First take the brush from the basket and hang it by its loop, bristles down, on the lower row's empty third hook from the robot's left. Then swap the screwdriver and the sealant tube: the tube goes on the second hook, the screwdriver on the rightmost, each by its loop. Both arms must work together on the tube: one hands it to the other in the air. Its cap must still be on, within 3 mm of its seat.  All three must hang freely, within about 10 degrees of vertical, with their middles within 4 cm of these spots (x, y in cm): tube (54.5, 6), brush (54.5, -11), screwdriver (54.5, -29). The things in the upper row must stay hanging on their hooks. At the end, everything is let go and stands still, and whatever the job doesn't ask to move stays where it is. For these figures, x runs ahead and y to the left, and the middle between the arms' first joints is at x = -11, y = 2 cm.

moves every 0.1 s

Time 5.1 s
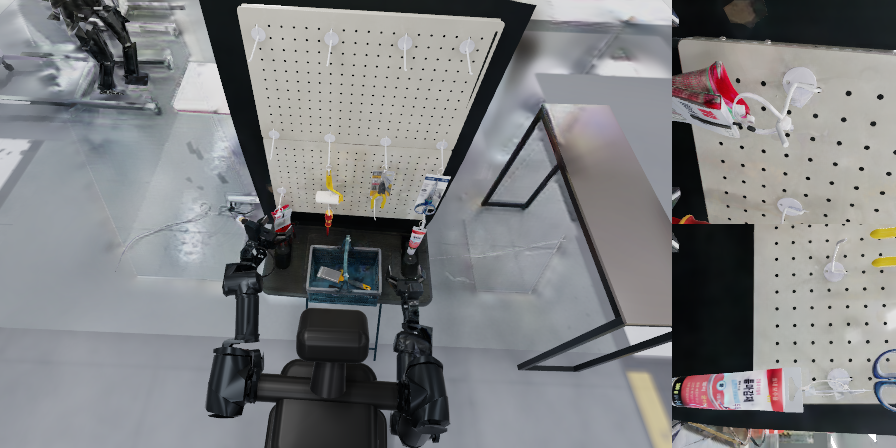C558 R573813407495496600600501505107e562800269 L458795442548509587587486453107e439797309

R498500500499502502500
R496500501497503504500
R491500501494506509492e501499495
R488500501491509513492e502499495
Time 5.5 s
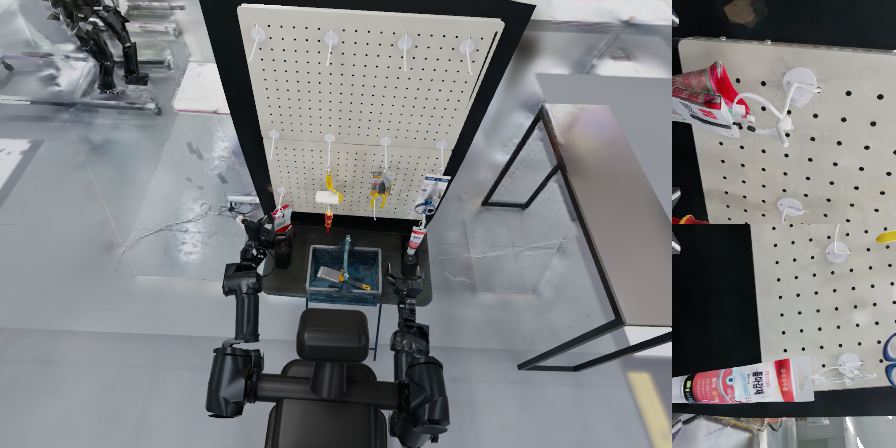C558 R573814407503501600600509497105e561800268 L458795442548509587587486453107e439797309

R481500501490509514486
R481499501489511516490
R480499501489512517487e500501507
R480497503489512517491e503501512
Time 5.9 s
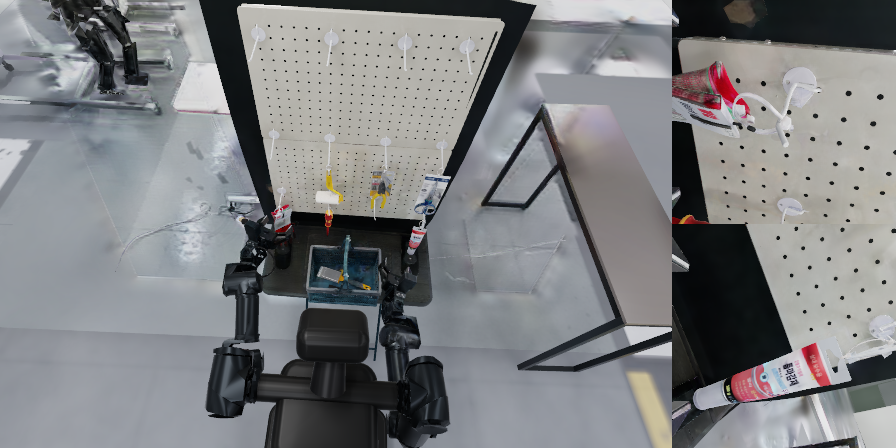C558 R567816407518520596592531476089e560800268 L458795442548509587587486453107e439797309

R480498504489511516487
R481497504490511516491
R481498503490512517487e501500523
R481499504489512517491e504500526
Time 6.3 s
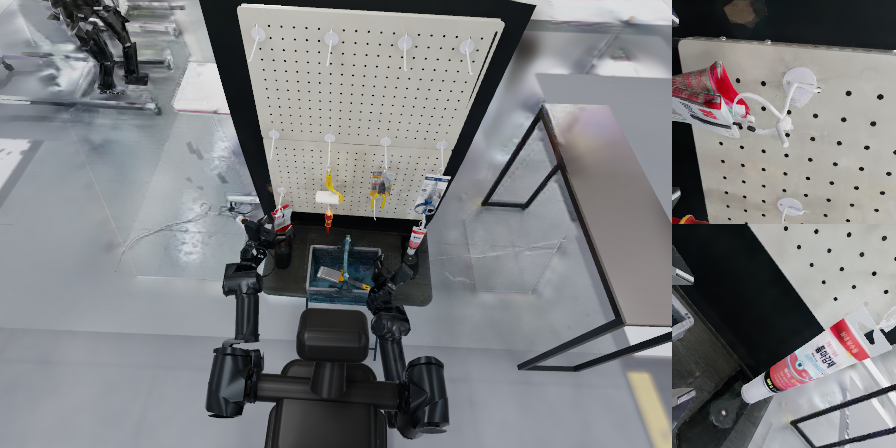C558 R560817408528545585573548451073e559801277 L458795442548509587587486453107e439797309

R482500505489511516488
R483500505489511516492
R482502504489512517490e501497530
R483503504489512516494e503495531
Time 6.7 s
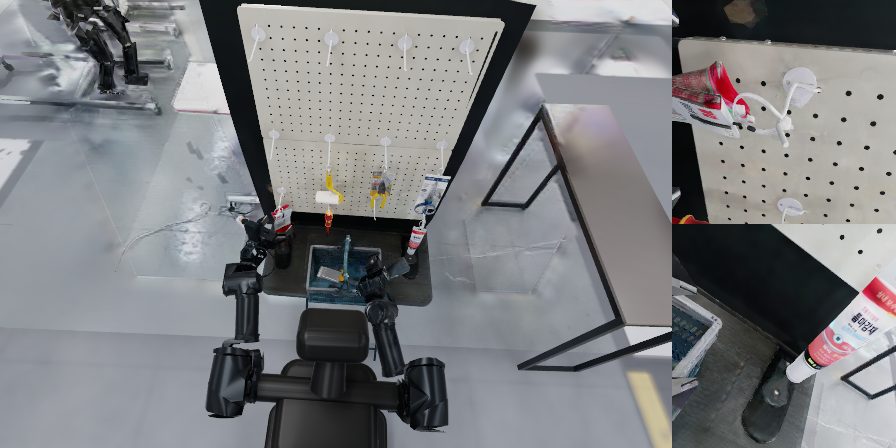C558 R553819408528565570548554431060e559800288 L458795442548509587587486453107e439797309

R483506504489512515492
R483506505489512516494
R482509504489512517493e501492530
R485509504489513516500e503490530
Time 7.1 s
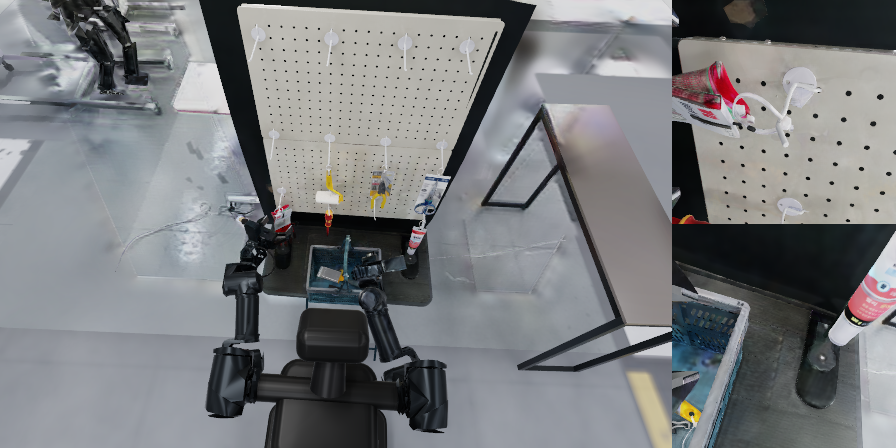C558 R546824409521582553520549415052e558797299 L458795442548509587587486453107e439797309

R486513503488512515500
R485515503488512515500
R486521500487513515500
R487525499486513514500
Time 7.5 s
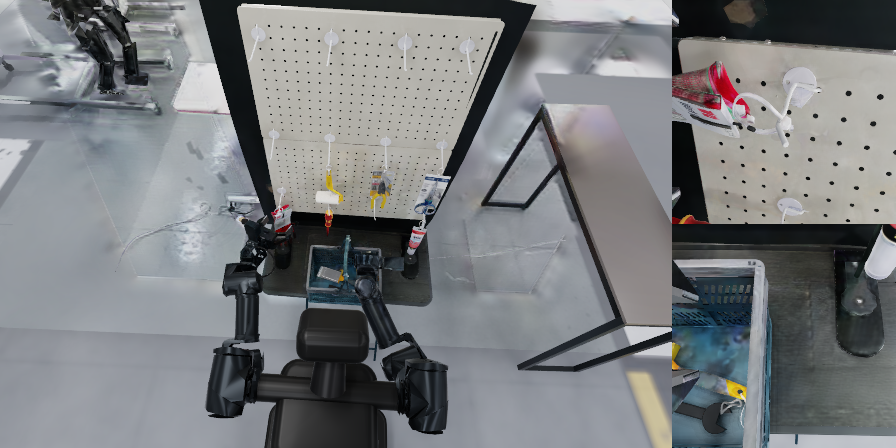C558 R541831409510593536496537407050e558794308 L458795442548509587587486453107e439797309

R491535495485511509500e502487524
R495541493485508505500
R499540491486505502500
R500537491488505501500
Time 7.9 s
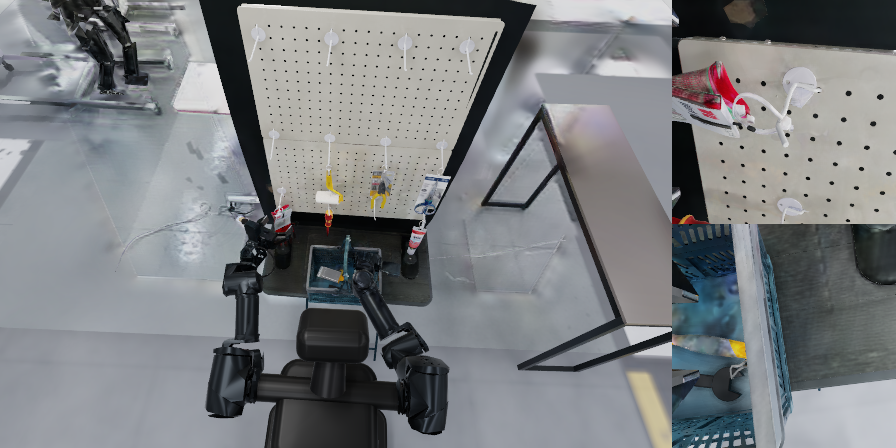C558 R538849405502599513479513403050e557789317 L458795442548509587587486453107e439797309

R500525495493503500500
R501515497495502500500
R499506500
R500501501
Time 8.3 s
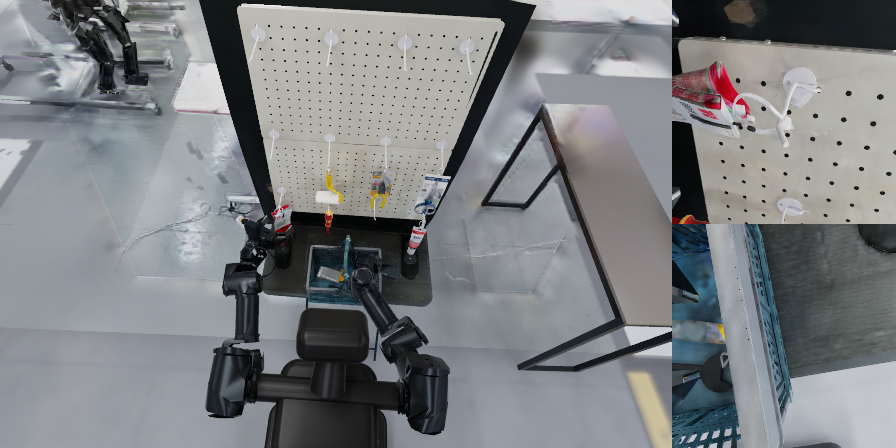C558 R538854403501600506476506403050e557786321 L458795442548509587587486453107e439797309

hold
hold
hold
R500503501501500499500
R501506503
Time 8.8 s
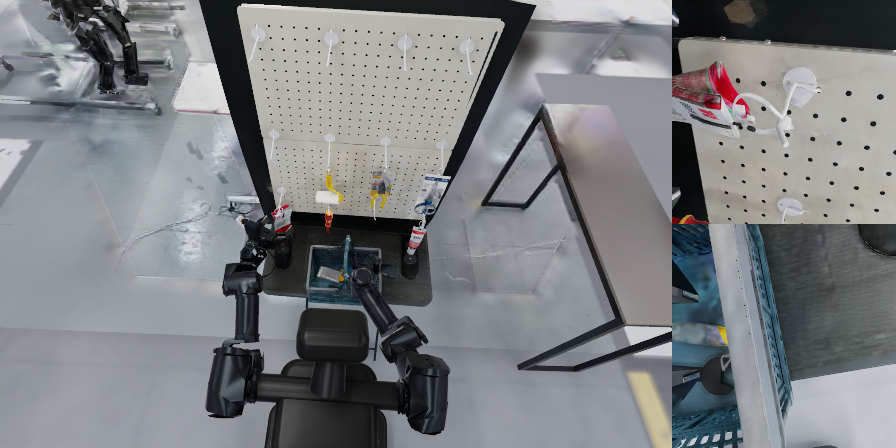C558 R538855404502600507476507403050e557786321 L458795442548509587587486453107e439797309

R501514505502499499500
R502520508503499499500
R502525507503499499500
R503525507
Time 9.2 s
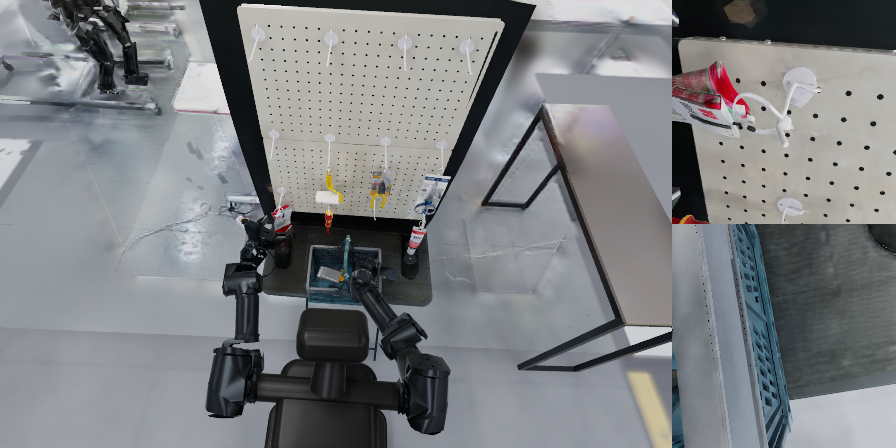C558 R538864407502599511476511403050e556784324 L458795442548509587587486453107e439797309

R503521505
R503515504
R502510504
R502508503
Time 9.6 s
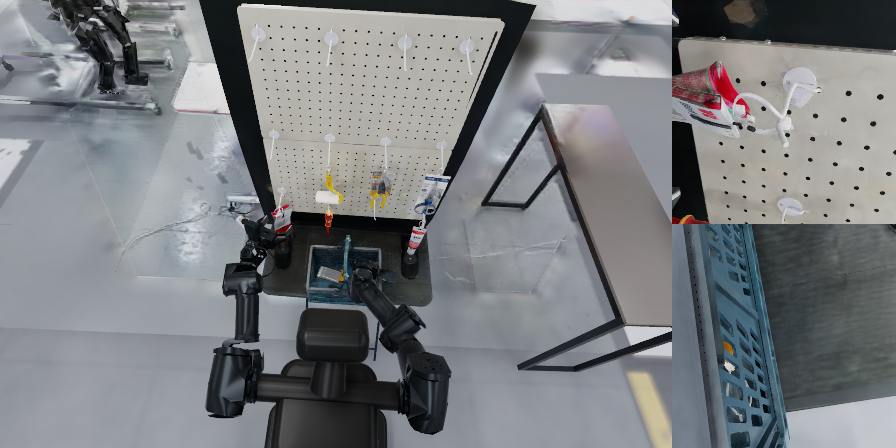C558 R539871408502599511476511403050e555780328 L458795442548509587587486453107e439797309

R502506504
R501505504
R502502504
R503500504
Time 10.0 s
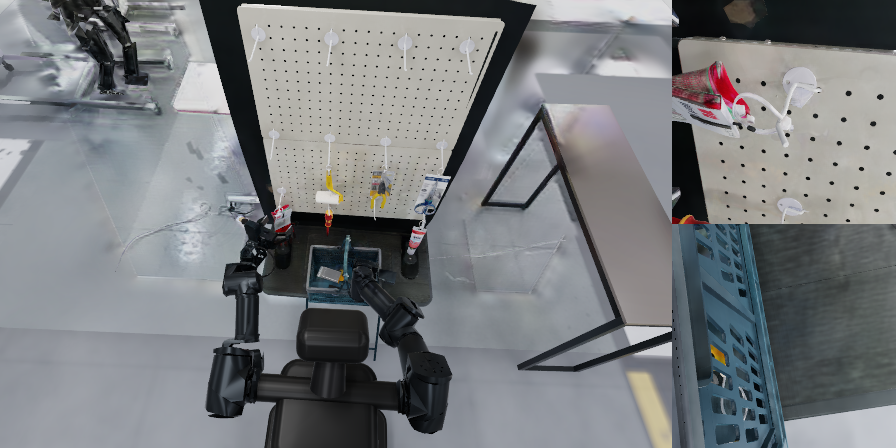C558 R539873408502599511477511403050e554776331 L458795442548509587587486453107e439797309

R501500502501500499460
R501499501501500499460
R500499500501500500462
R500500500500500500479
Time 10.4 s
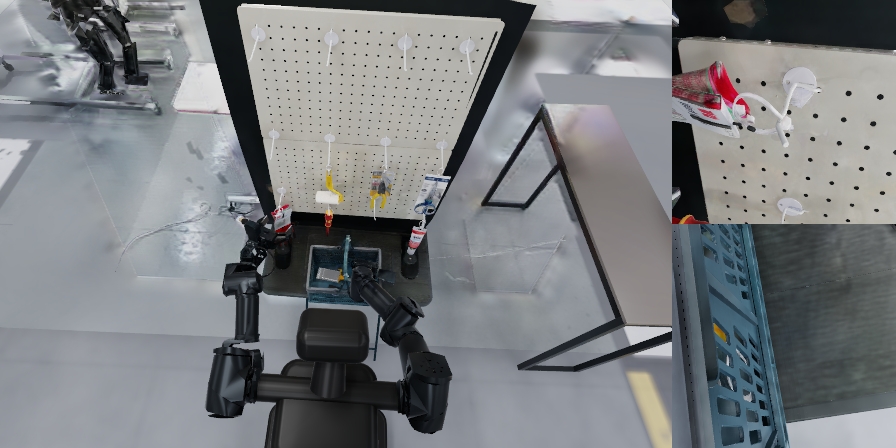C558 R539873409503599512477512404022e555776332 L458795442548509587587486453107e439797309

R501501500500500500479
R500500500500500500479
hold
hold
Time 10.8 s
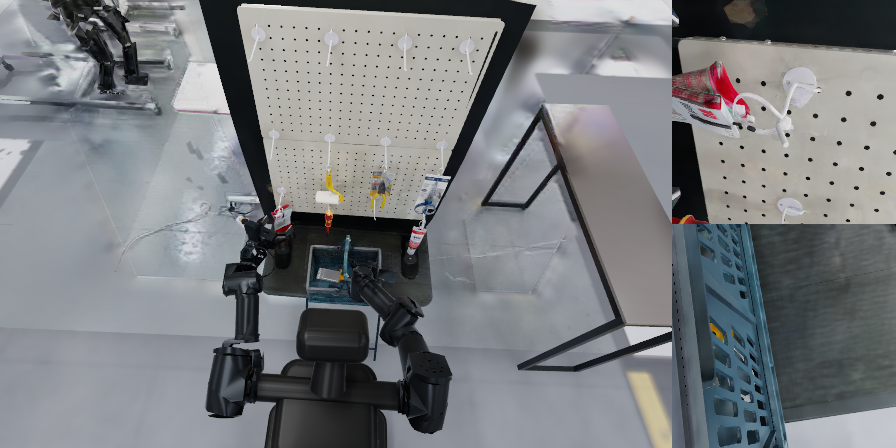C558 R539873409503599512477512404022e555776332 L458795442548509587587486453107e439797309

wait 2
R500494501501499500490
R500488502502499500490
R499474503504497499490
R497463504505496499490
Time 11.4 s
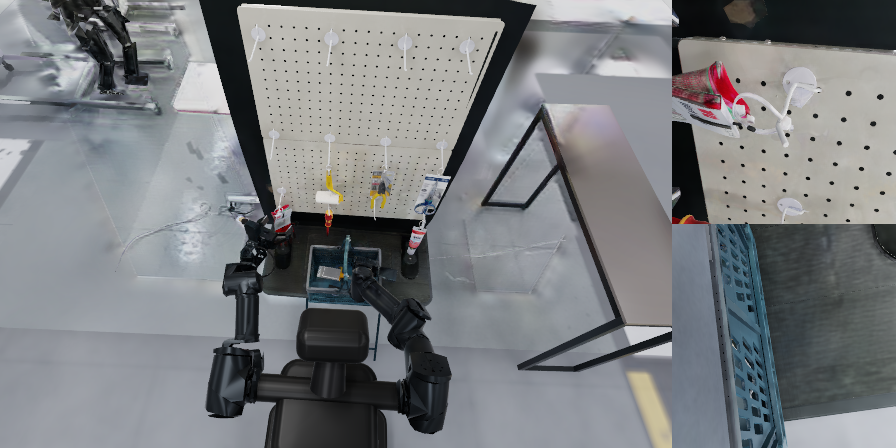C558 R539867409504599514478515404022e561778330 L458795442548509587587486453107e439797309

R496454506507495500490
R496449506508495500490
R497448505509494499490
R497447505509494498490
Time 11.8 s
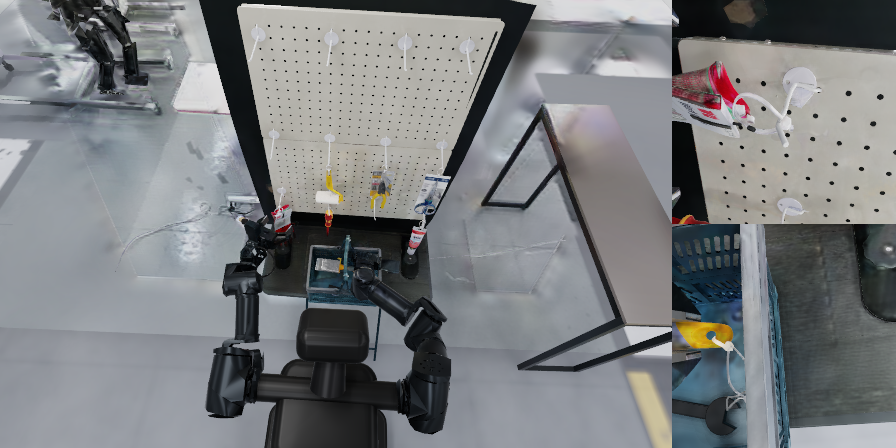C558 R539845412504596526486527405022e574778328 L458795442548509587587486453107e439797309

R500451504514494494490e525490502
R501456504520493490490e523492500
R502467499520492486490
R503475496519493486490
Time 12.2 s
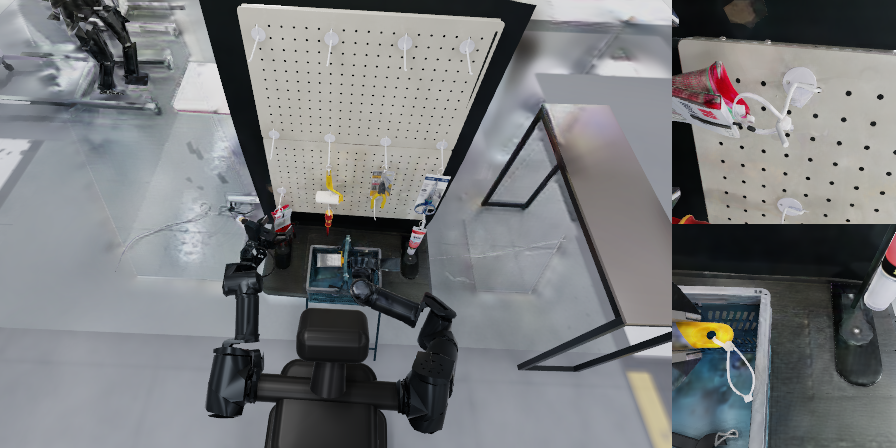C558 R540828413516584552501552415022e583775327 L458795442548509587587486453107e439797309

R506479495518492485490
R508481496517492484490
R510482496516492482490
R510482496515492482490
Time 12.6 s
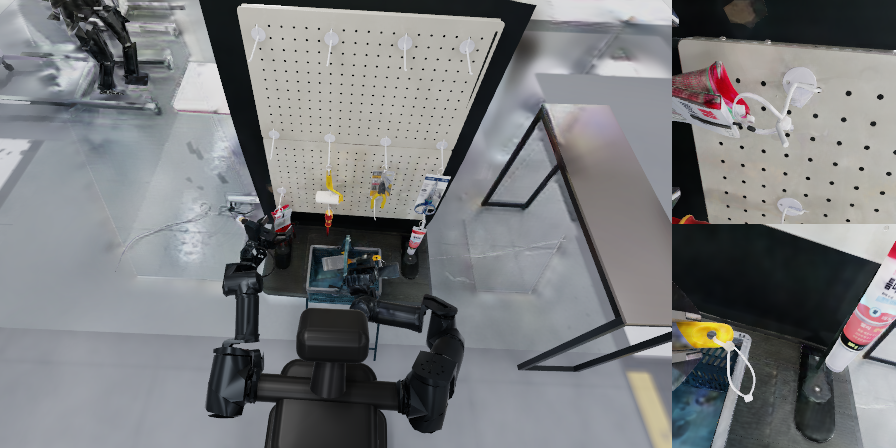C558 R544819412528563573525568431022e587774326 L458795442548509587587486453107e439797309

R511483497514492481490
R512483498514492481490e512501493
R513482499513491480490e515501490
R514485497511492480490
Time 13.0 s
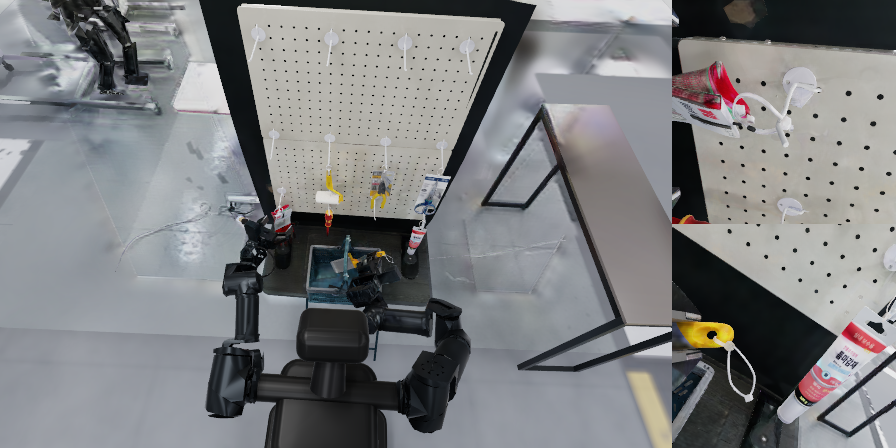C558 R548810411532538587552569451022e592772325 L458795442548509587587486453107e439797309

R511480498511490480490
R509477500511489480490
R507473501510489480490
R505471501509488480490e526485491
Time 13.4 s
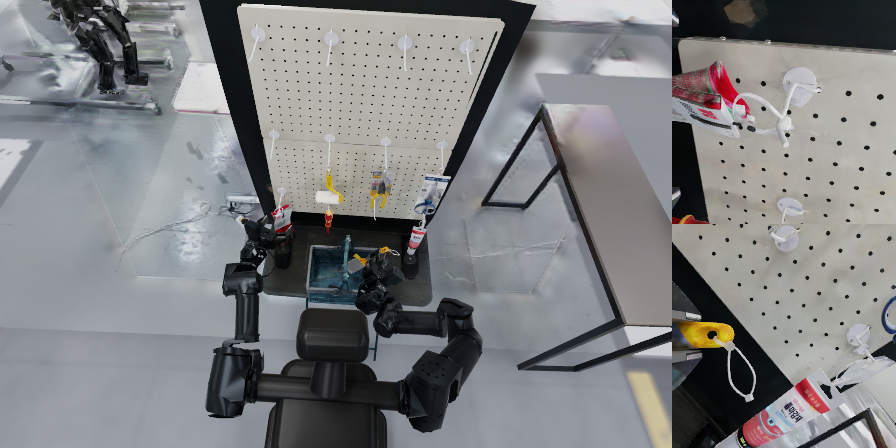C558 R550801410525516596578555471022e600767323 L458795442548509587587486453107e439797309

R502470504508488479490e525485491
R502471505508490480490
R495472509509490479490
R491475512509491479490
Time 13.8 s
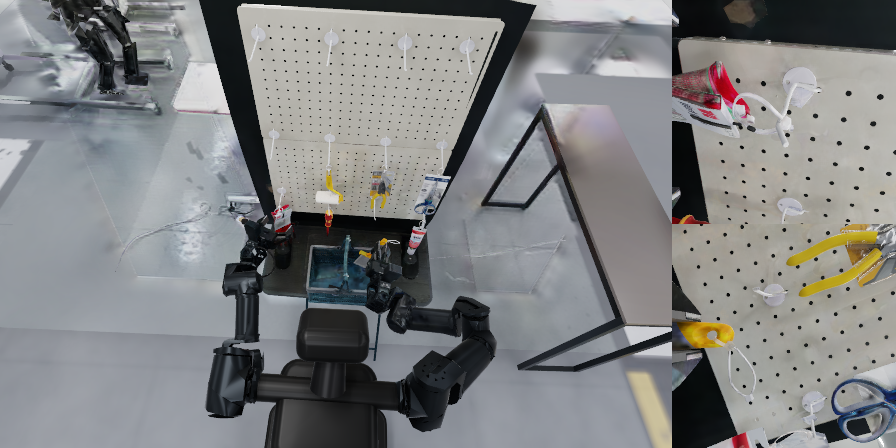C558 R550791412513502599593534487022e608761321 L458795442548509587587486453107e439797309

R485480516510492478490
R481483520511494478490e493496510
R478488521511495480490e487501511
R478490521510496482490
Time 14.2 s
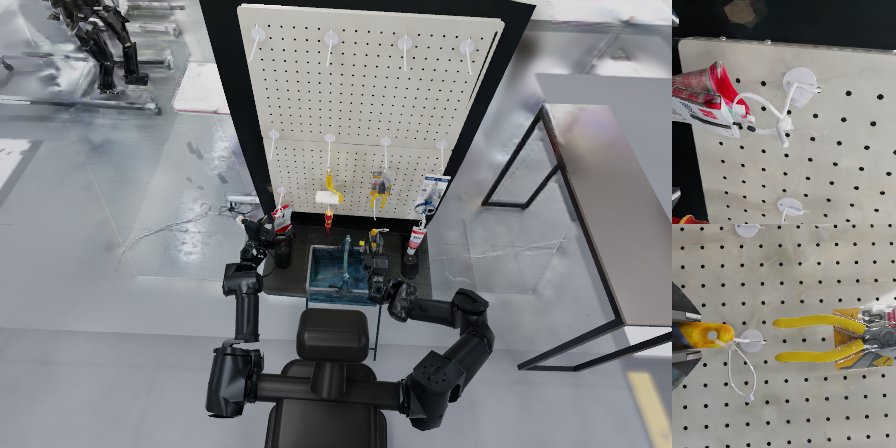C558 R541784420500484599600500500022e605758326 L458795442548509587587486453107e439797309

R484494516507497487490
R489494511505498492490
R495498505502500496490
R498499502
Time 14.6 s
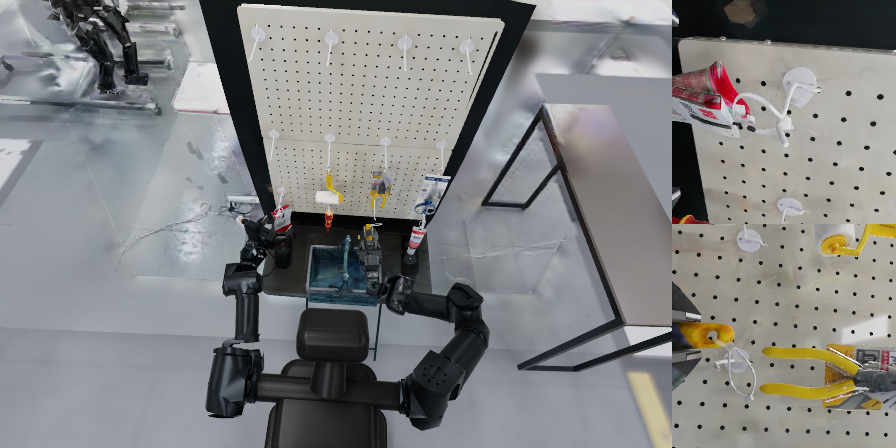C558 R538782424496480598599490502022e602758329 L458795442548509587587486453107e439797309

hold
hold
R500501503
R500503504
R500508508
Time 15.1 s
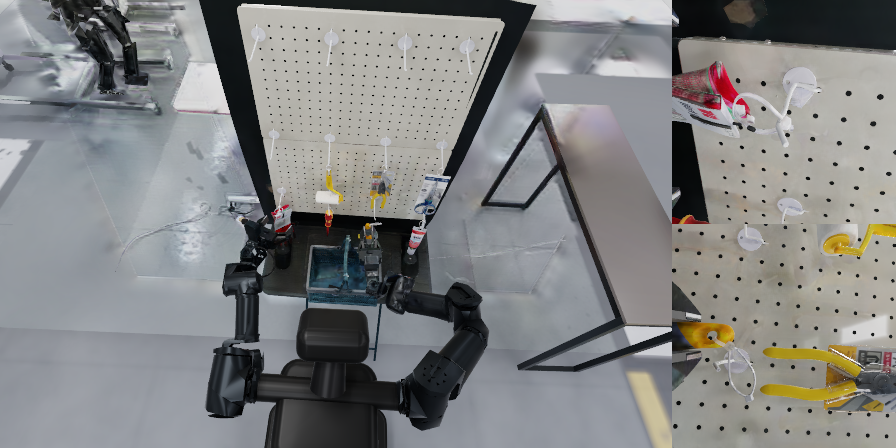C558 R538783425496479598599489502022e601758329 L458795442548509587587486453107e439797309

R499511512
R499512515
R500511516
R500508515
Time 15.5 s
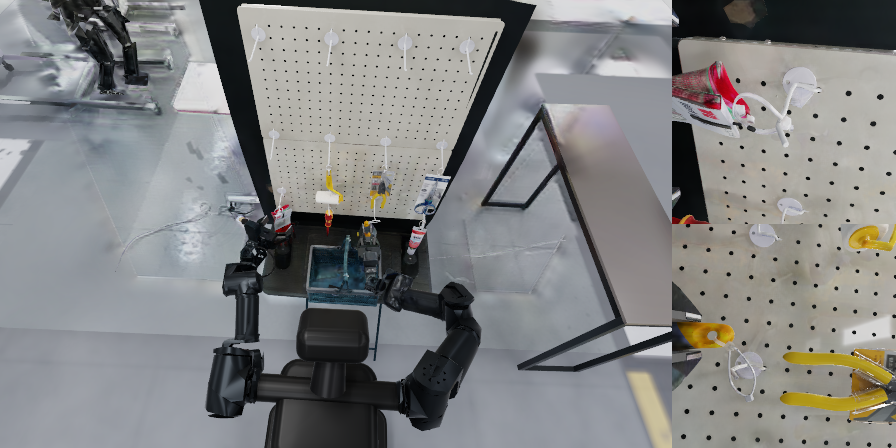C558 R537788431496480598599489502022e597761331 L458795442548509587587486453107e439797309

R500506513
R500504513
R500504513
R500503514497500501490
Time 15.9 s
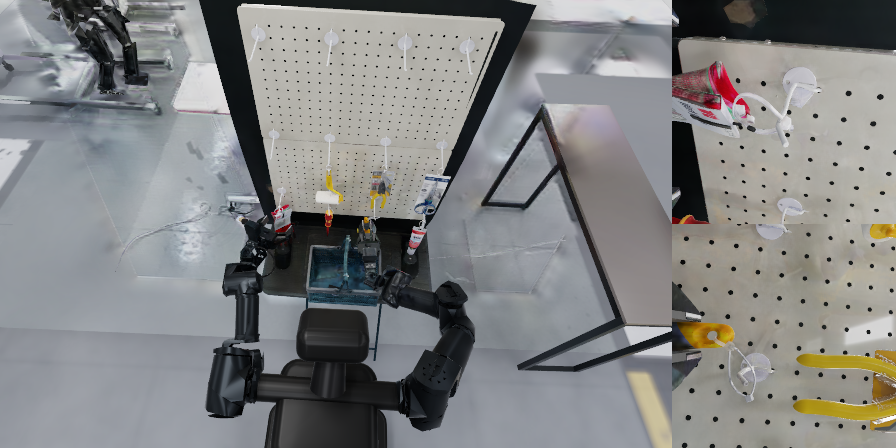C558 R537790436496481598599490502022e593762332 L458795442548509587587486453107e439797309

R500502515493500501490
R500500514491500501490
R499497513490499502490
R503502511490499505490
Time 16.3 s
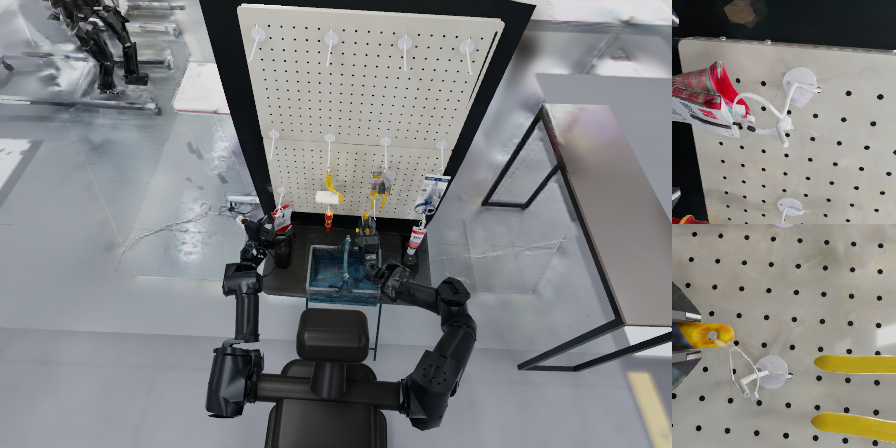C558 R537792441496495600600493504022e594760333 L458795442548509587587486453107e439797309

R506506510490500507490e505501496
R509508505494500506490e505506494
R511507501498501506490
R510506499499501504490
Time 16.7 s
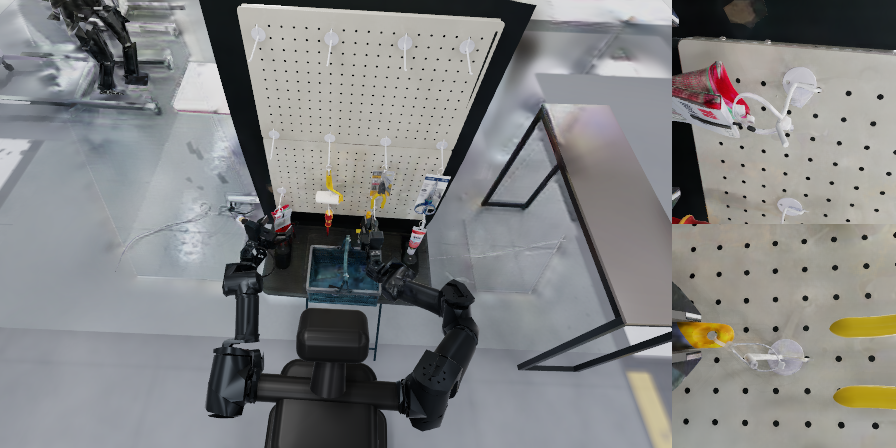C558 R540794443496501600600502504022e595761332 L458795442548509587587486453107e439797309

R507504500
R504501500
hold
hold
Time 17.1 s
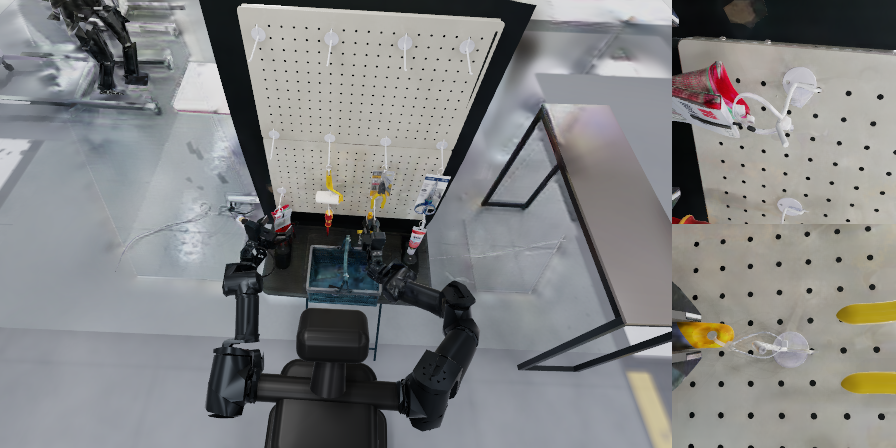C558 R541795443496501600600503504022e596762331 L458795442548509587587486453107e439797309

hold
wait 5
R500500500500500500534
R500500500500500500534
R500500500500500500528
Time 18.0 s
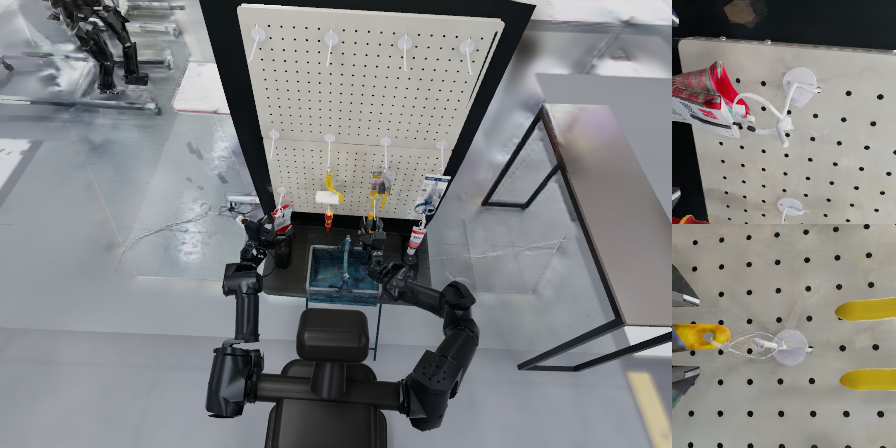C558 R542795443496501600600503504049e596762331 L458795442548509587587486453107e439797309

R500500500500500500510
hold
hold
hold
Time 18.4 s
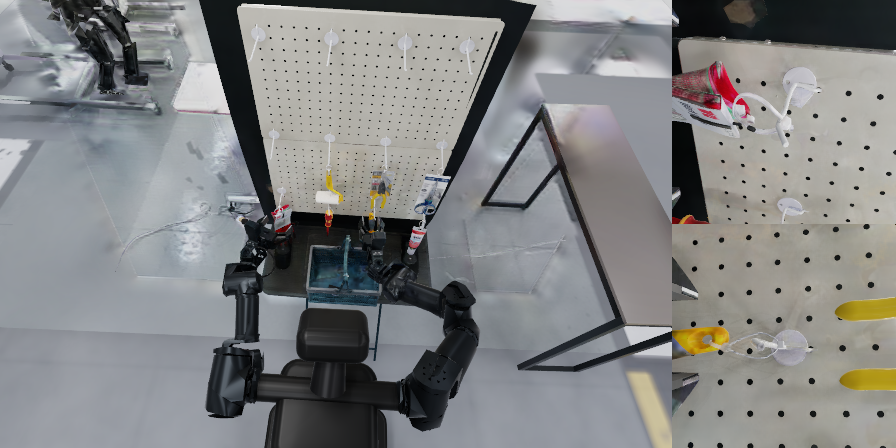C558 R542795443496501600600503504055e596762331 L458795442548509587587486453107e439797309

hold
hold
hold
hold
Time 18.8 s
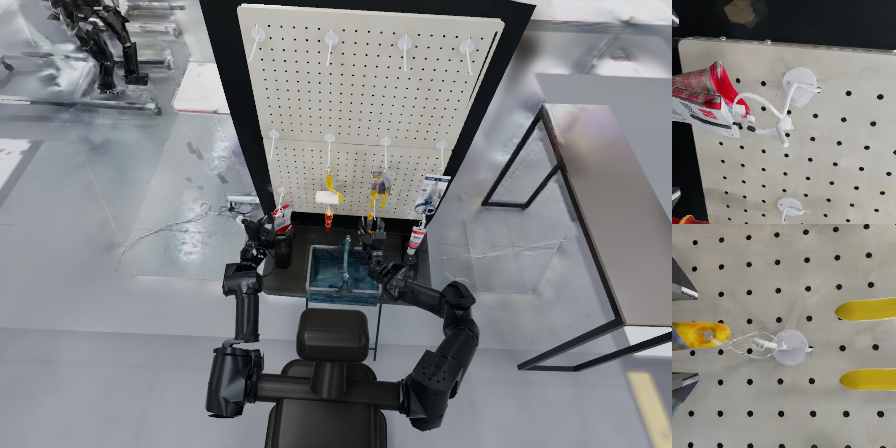C558 R542795443496501600600503504055e596762331 L458795442548509587587486453107e439797309

hold
hold
hold
hold
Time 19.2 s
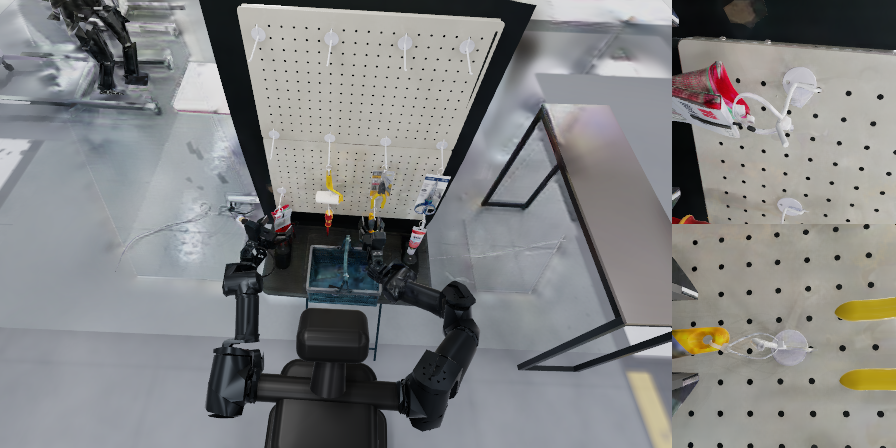C558 R542795443496501600600503504055e596762331 L458795442548509587587486453107e439797309

hold
hold
R501500496
R501500491
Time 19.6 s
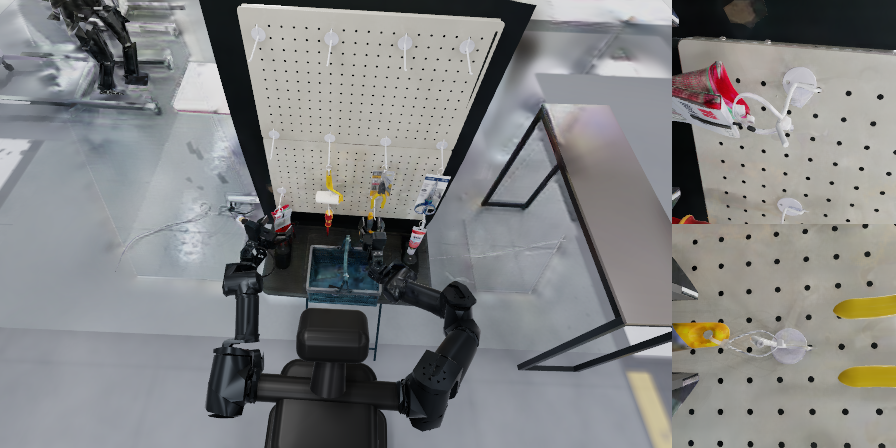C558 R542794442496501600600503504055e597761330 L458795442548509587587486453107e439797309

R501500478
R501501468
R511509460499499500510
R520516456499499500510
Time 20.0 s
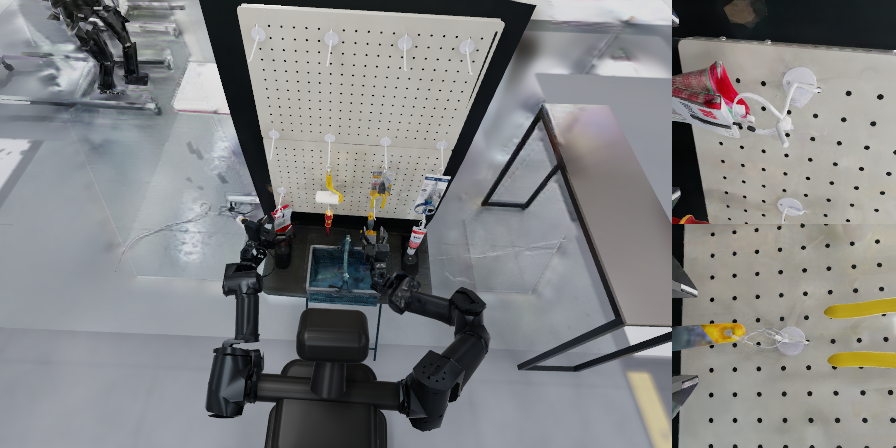C558 R545795429496501600600503504060e604761325 L458795442548509587587486453107e439797309

R534526459499502500516
R539530464499504500511e521511469
R546534473499508499508e514514471
R550535480499511499500
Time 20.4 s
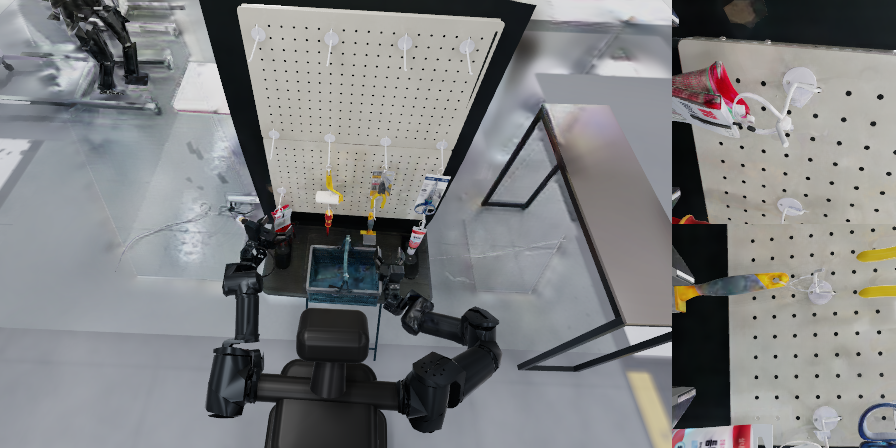C558 R561806416504501600600503496074e611765314 L458795442548509587587486453107e439797309

R551535485500512498500
R552535487500512497500
R545532499500509498500
R538528511500506499500
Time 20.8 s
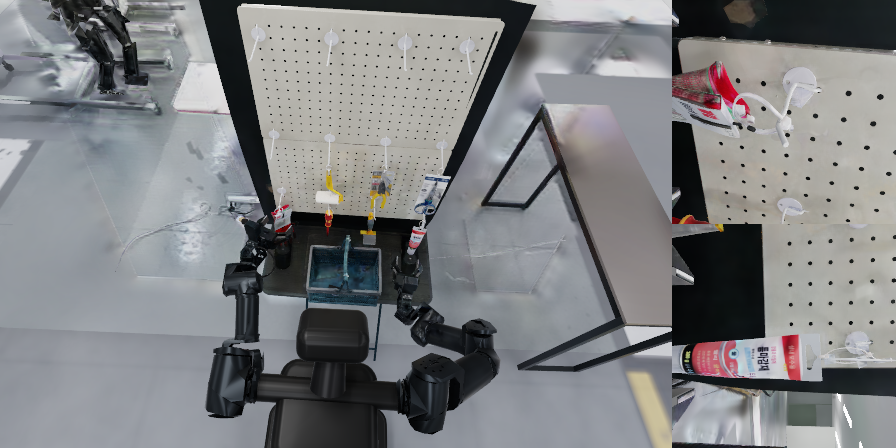C558 R581819413518500598598501482074e610770310 L458795442548509587587486453107e439797309

R524518515500504499500
R513511513
R503504508
R501501502e499504496
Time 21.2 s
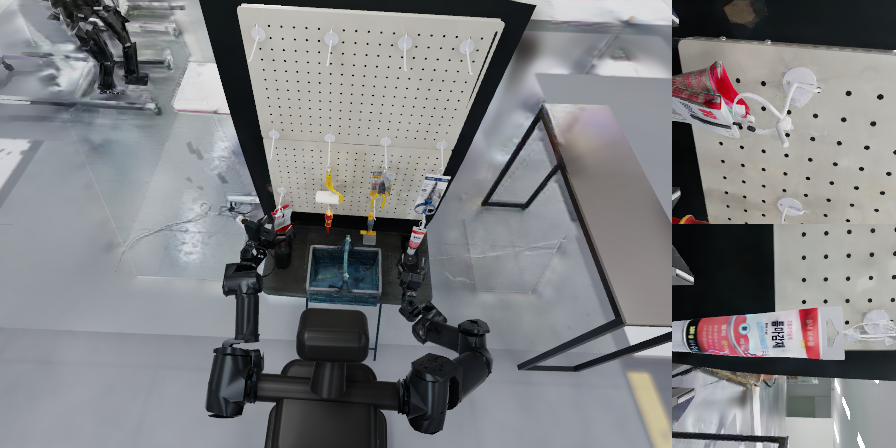C558 R586823417521500598598500479074e607772311 L458795442548509587587486453107e439797309

Re500503496
hold
hold
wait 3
R500500504
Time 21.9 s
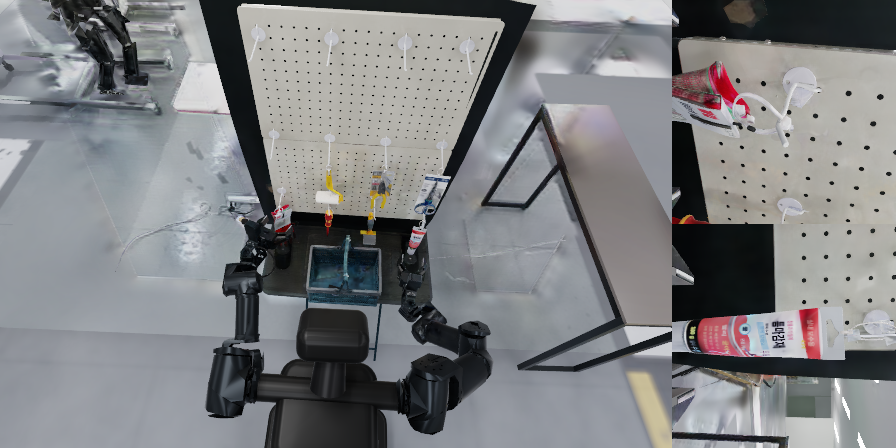C558 R586823417520500598598500480074e606773310 L458795442548509587587486453107e439797309

R501500508
R503500517500502500500
R505500525500503500500
R505498528500503500493
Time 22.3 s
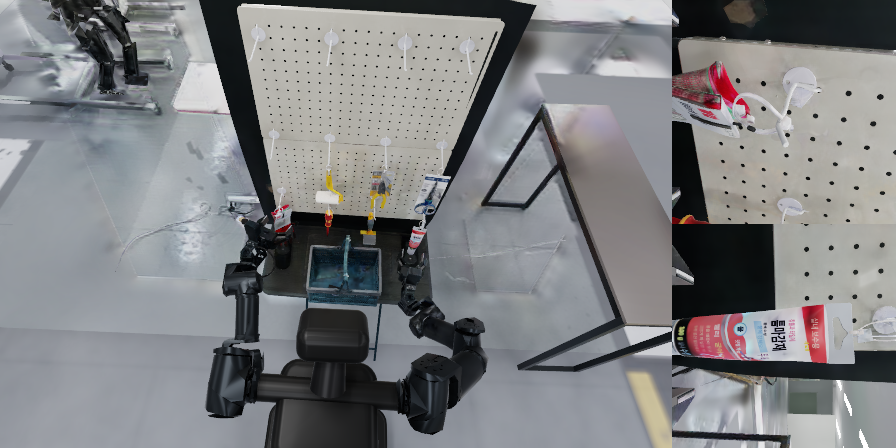C558 R587823424523501597597500477074e603774313 L458795442548509587587486453107e439797309

R506498528501502500493
R505498523501501500488
R505499517500501500491
R504499512500501500492
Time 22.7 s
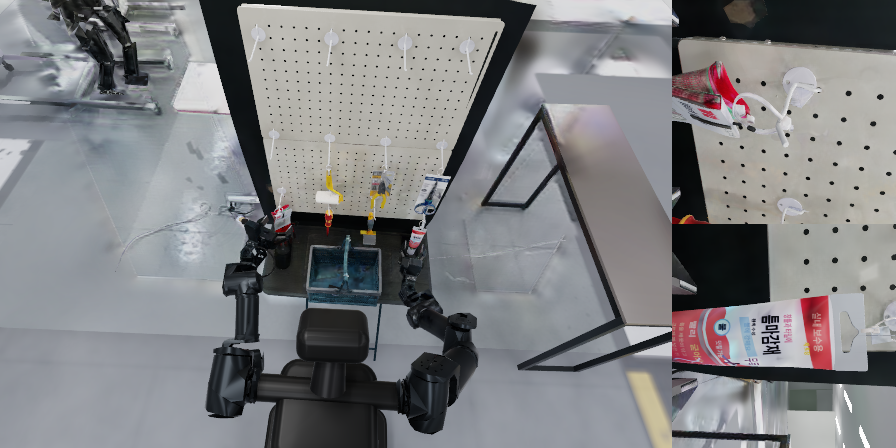C558 R589823432524501597597501476061e597776317 L458795442548509587587486453107e439797309

R503499508
R501499504500500500460
R501499501500500499460
R501500501500500499460
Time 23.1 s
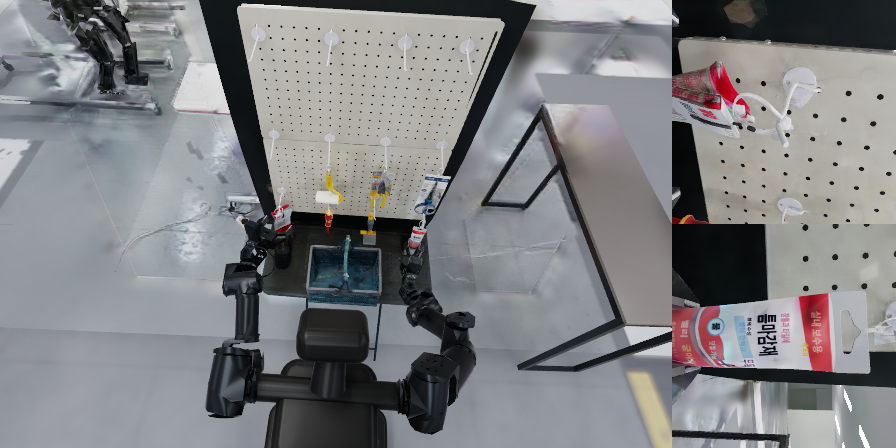C558 R589823434524500597597501476039e596776318 L458795442548509587587486453107e439797309

R501500500500500500462
R501500500500500500462
R500500500500500500462
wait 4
R500498500 L498500496
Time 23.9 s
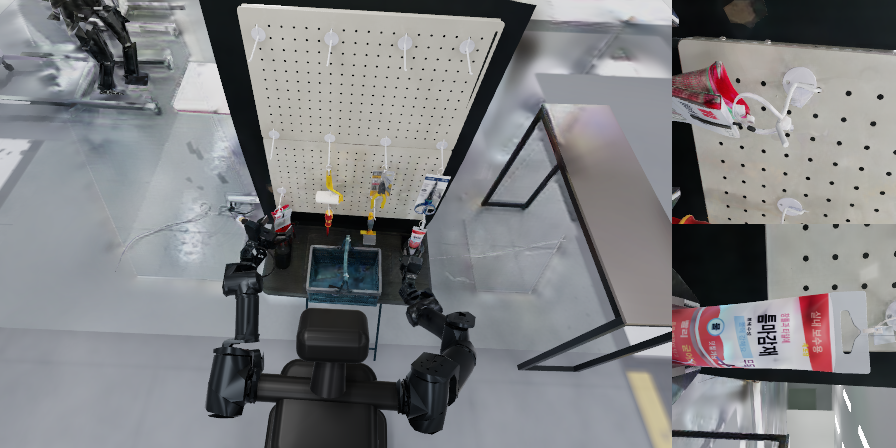C558 R589823434524501597597500476039e596776318 L458795442548509587587486453107e438797309

R500496500 L496499493
R500490499 L491499483e480503482
R500484498 L487499475e473504474
R498483492 L487501465500504502500
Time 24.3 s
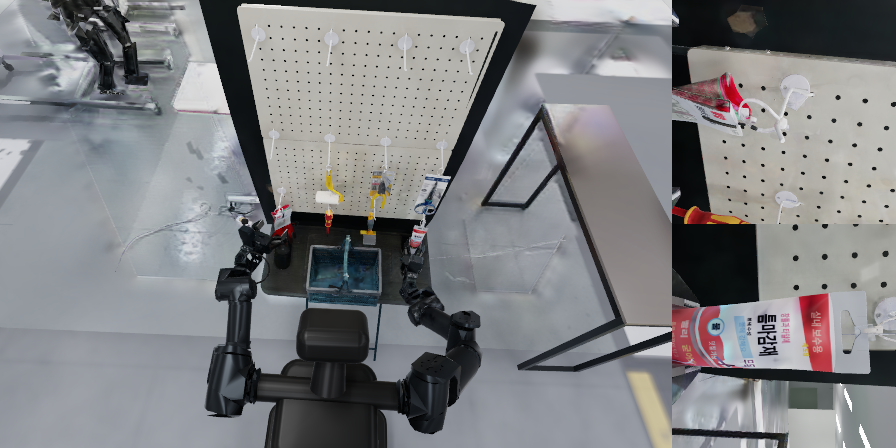C558 R590820433524501597597500476039e600774317 L454793437548508588587486454107e433798304

R497485486 L492498459500507501500
R495488480 L497494456501511501500e468497467
R495487478 L505492454502516501500e464493469
R489485472500496500490 L519494462502520502500
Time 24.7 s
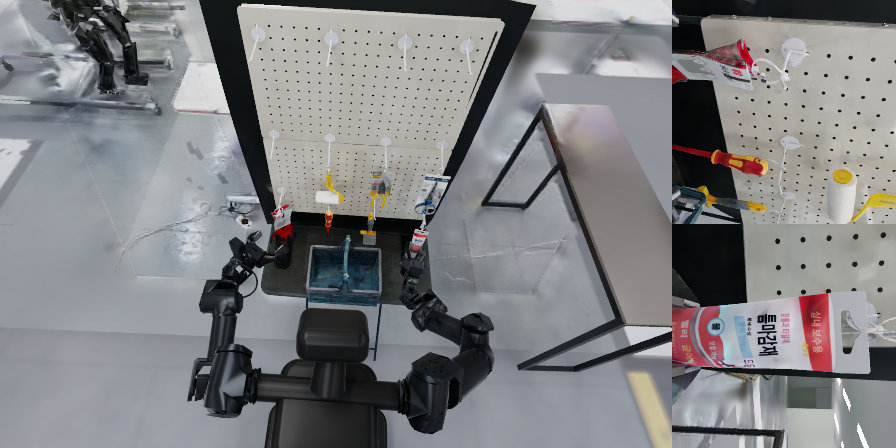C558 R587814424524501597597500476039e609769313 L455790418565506576576487436107e421797292

R483483467500492500490 L532493472503521501500
R476484473500483500490 L542491483503520500500
R471485481500475500490e522486481 L546492491503519500500
R472483487501472501490e518487483 L547491495503519500500
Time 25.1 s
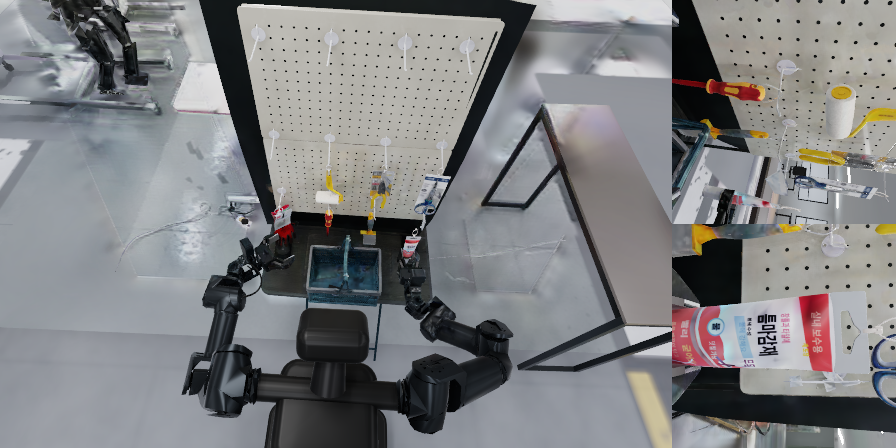C558 R576808415494501600600500506039e618762306 L472787410584503554554490417107e418795295

R474485489501472501490 L546491497503518500500
R475485490501473500490 L547491497503518500500
R475484490501473500490 L548491497503518500500
R474483490501472500490 L548490497503518500500
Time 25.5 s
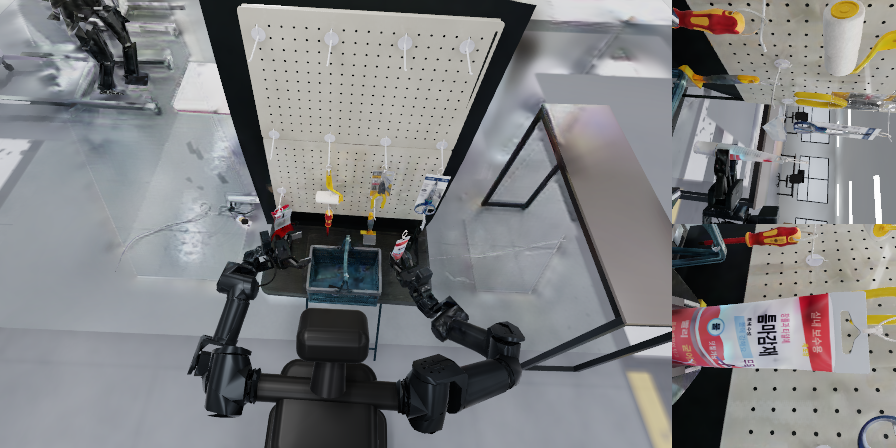C558 R563803410453501588588501547039e621758303 L490784407595501531531493405107e421793307

R475483491501473500490 L548490497503519500500
R476484492501473500490 L547491498503517500494
R474484492501472500490 L547492498503516500494
R474484493501473500490 L546494497503514500484e515488530
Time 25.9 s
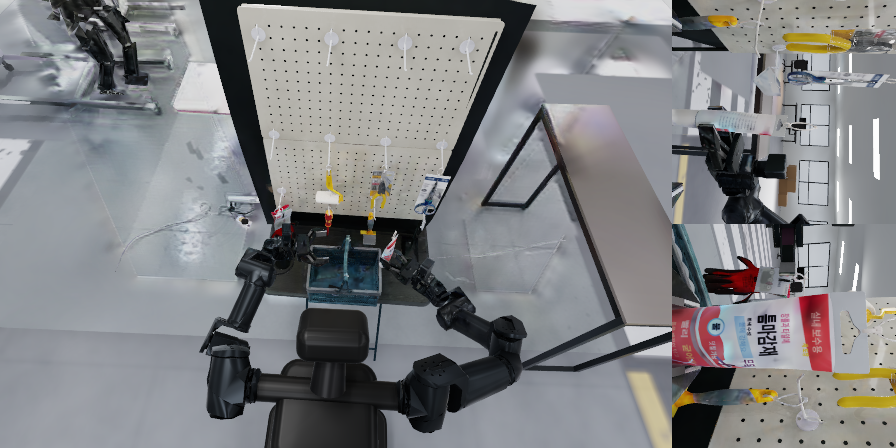C558 R552798405421501561561501579039e621755307 L509781405600500507507497400101e428790319

R473482494501473500490 L545495498502512500487e515487529
R475483495501475500490 L541498498502511500480
R477484496502477500490e484506519 L538498497502510500487
R484488498501484500490e487507513 L527499498501506500488
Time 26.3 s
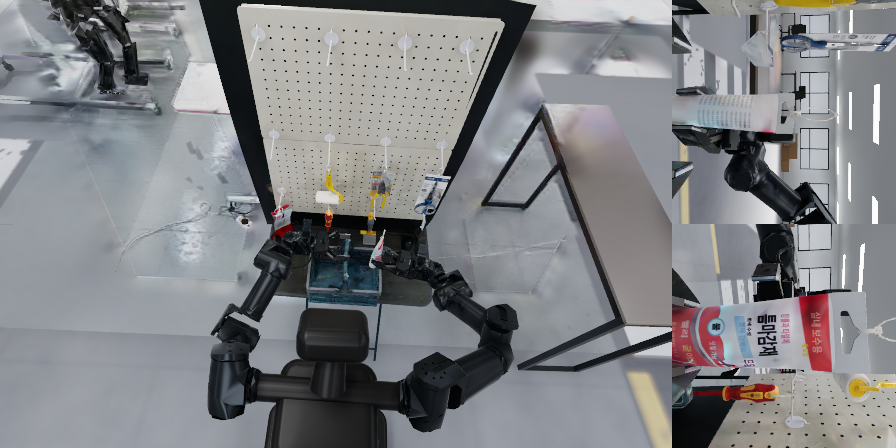C558 R541793402404501529529501596039e617756314 L524781403600500493493499400079e435786328

R491491501501491501490 L518498499501504500494
R496497500501496501490 L508499500e497493509
R498499501 L503499500e493494506
R500498501 L499502501
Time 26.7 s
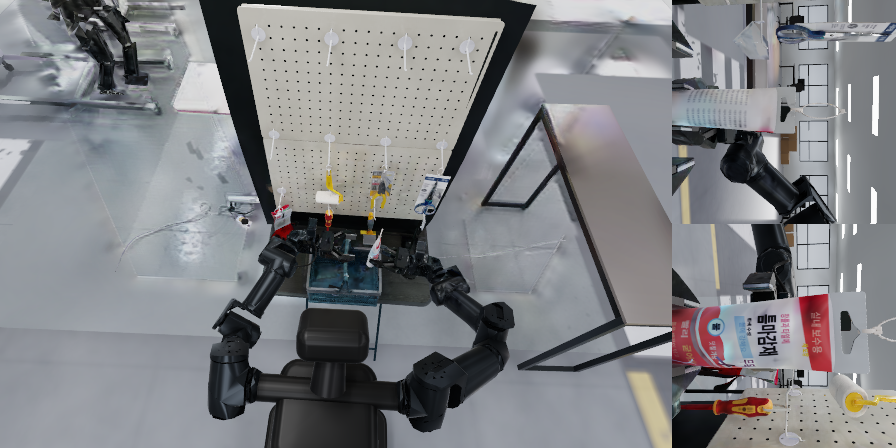C558 R540792402403500524524500597039e615757316 L527780403600500490490500400075e436784330

R500498501
R500498501
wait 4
L504500500
L508500499
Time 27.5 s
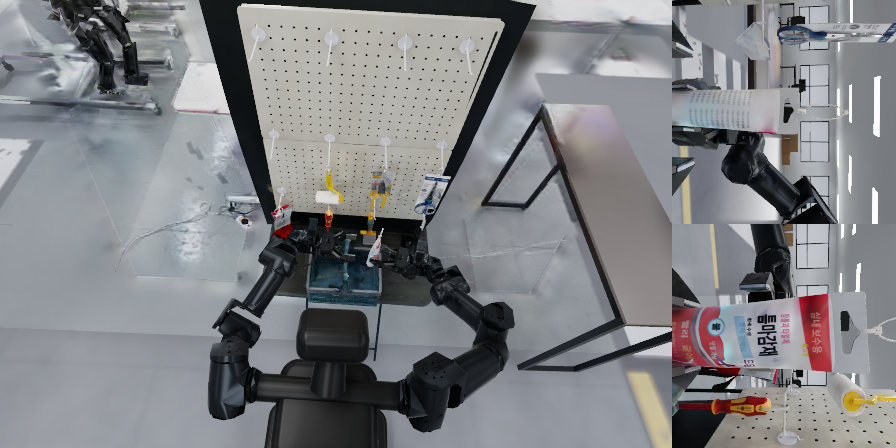C558 R540791402403500524524500597039e615757316 L528780403600500490490500400075e436784330

L520500498
L529500497e509495508
L533499496500501500495e509493510
L532501496500501501495
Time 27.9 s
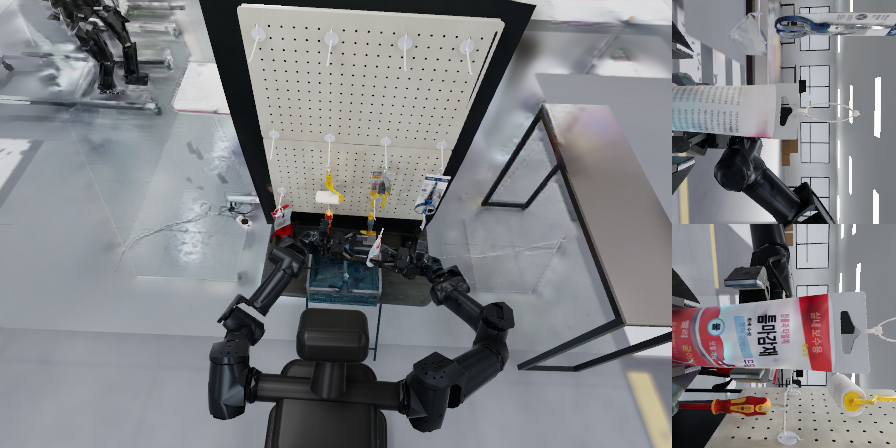C558 R540791402403500524524500597039e615757316 L537781402600500491491500400074e439783333

L527500497500501500490
L522499497500501500492
L514499499500500500493e500493507
L509499498e496493507
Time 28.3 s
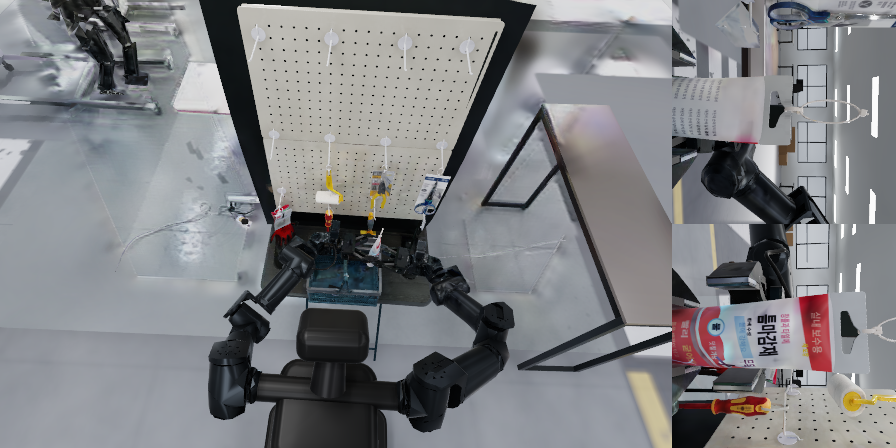C558 R540791402403500524524500597039e615757316 L546780401600499491491500400063e443781335

L503503499501501501460
L501501500500500500460
L501500500500500500460
L501500499500500500460
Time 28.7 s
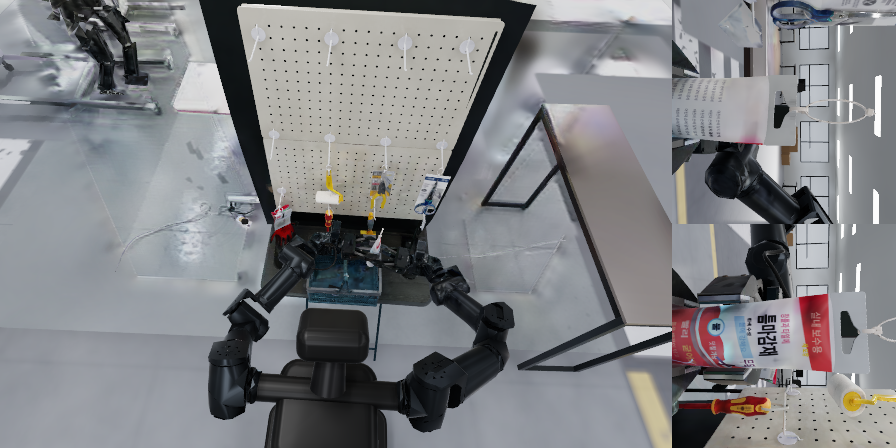C558 R540791402403500524524500597039e615757316 L547781401600500490490500400043e442780336

L501499499500500500460
L501499499500500500460
hold
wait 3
R500501500500500500532
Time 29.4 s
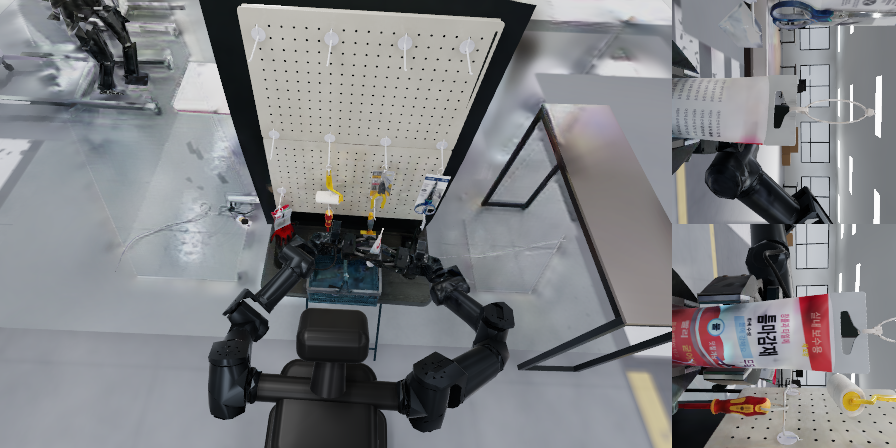C558 R540791402403500524524500597040e615757316 L547781401600500491491500400043e442780336

R500501500500500500532
R500501500499500499528
R501501500499500499510
hold
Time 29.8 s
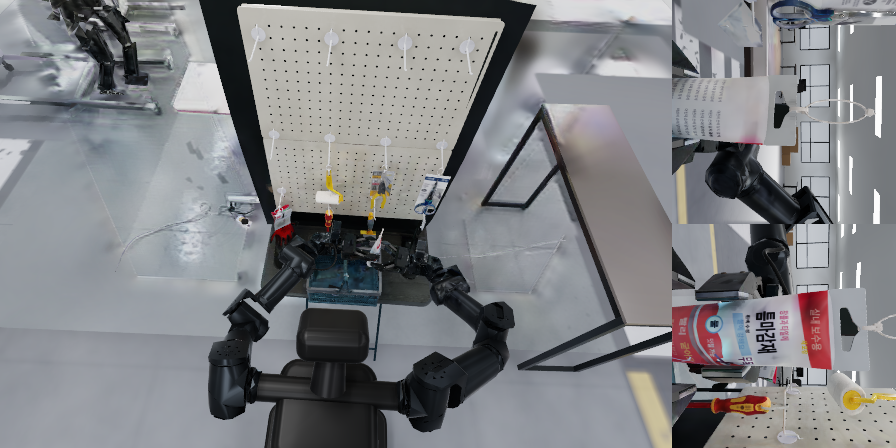C558 R540791402403500524524500597069e615757316 L547781401600500491491500400043e442780335

hold
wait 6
L494498500
L489495500
L473489502
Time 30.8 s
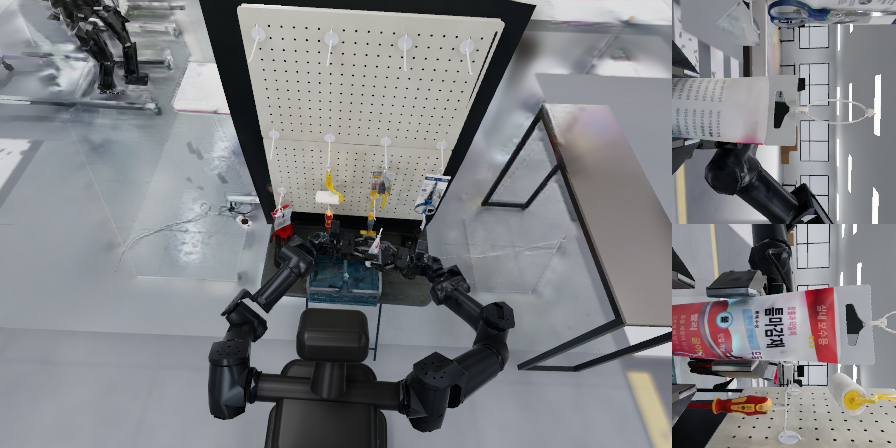C558 R540791402403500524524500597070e615757316 L544779400599500490490500401043e439781335

L461484503500498500490e464495497
R498500501500503500500 L450486506500487501490e451502482
R495499502500506500500 L445493505500479502490
R490499504499514499500 L444499500500476500490
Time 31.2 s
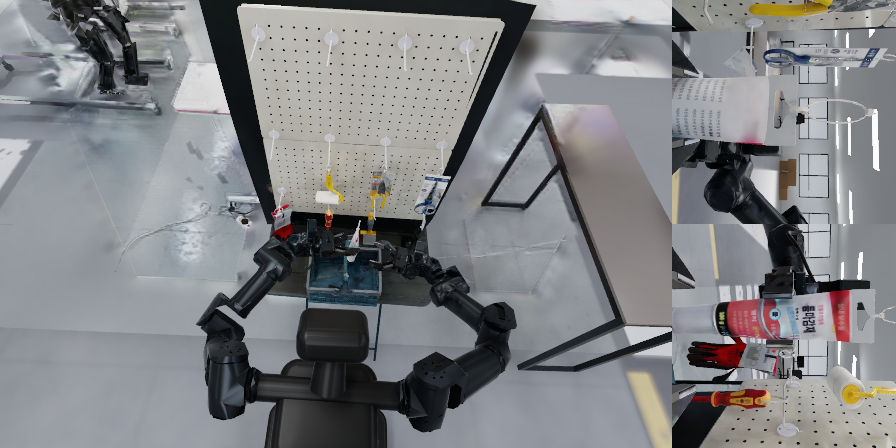C558 R539791404405501532532500595070e616756315 L525773404599500511511500401043e422782327

R486500506499520498500 L445504500500474500490
R482499504499523498500 L448511499499474501490
R479498506498525498500 L450516499499474501490
R476498506498525499500 L452521498499474500490
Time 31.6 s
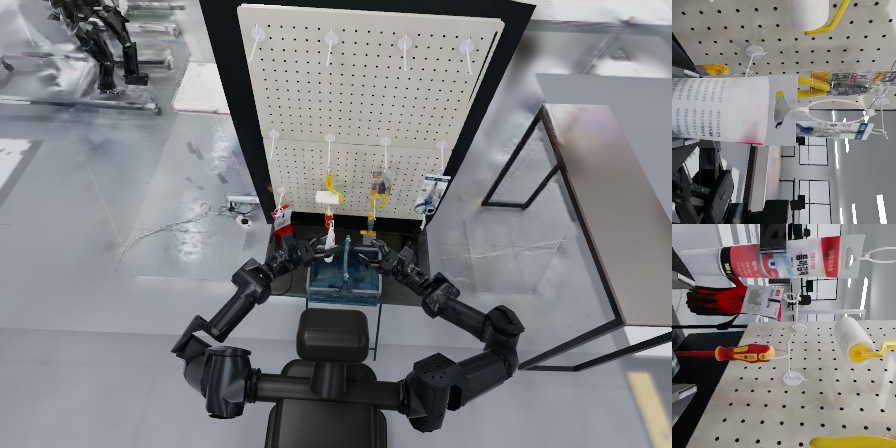C558 R533791409424505565565499576070e619755311 L504777406588500548548500412043e408786309

R473497507498525499500 L453525498499473500490
R467498510497523499500 L454529498499473501490
R462497512498522499500 L455529497499474501490
R458495516498522500500e463526524 L455530498499474500490e508511458
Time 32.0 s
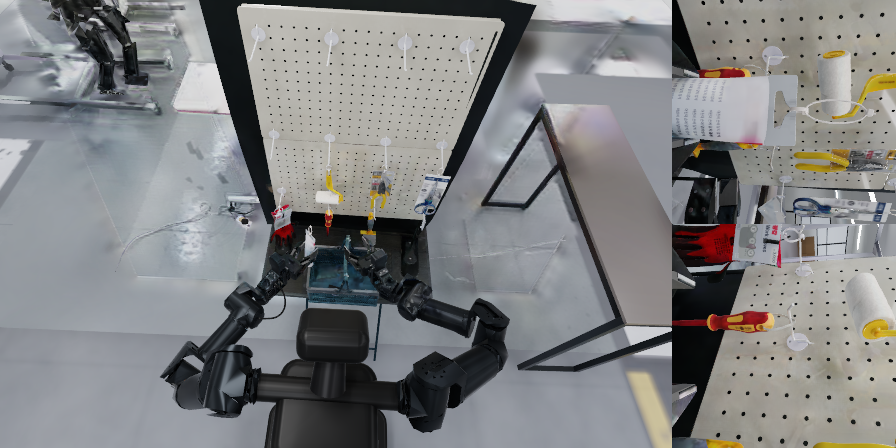C558 R524791414449510586586499551070e614758316 L487785407566500576576500434043e404788293

R456495518498522500500e452529527 L455530498499474500490e515512461
R458496517498521501500 L460527498499475499490
R462498517498519500500 L464524498499478499490
R473499512498513500500 L475517499499485499490
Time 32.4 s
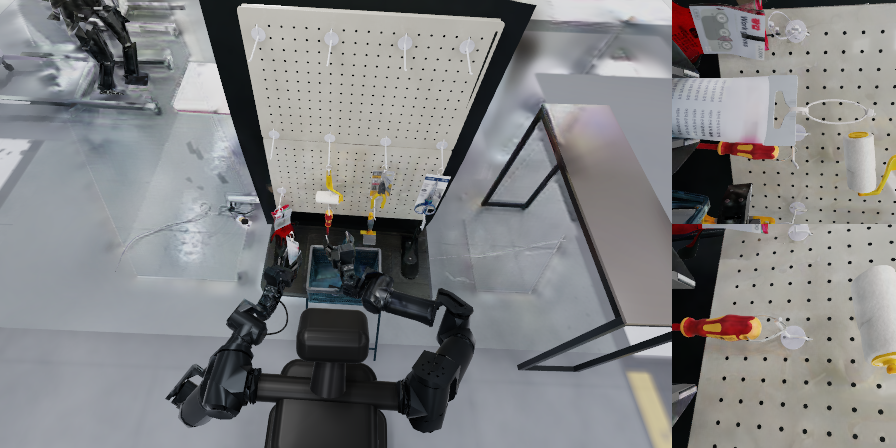C558 R509790422479513597598499521070e594768327 L471795407535500594594499465043e410793281

R482499508499508500500 L483512500499491500490
R495500506499504500500 L492504500500496501490
R498500502 L496502500
R501499502 L498501501
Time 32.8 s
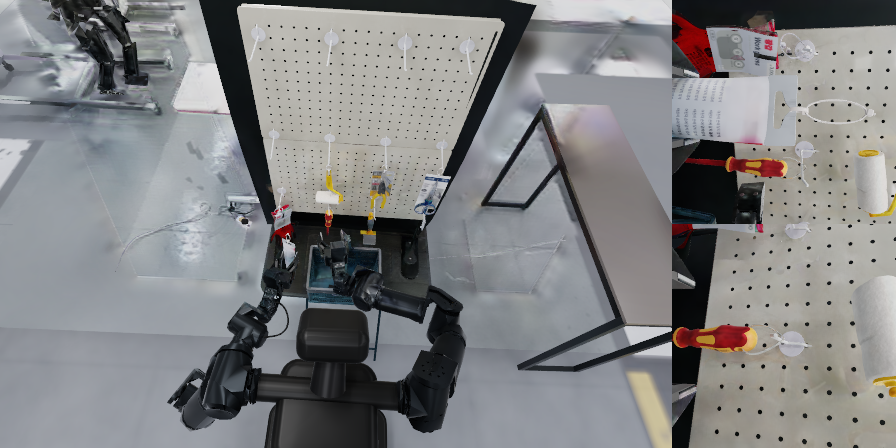C558 R504790424485514598599500515070e587770330 L467798407528501596596499472043e411793278

L498500501
L498500501
L498500501
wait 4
R500501504
R499502508
R496503519
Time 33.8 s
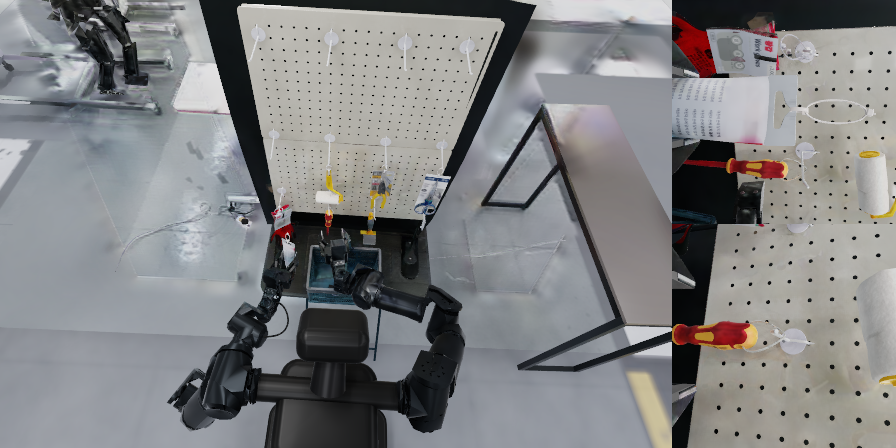C558 R504791426485514598599499515070e586770331 L467798407528501596596500472043e411793278

R494503528500501501500
R495503532500502501494
R495503532500501501494
R496502527501500500487
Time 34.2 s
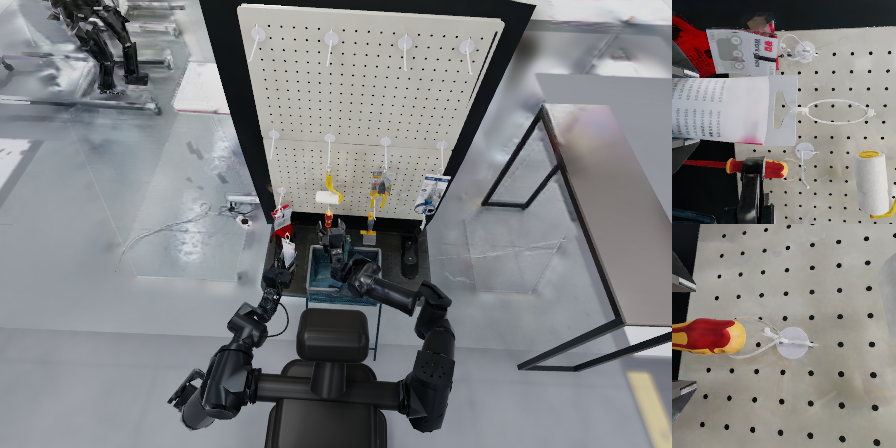C558 R502793439486514598599500514064e578769334 L467798407528501596596500472043e411793278

R497501521501500500490
R498501513500500500490
R498500508500501500495
R499499504500500500460
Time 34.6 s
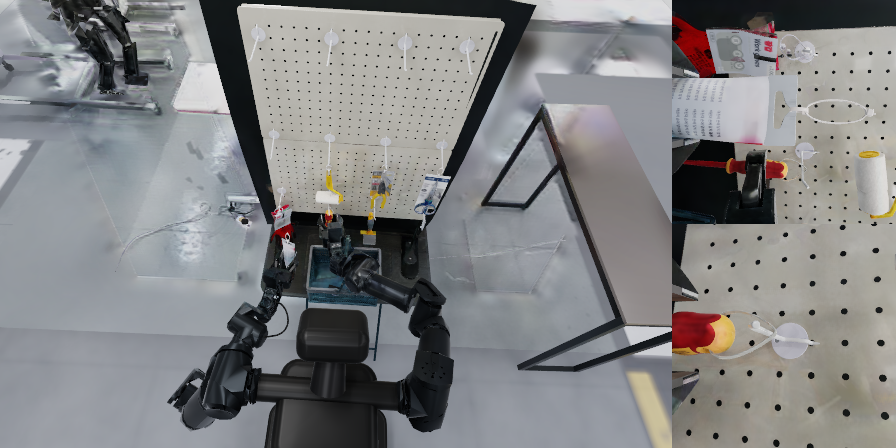C558 R502793444486514598599500514047e574769336 L467798407528501596596500472043e411793278

R499499501500500500460
R500499501501500500460
R500499500501500500470
R500500500500500500470
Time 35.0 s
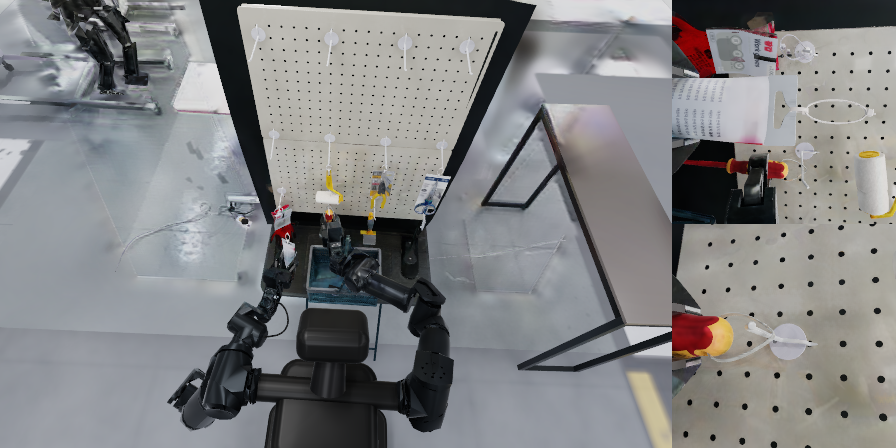C558 R502793444486514598599500514031e574768336 L467798407528501596596500472043e411793278

R499500499500500500470
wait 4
R500498500
R500497500
R500493499
R501489497
R502491490
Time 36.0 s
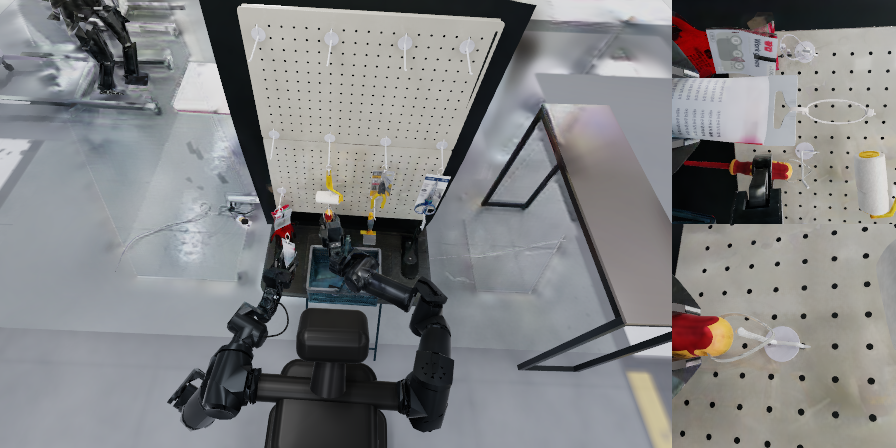C558 R501791442486514598599500514031e575768336 L467798407528501596596500472043e411793279

R502494484
R502496481
R502496481
R503492481
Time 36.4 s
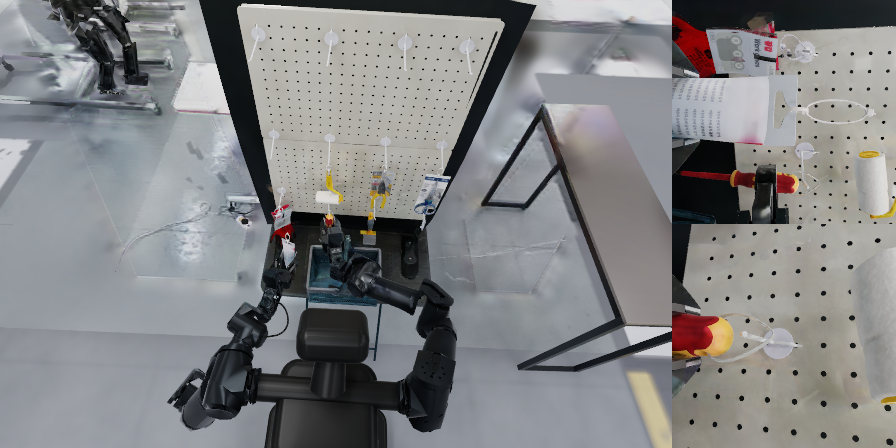C558 R502788435487514598599500514031e581768334 L467798407527501596596500473043e411793279

R503490481
R505477480
R507465479
R516455481
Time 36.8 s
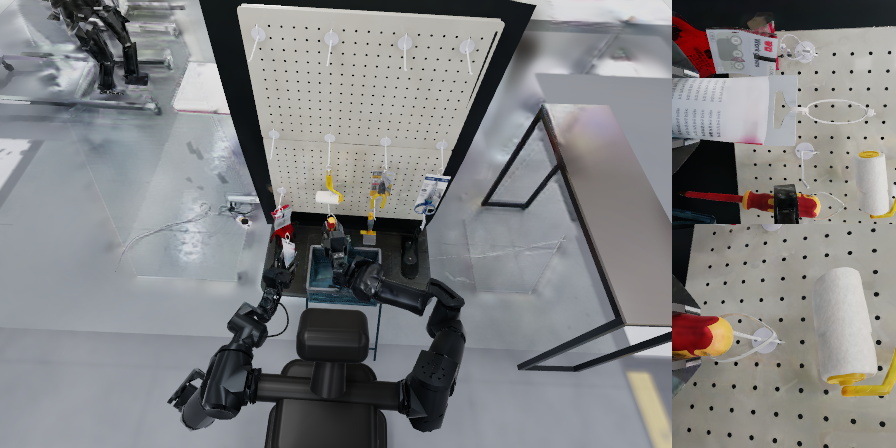C558 R505779426486515598599500514031e589765333 L467798407527501596596500473043e411793279

R523454482501498501490
R540464486501497501490e543487483 L503500501
R551472489501497500490e549487473 L506500503500499500490
R561491493500498500490 L516500507500498499490
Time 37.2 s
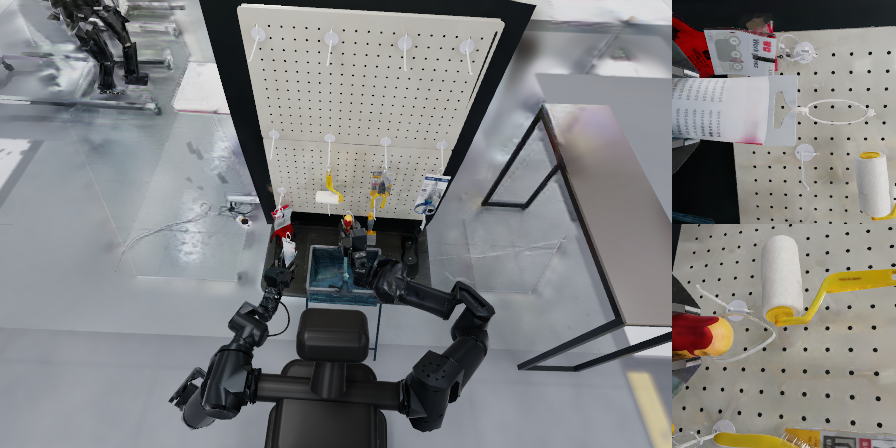C558 R521767420482514597598500518031e605759325 L468798409526501597597500474043e413794280

R561501495501497500490 L525499510500497499490
R562513496500498500490 L531498513501497499490
R561517497500498500490 L534496515501497499490
R560520498500498499490 L535498516500496499490
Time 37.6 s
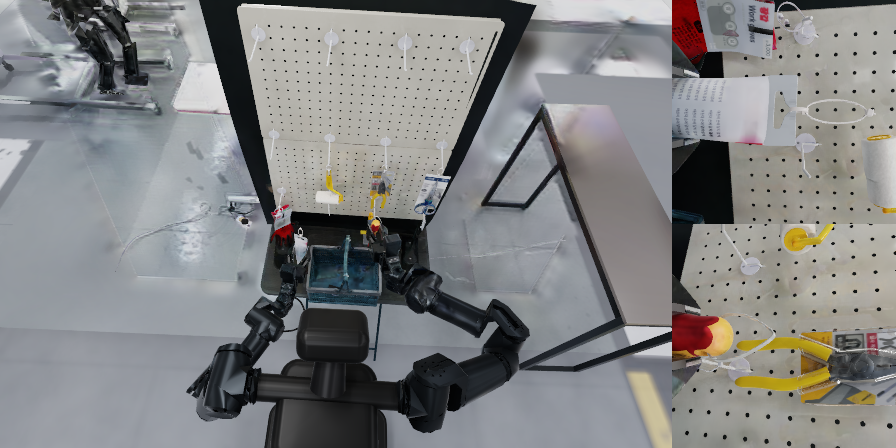C558 R544771418476514596597501524031e621753309 L478798414520500598598501480043e423798286

R561521499500499499490 L535496516500496499490
R560521500500499499490 L535498516500497499490
R558522501499498499490 L534499516501497499490
R555522503e510495477 L533501516500496499490e519499529
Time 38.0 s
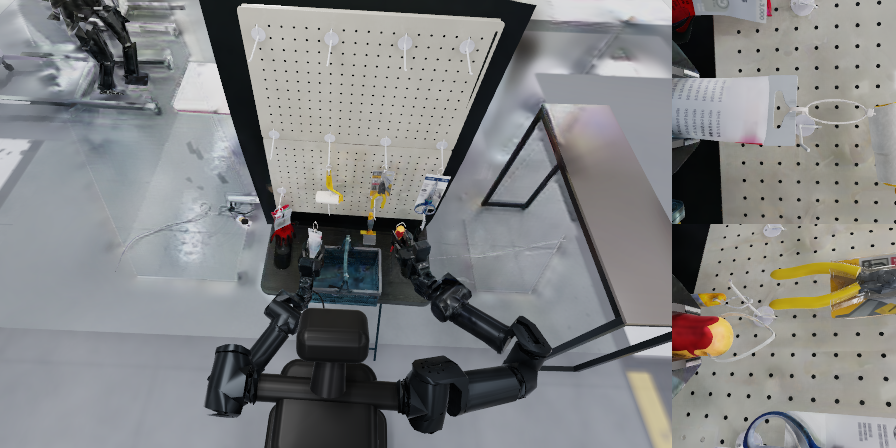C558 R566779417472514595596501528031e628747298 L490799420513500599599500487043e435800294

R553521506500499499490e506499483 L532502516500496499490e516496531
R545519508 L529500515501497500490
R542518511500500499490 L526502513501497499490
R528511509 L519502509500498499490e508495521
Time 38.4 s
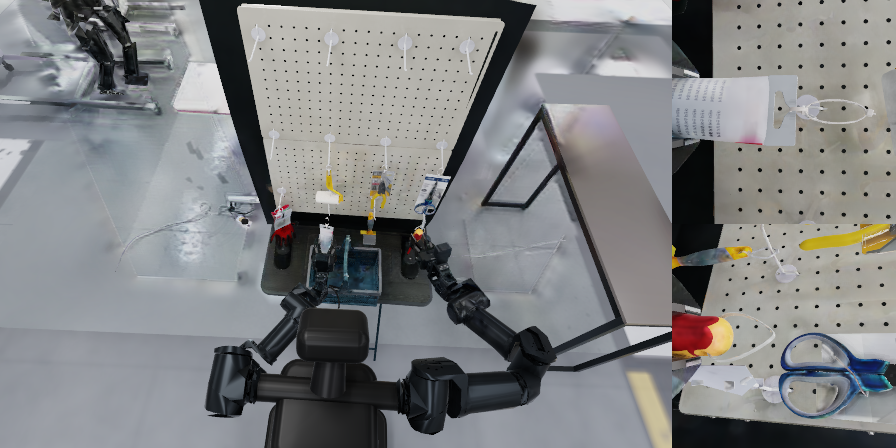C558 R583786419471514595595500530031e629748294 L500800425507500600600499493043e442799303

R519506506 L513502505500499500490e498494520
R506501503 L507498503
R503500502 L505499501
L503500499
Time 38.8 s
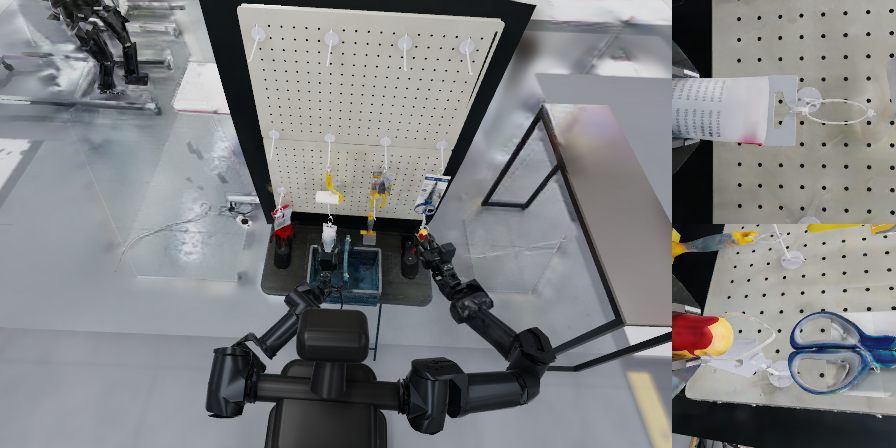C558 R586788420471514595596500529031e629748294 L502800426506500600600500494043e441798307

R501498501 L502500499
R501498501 L502500499
R501498501 L502500499
L502500499
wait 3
R500500502 L500501502
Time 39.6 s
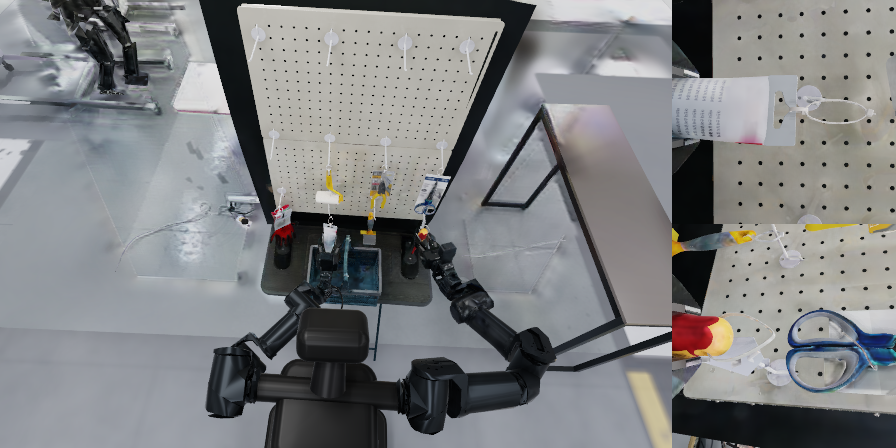C558 R586787421471514595596500529031e629748294 L502800426506500600600500494043e441797308

R500500505 L500501505
R500500511 L500503511
R501500516 L500503516e496492521
R502501517 L498504518e494490524
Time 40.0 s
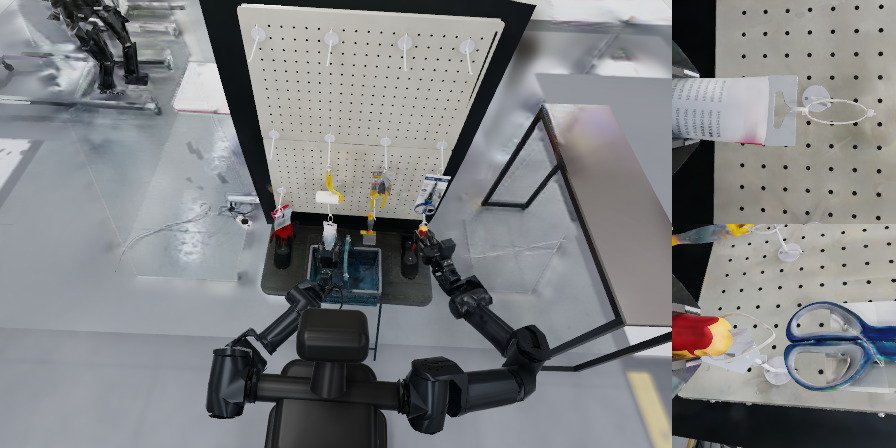C558 R586788424471514595596500530031e627750297 L503802429506501600600498494043e442796311

R502502516 L498502518
R502503513 L499503516
R502504511 L499505514
R503505509 L499504516e500491518
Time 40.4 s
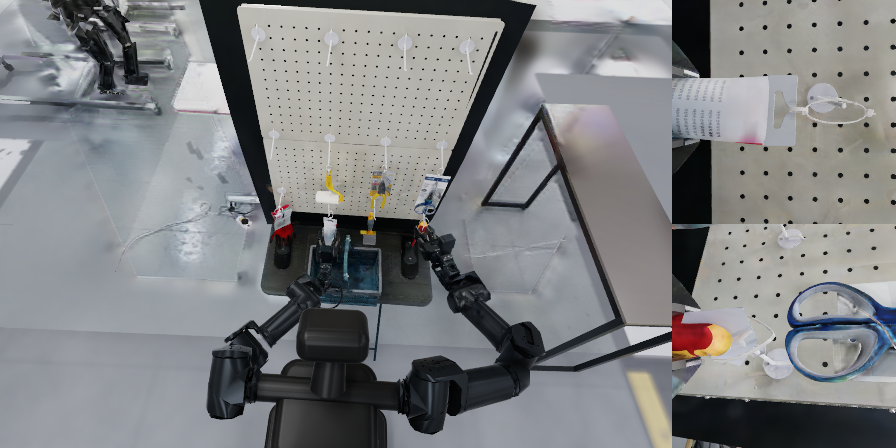C558 R588789430471514595596500529031e625753301 L502804436506500600600499494043e443793317

R502506509 L497503518e500489521
R501504513 L498499521
R500502516 L498499522
R500499519 L499502521
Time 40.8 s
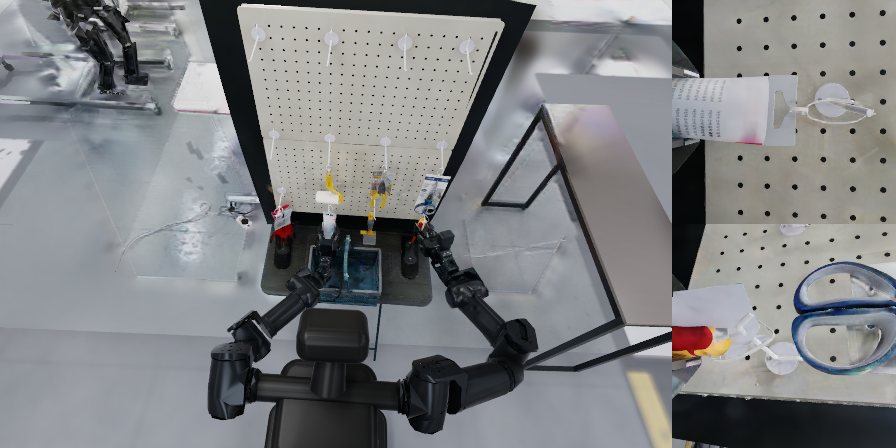C558 R588791435471514595596500529031e622755305 L502806444507500600600500493043e445790324

R500498520 L498503520
R500500517 L499508512e506490515
R500503513 L500510505e503492511
R500505506 L501508502
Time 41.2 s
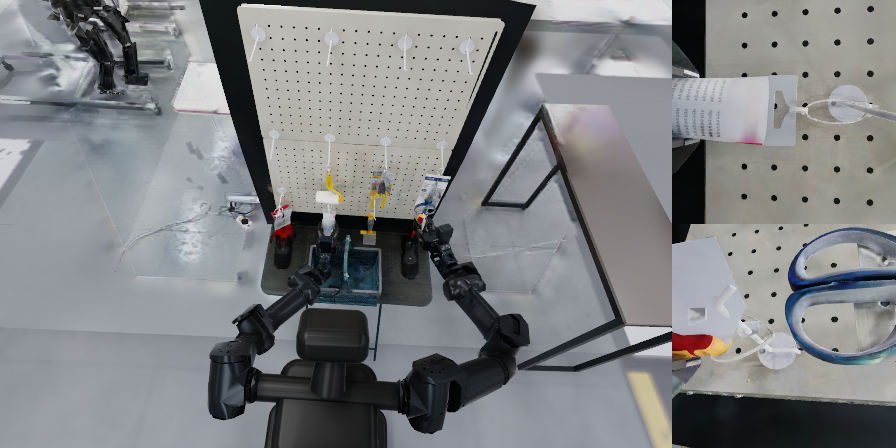C558 R588792441471514595596500529031e619757309 L501809448506500600600500494043e448787328

R500504502 L500507501
R500502500 L502502500
L502500500
hold
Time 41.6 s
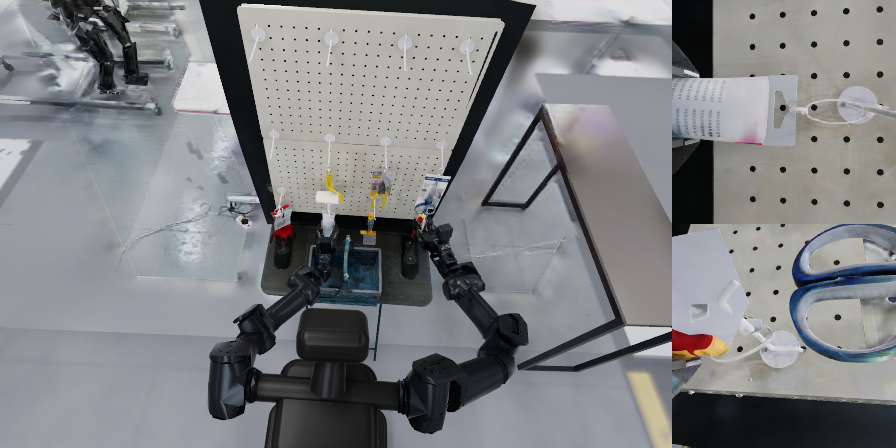C558 R588792441471514595596500529031e618758310 L501810448506500600600500494043e448787328

hold
L502499500
L502499500
hold
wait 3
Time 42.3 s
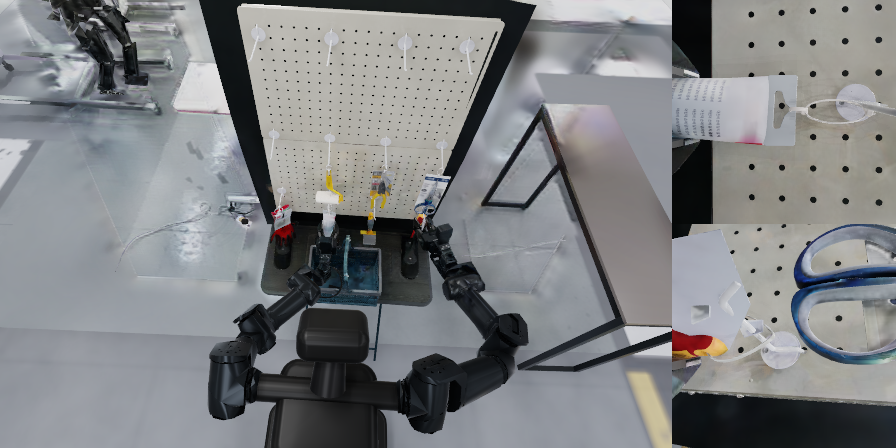C558 R588792441471514595596500529031e618758310 L501810448506500600600500494043e449786328

R500500500500499500526 L500500500500500500517
R500500500500499500526 L500500500500500500517
R501500500500500500522 L500500500500500500516
R500500500500500500506 L500501500499500500505
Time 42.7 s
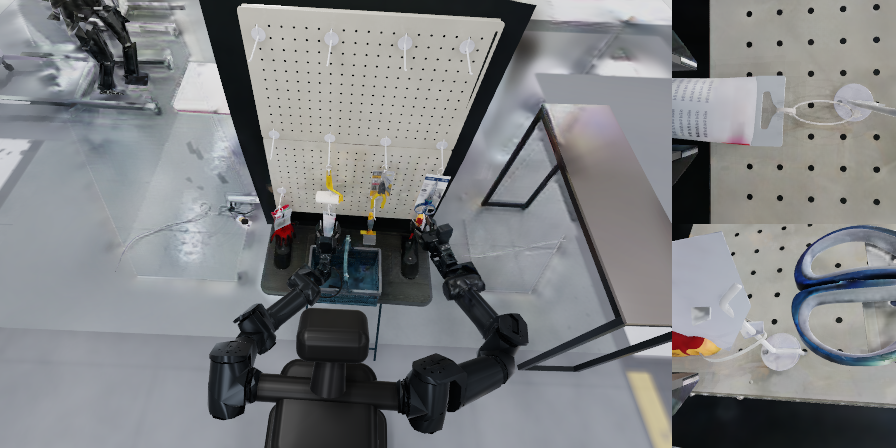C558 R588792441470514594595500530055e618758310 L501810448506499600600500494059e449786328

hold
hold
L498501500
R501500497 L498500497
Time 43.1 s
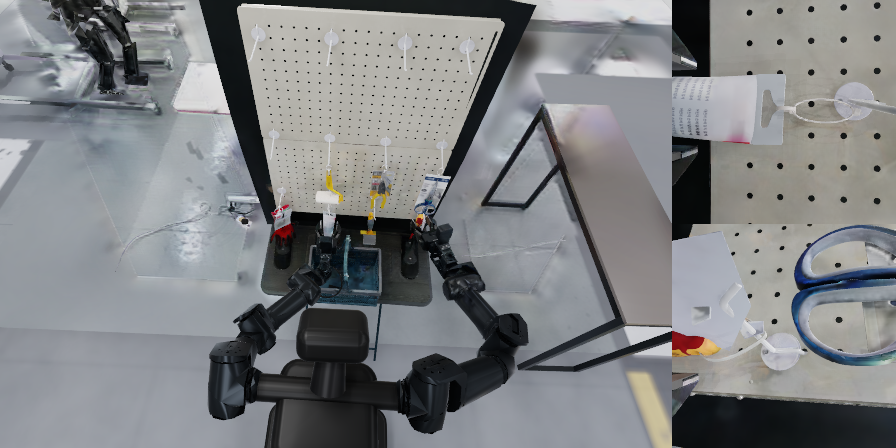C558 R588792441470514594595500530055e619757309 L501810448506500600600500494059e448787328

R502499494 L499499493
R505499485 L499498483
R508498479 L499497475
R512498468 L498495465500502500500
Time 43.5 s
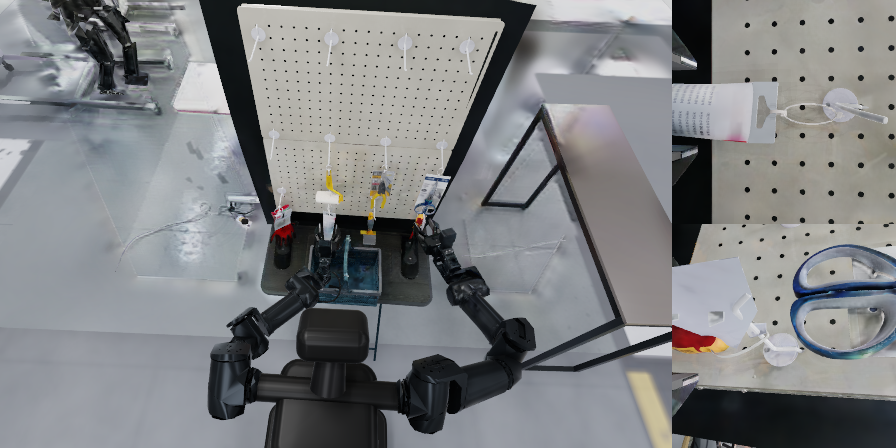C558 R590791436470513594595500530055e622756305 L501808443506500600600500494059e443789325

R513496460 L496493458500503500500e459506482
R514497457 L492493455499505500500e453502480
R513498458 L492490455499509501500
R510501469 L493493466499506500500
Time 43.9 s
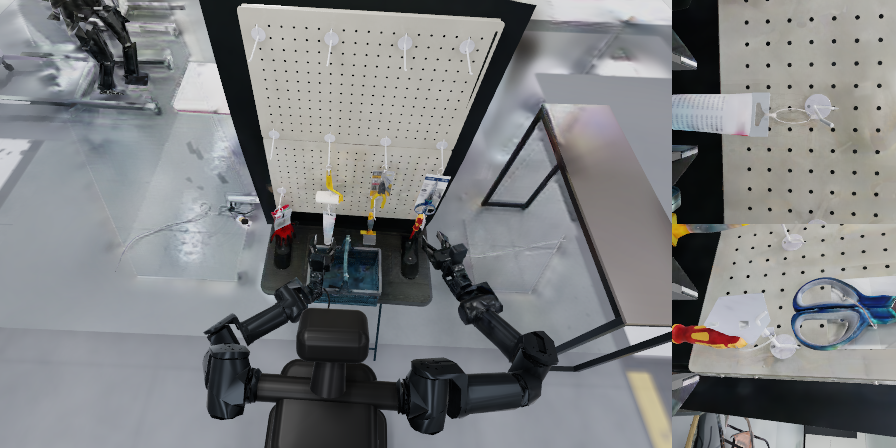C558 R595788419470513595595499530055e629747292 L497803425514500599599499486059e425790318

R506502480 L495497478500504500500
R502502491 L499500489
R501502497 L499502496
L500501498
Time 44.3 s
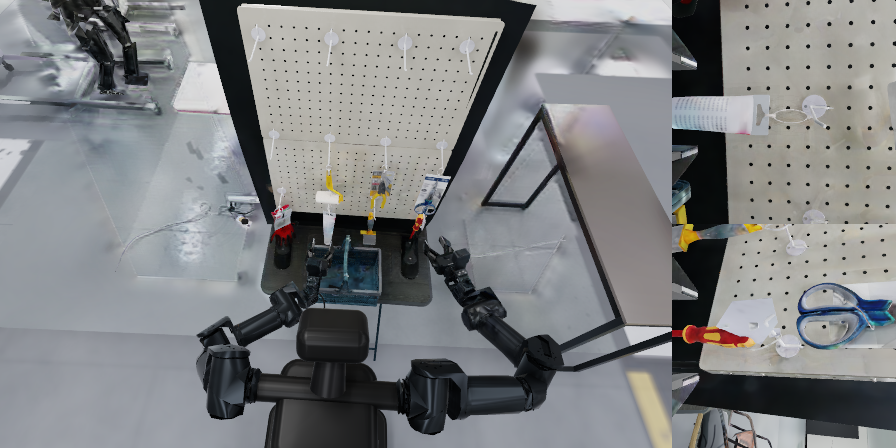C558 R596788416470514594595499530055e631745289 L496802421516500599599499484059e420790315

hold
hold
L501502499
hold
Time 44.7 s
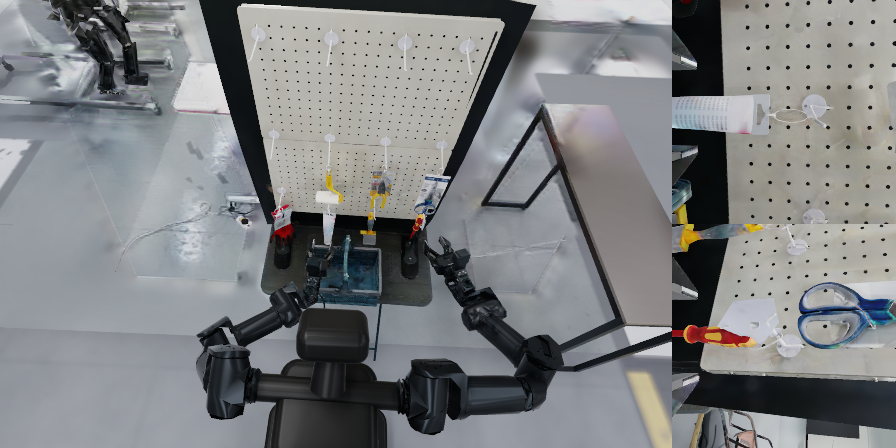C558 R596789416470514594595500530055e631745289 L496802421516500599599499484059e420790315

hold
hold
hold
hold
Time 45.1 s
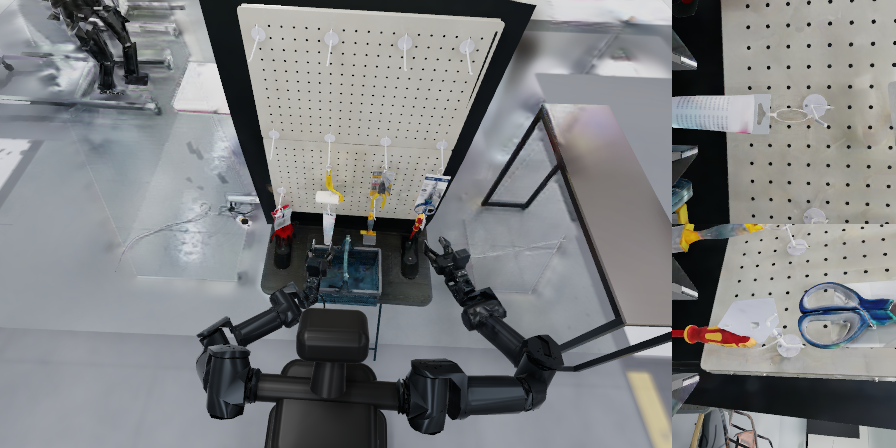C558 R596789416470514594595500530055e631745289 L496802421517500599599499483059e420790315

hold
hold
hold
hold
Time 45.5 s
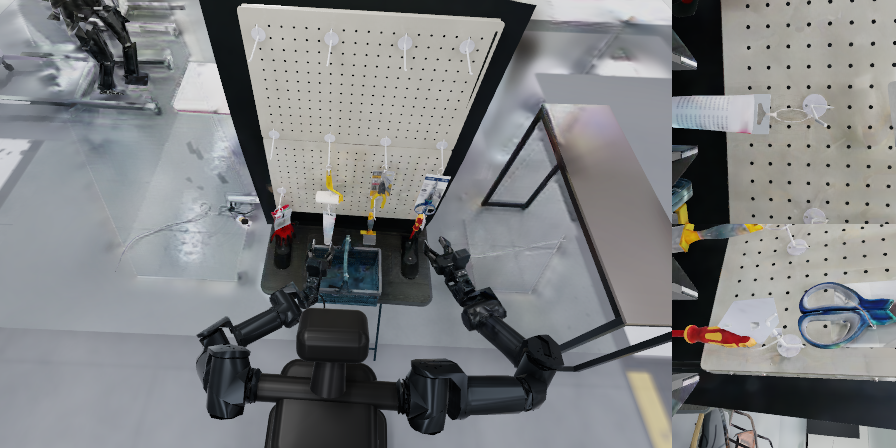C558 R596789416470514594595500530055e631745289 L496802421517500599599499483059e420790315

done
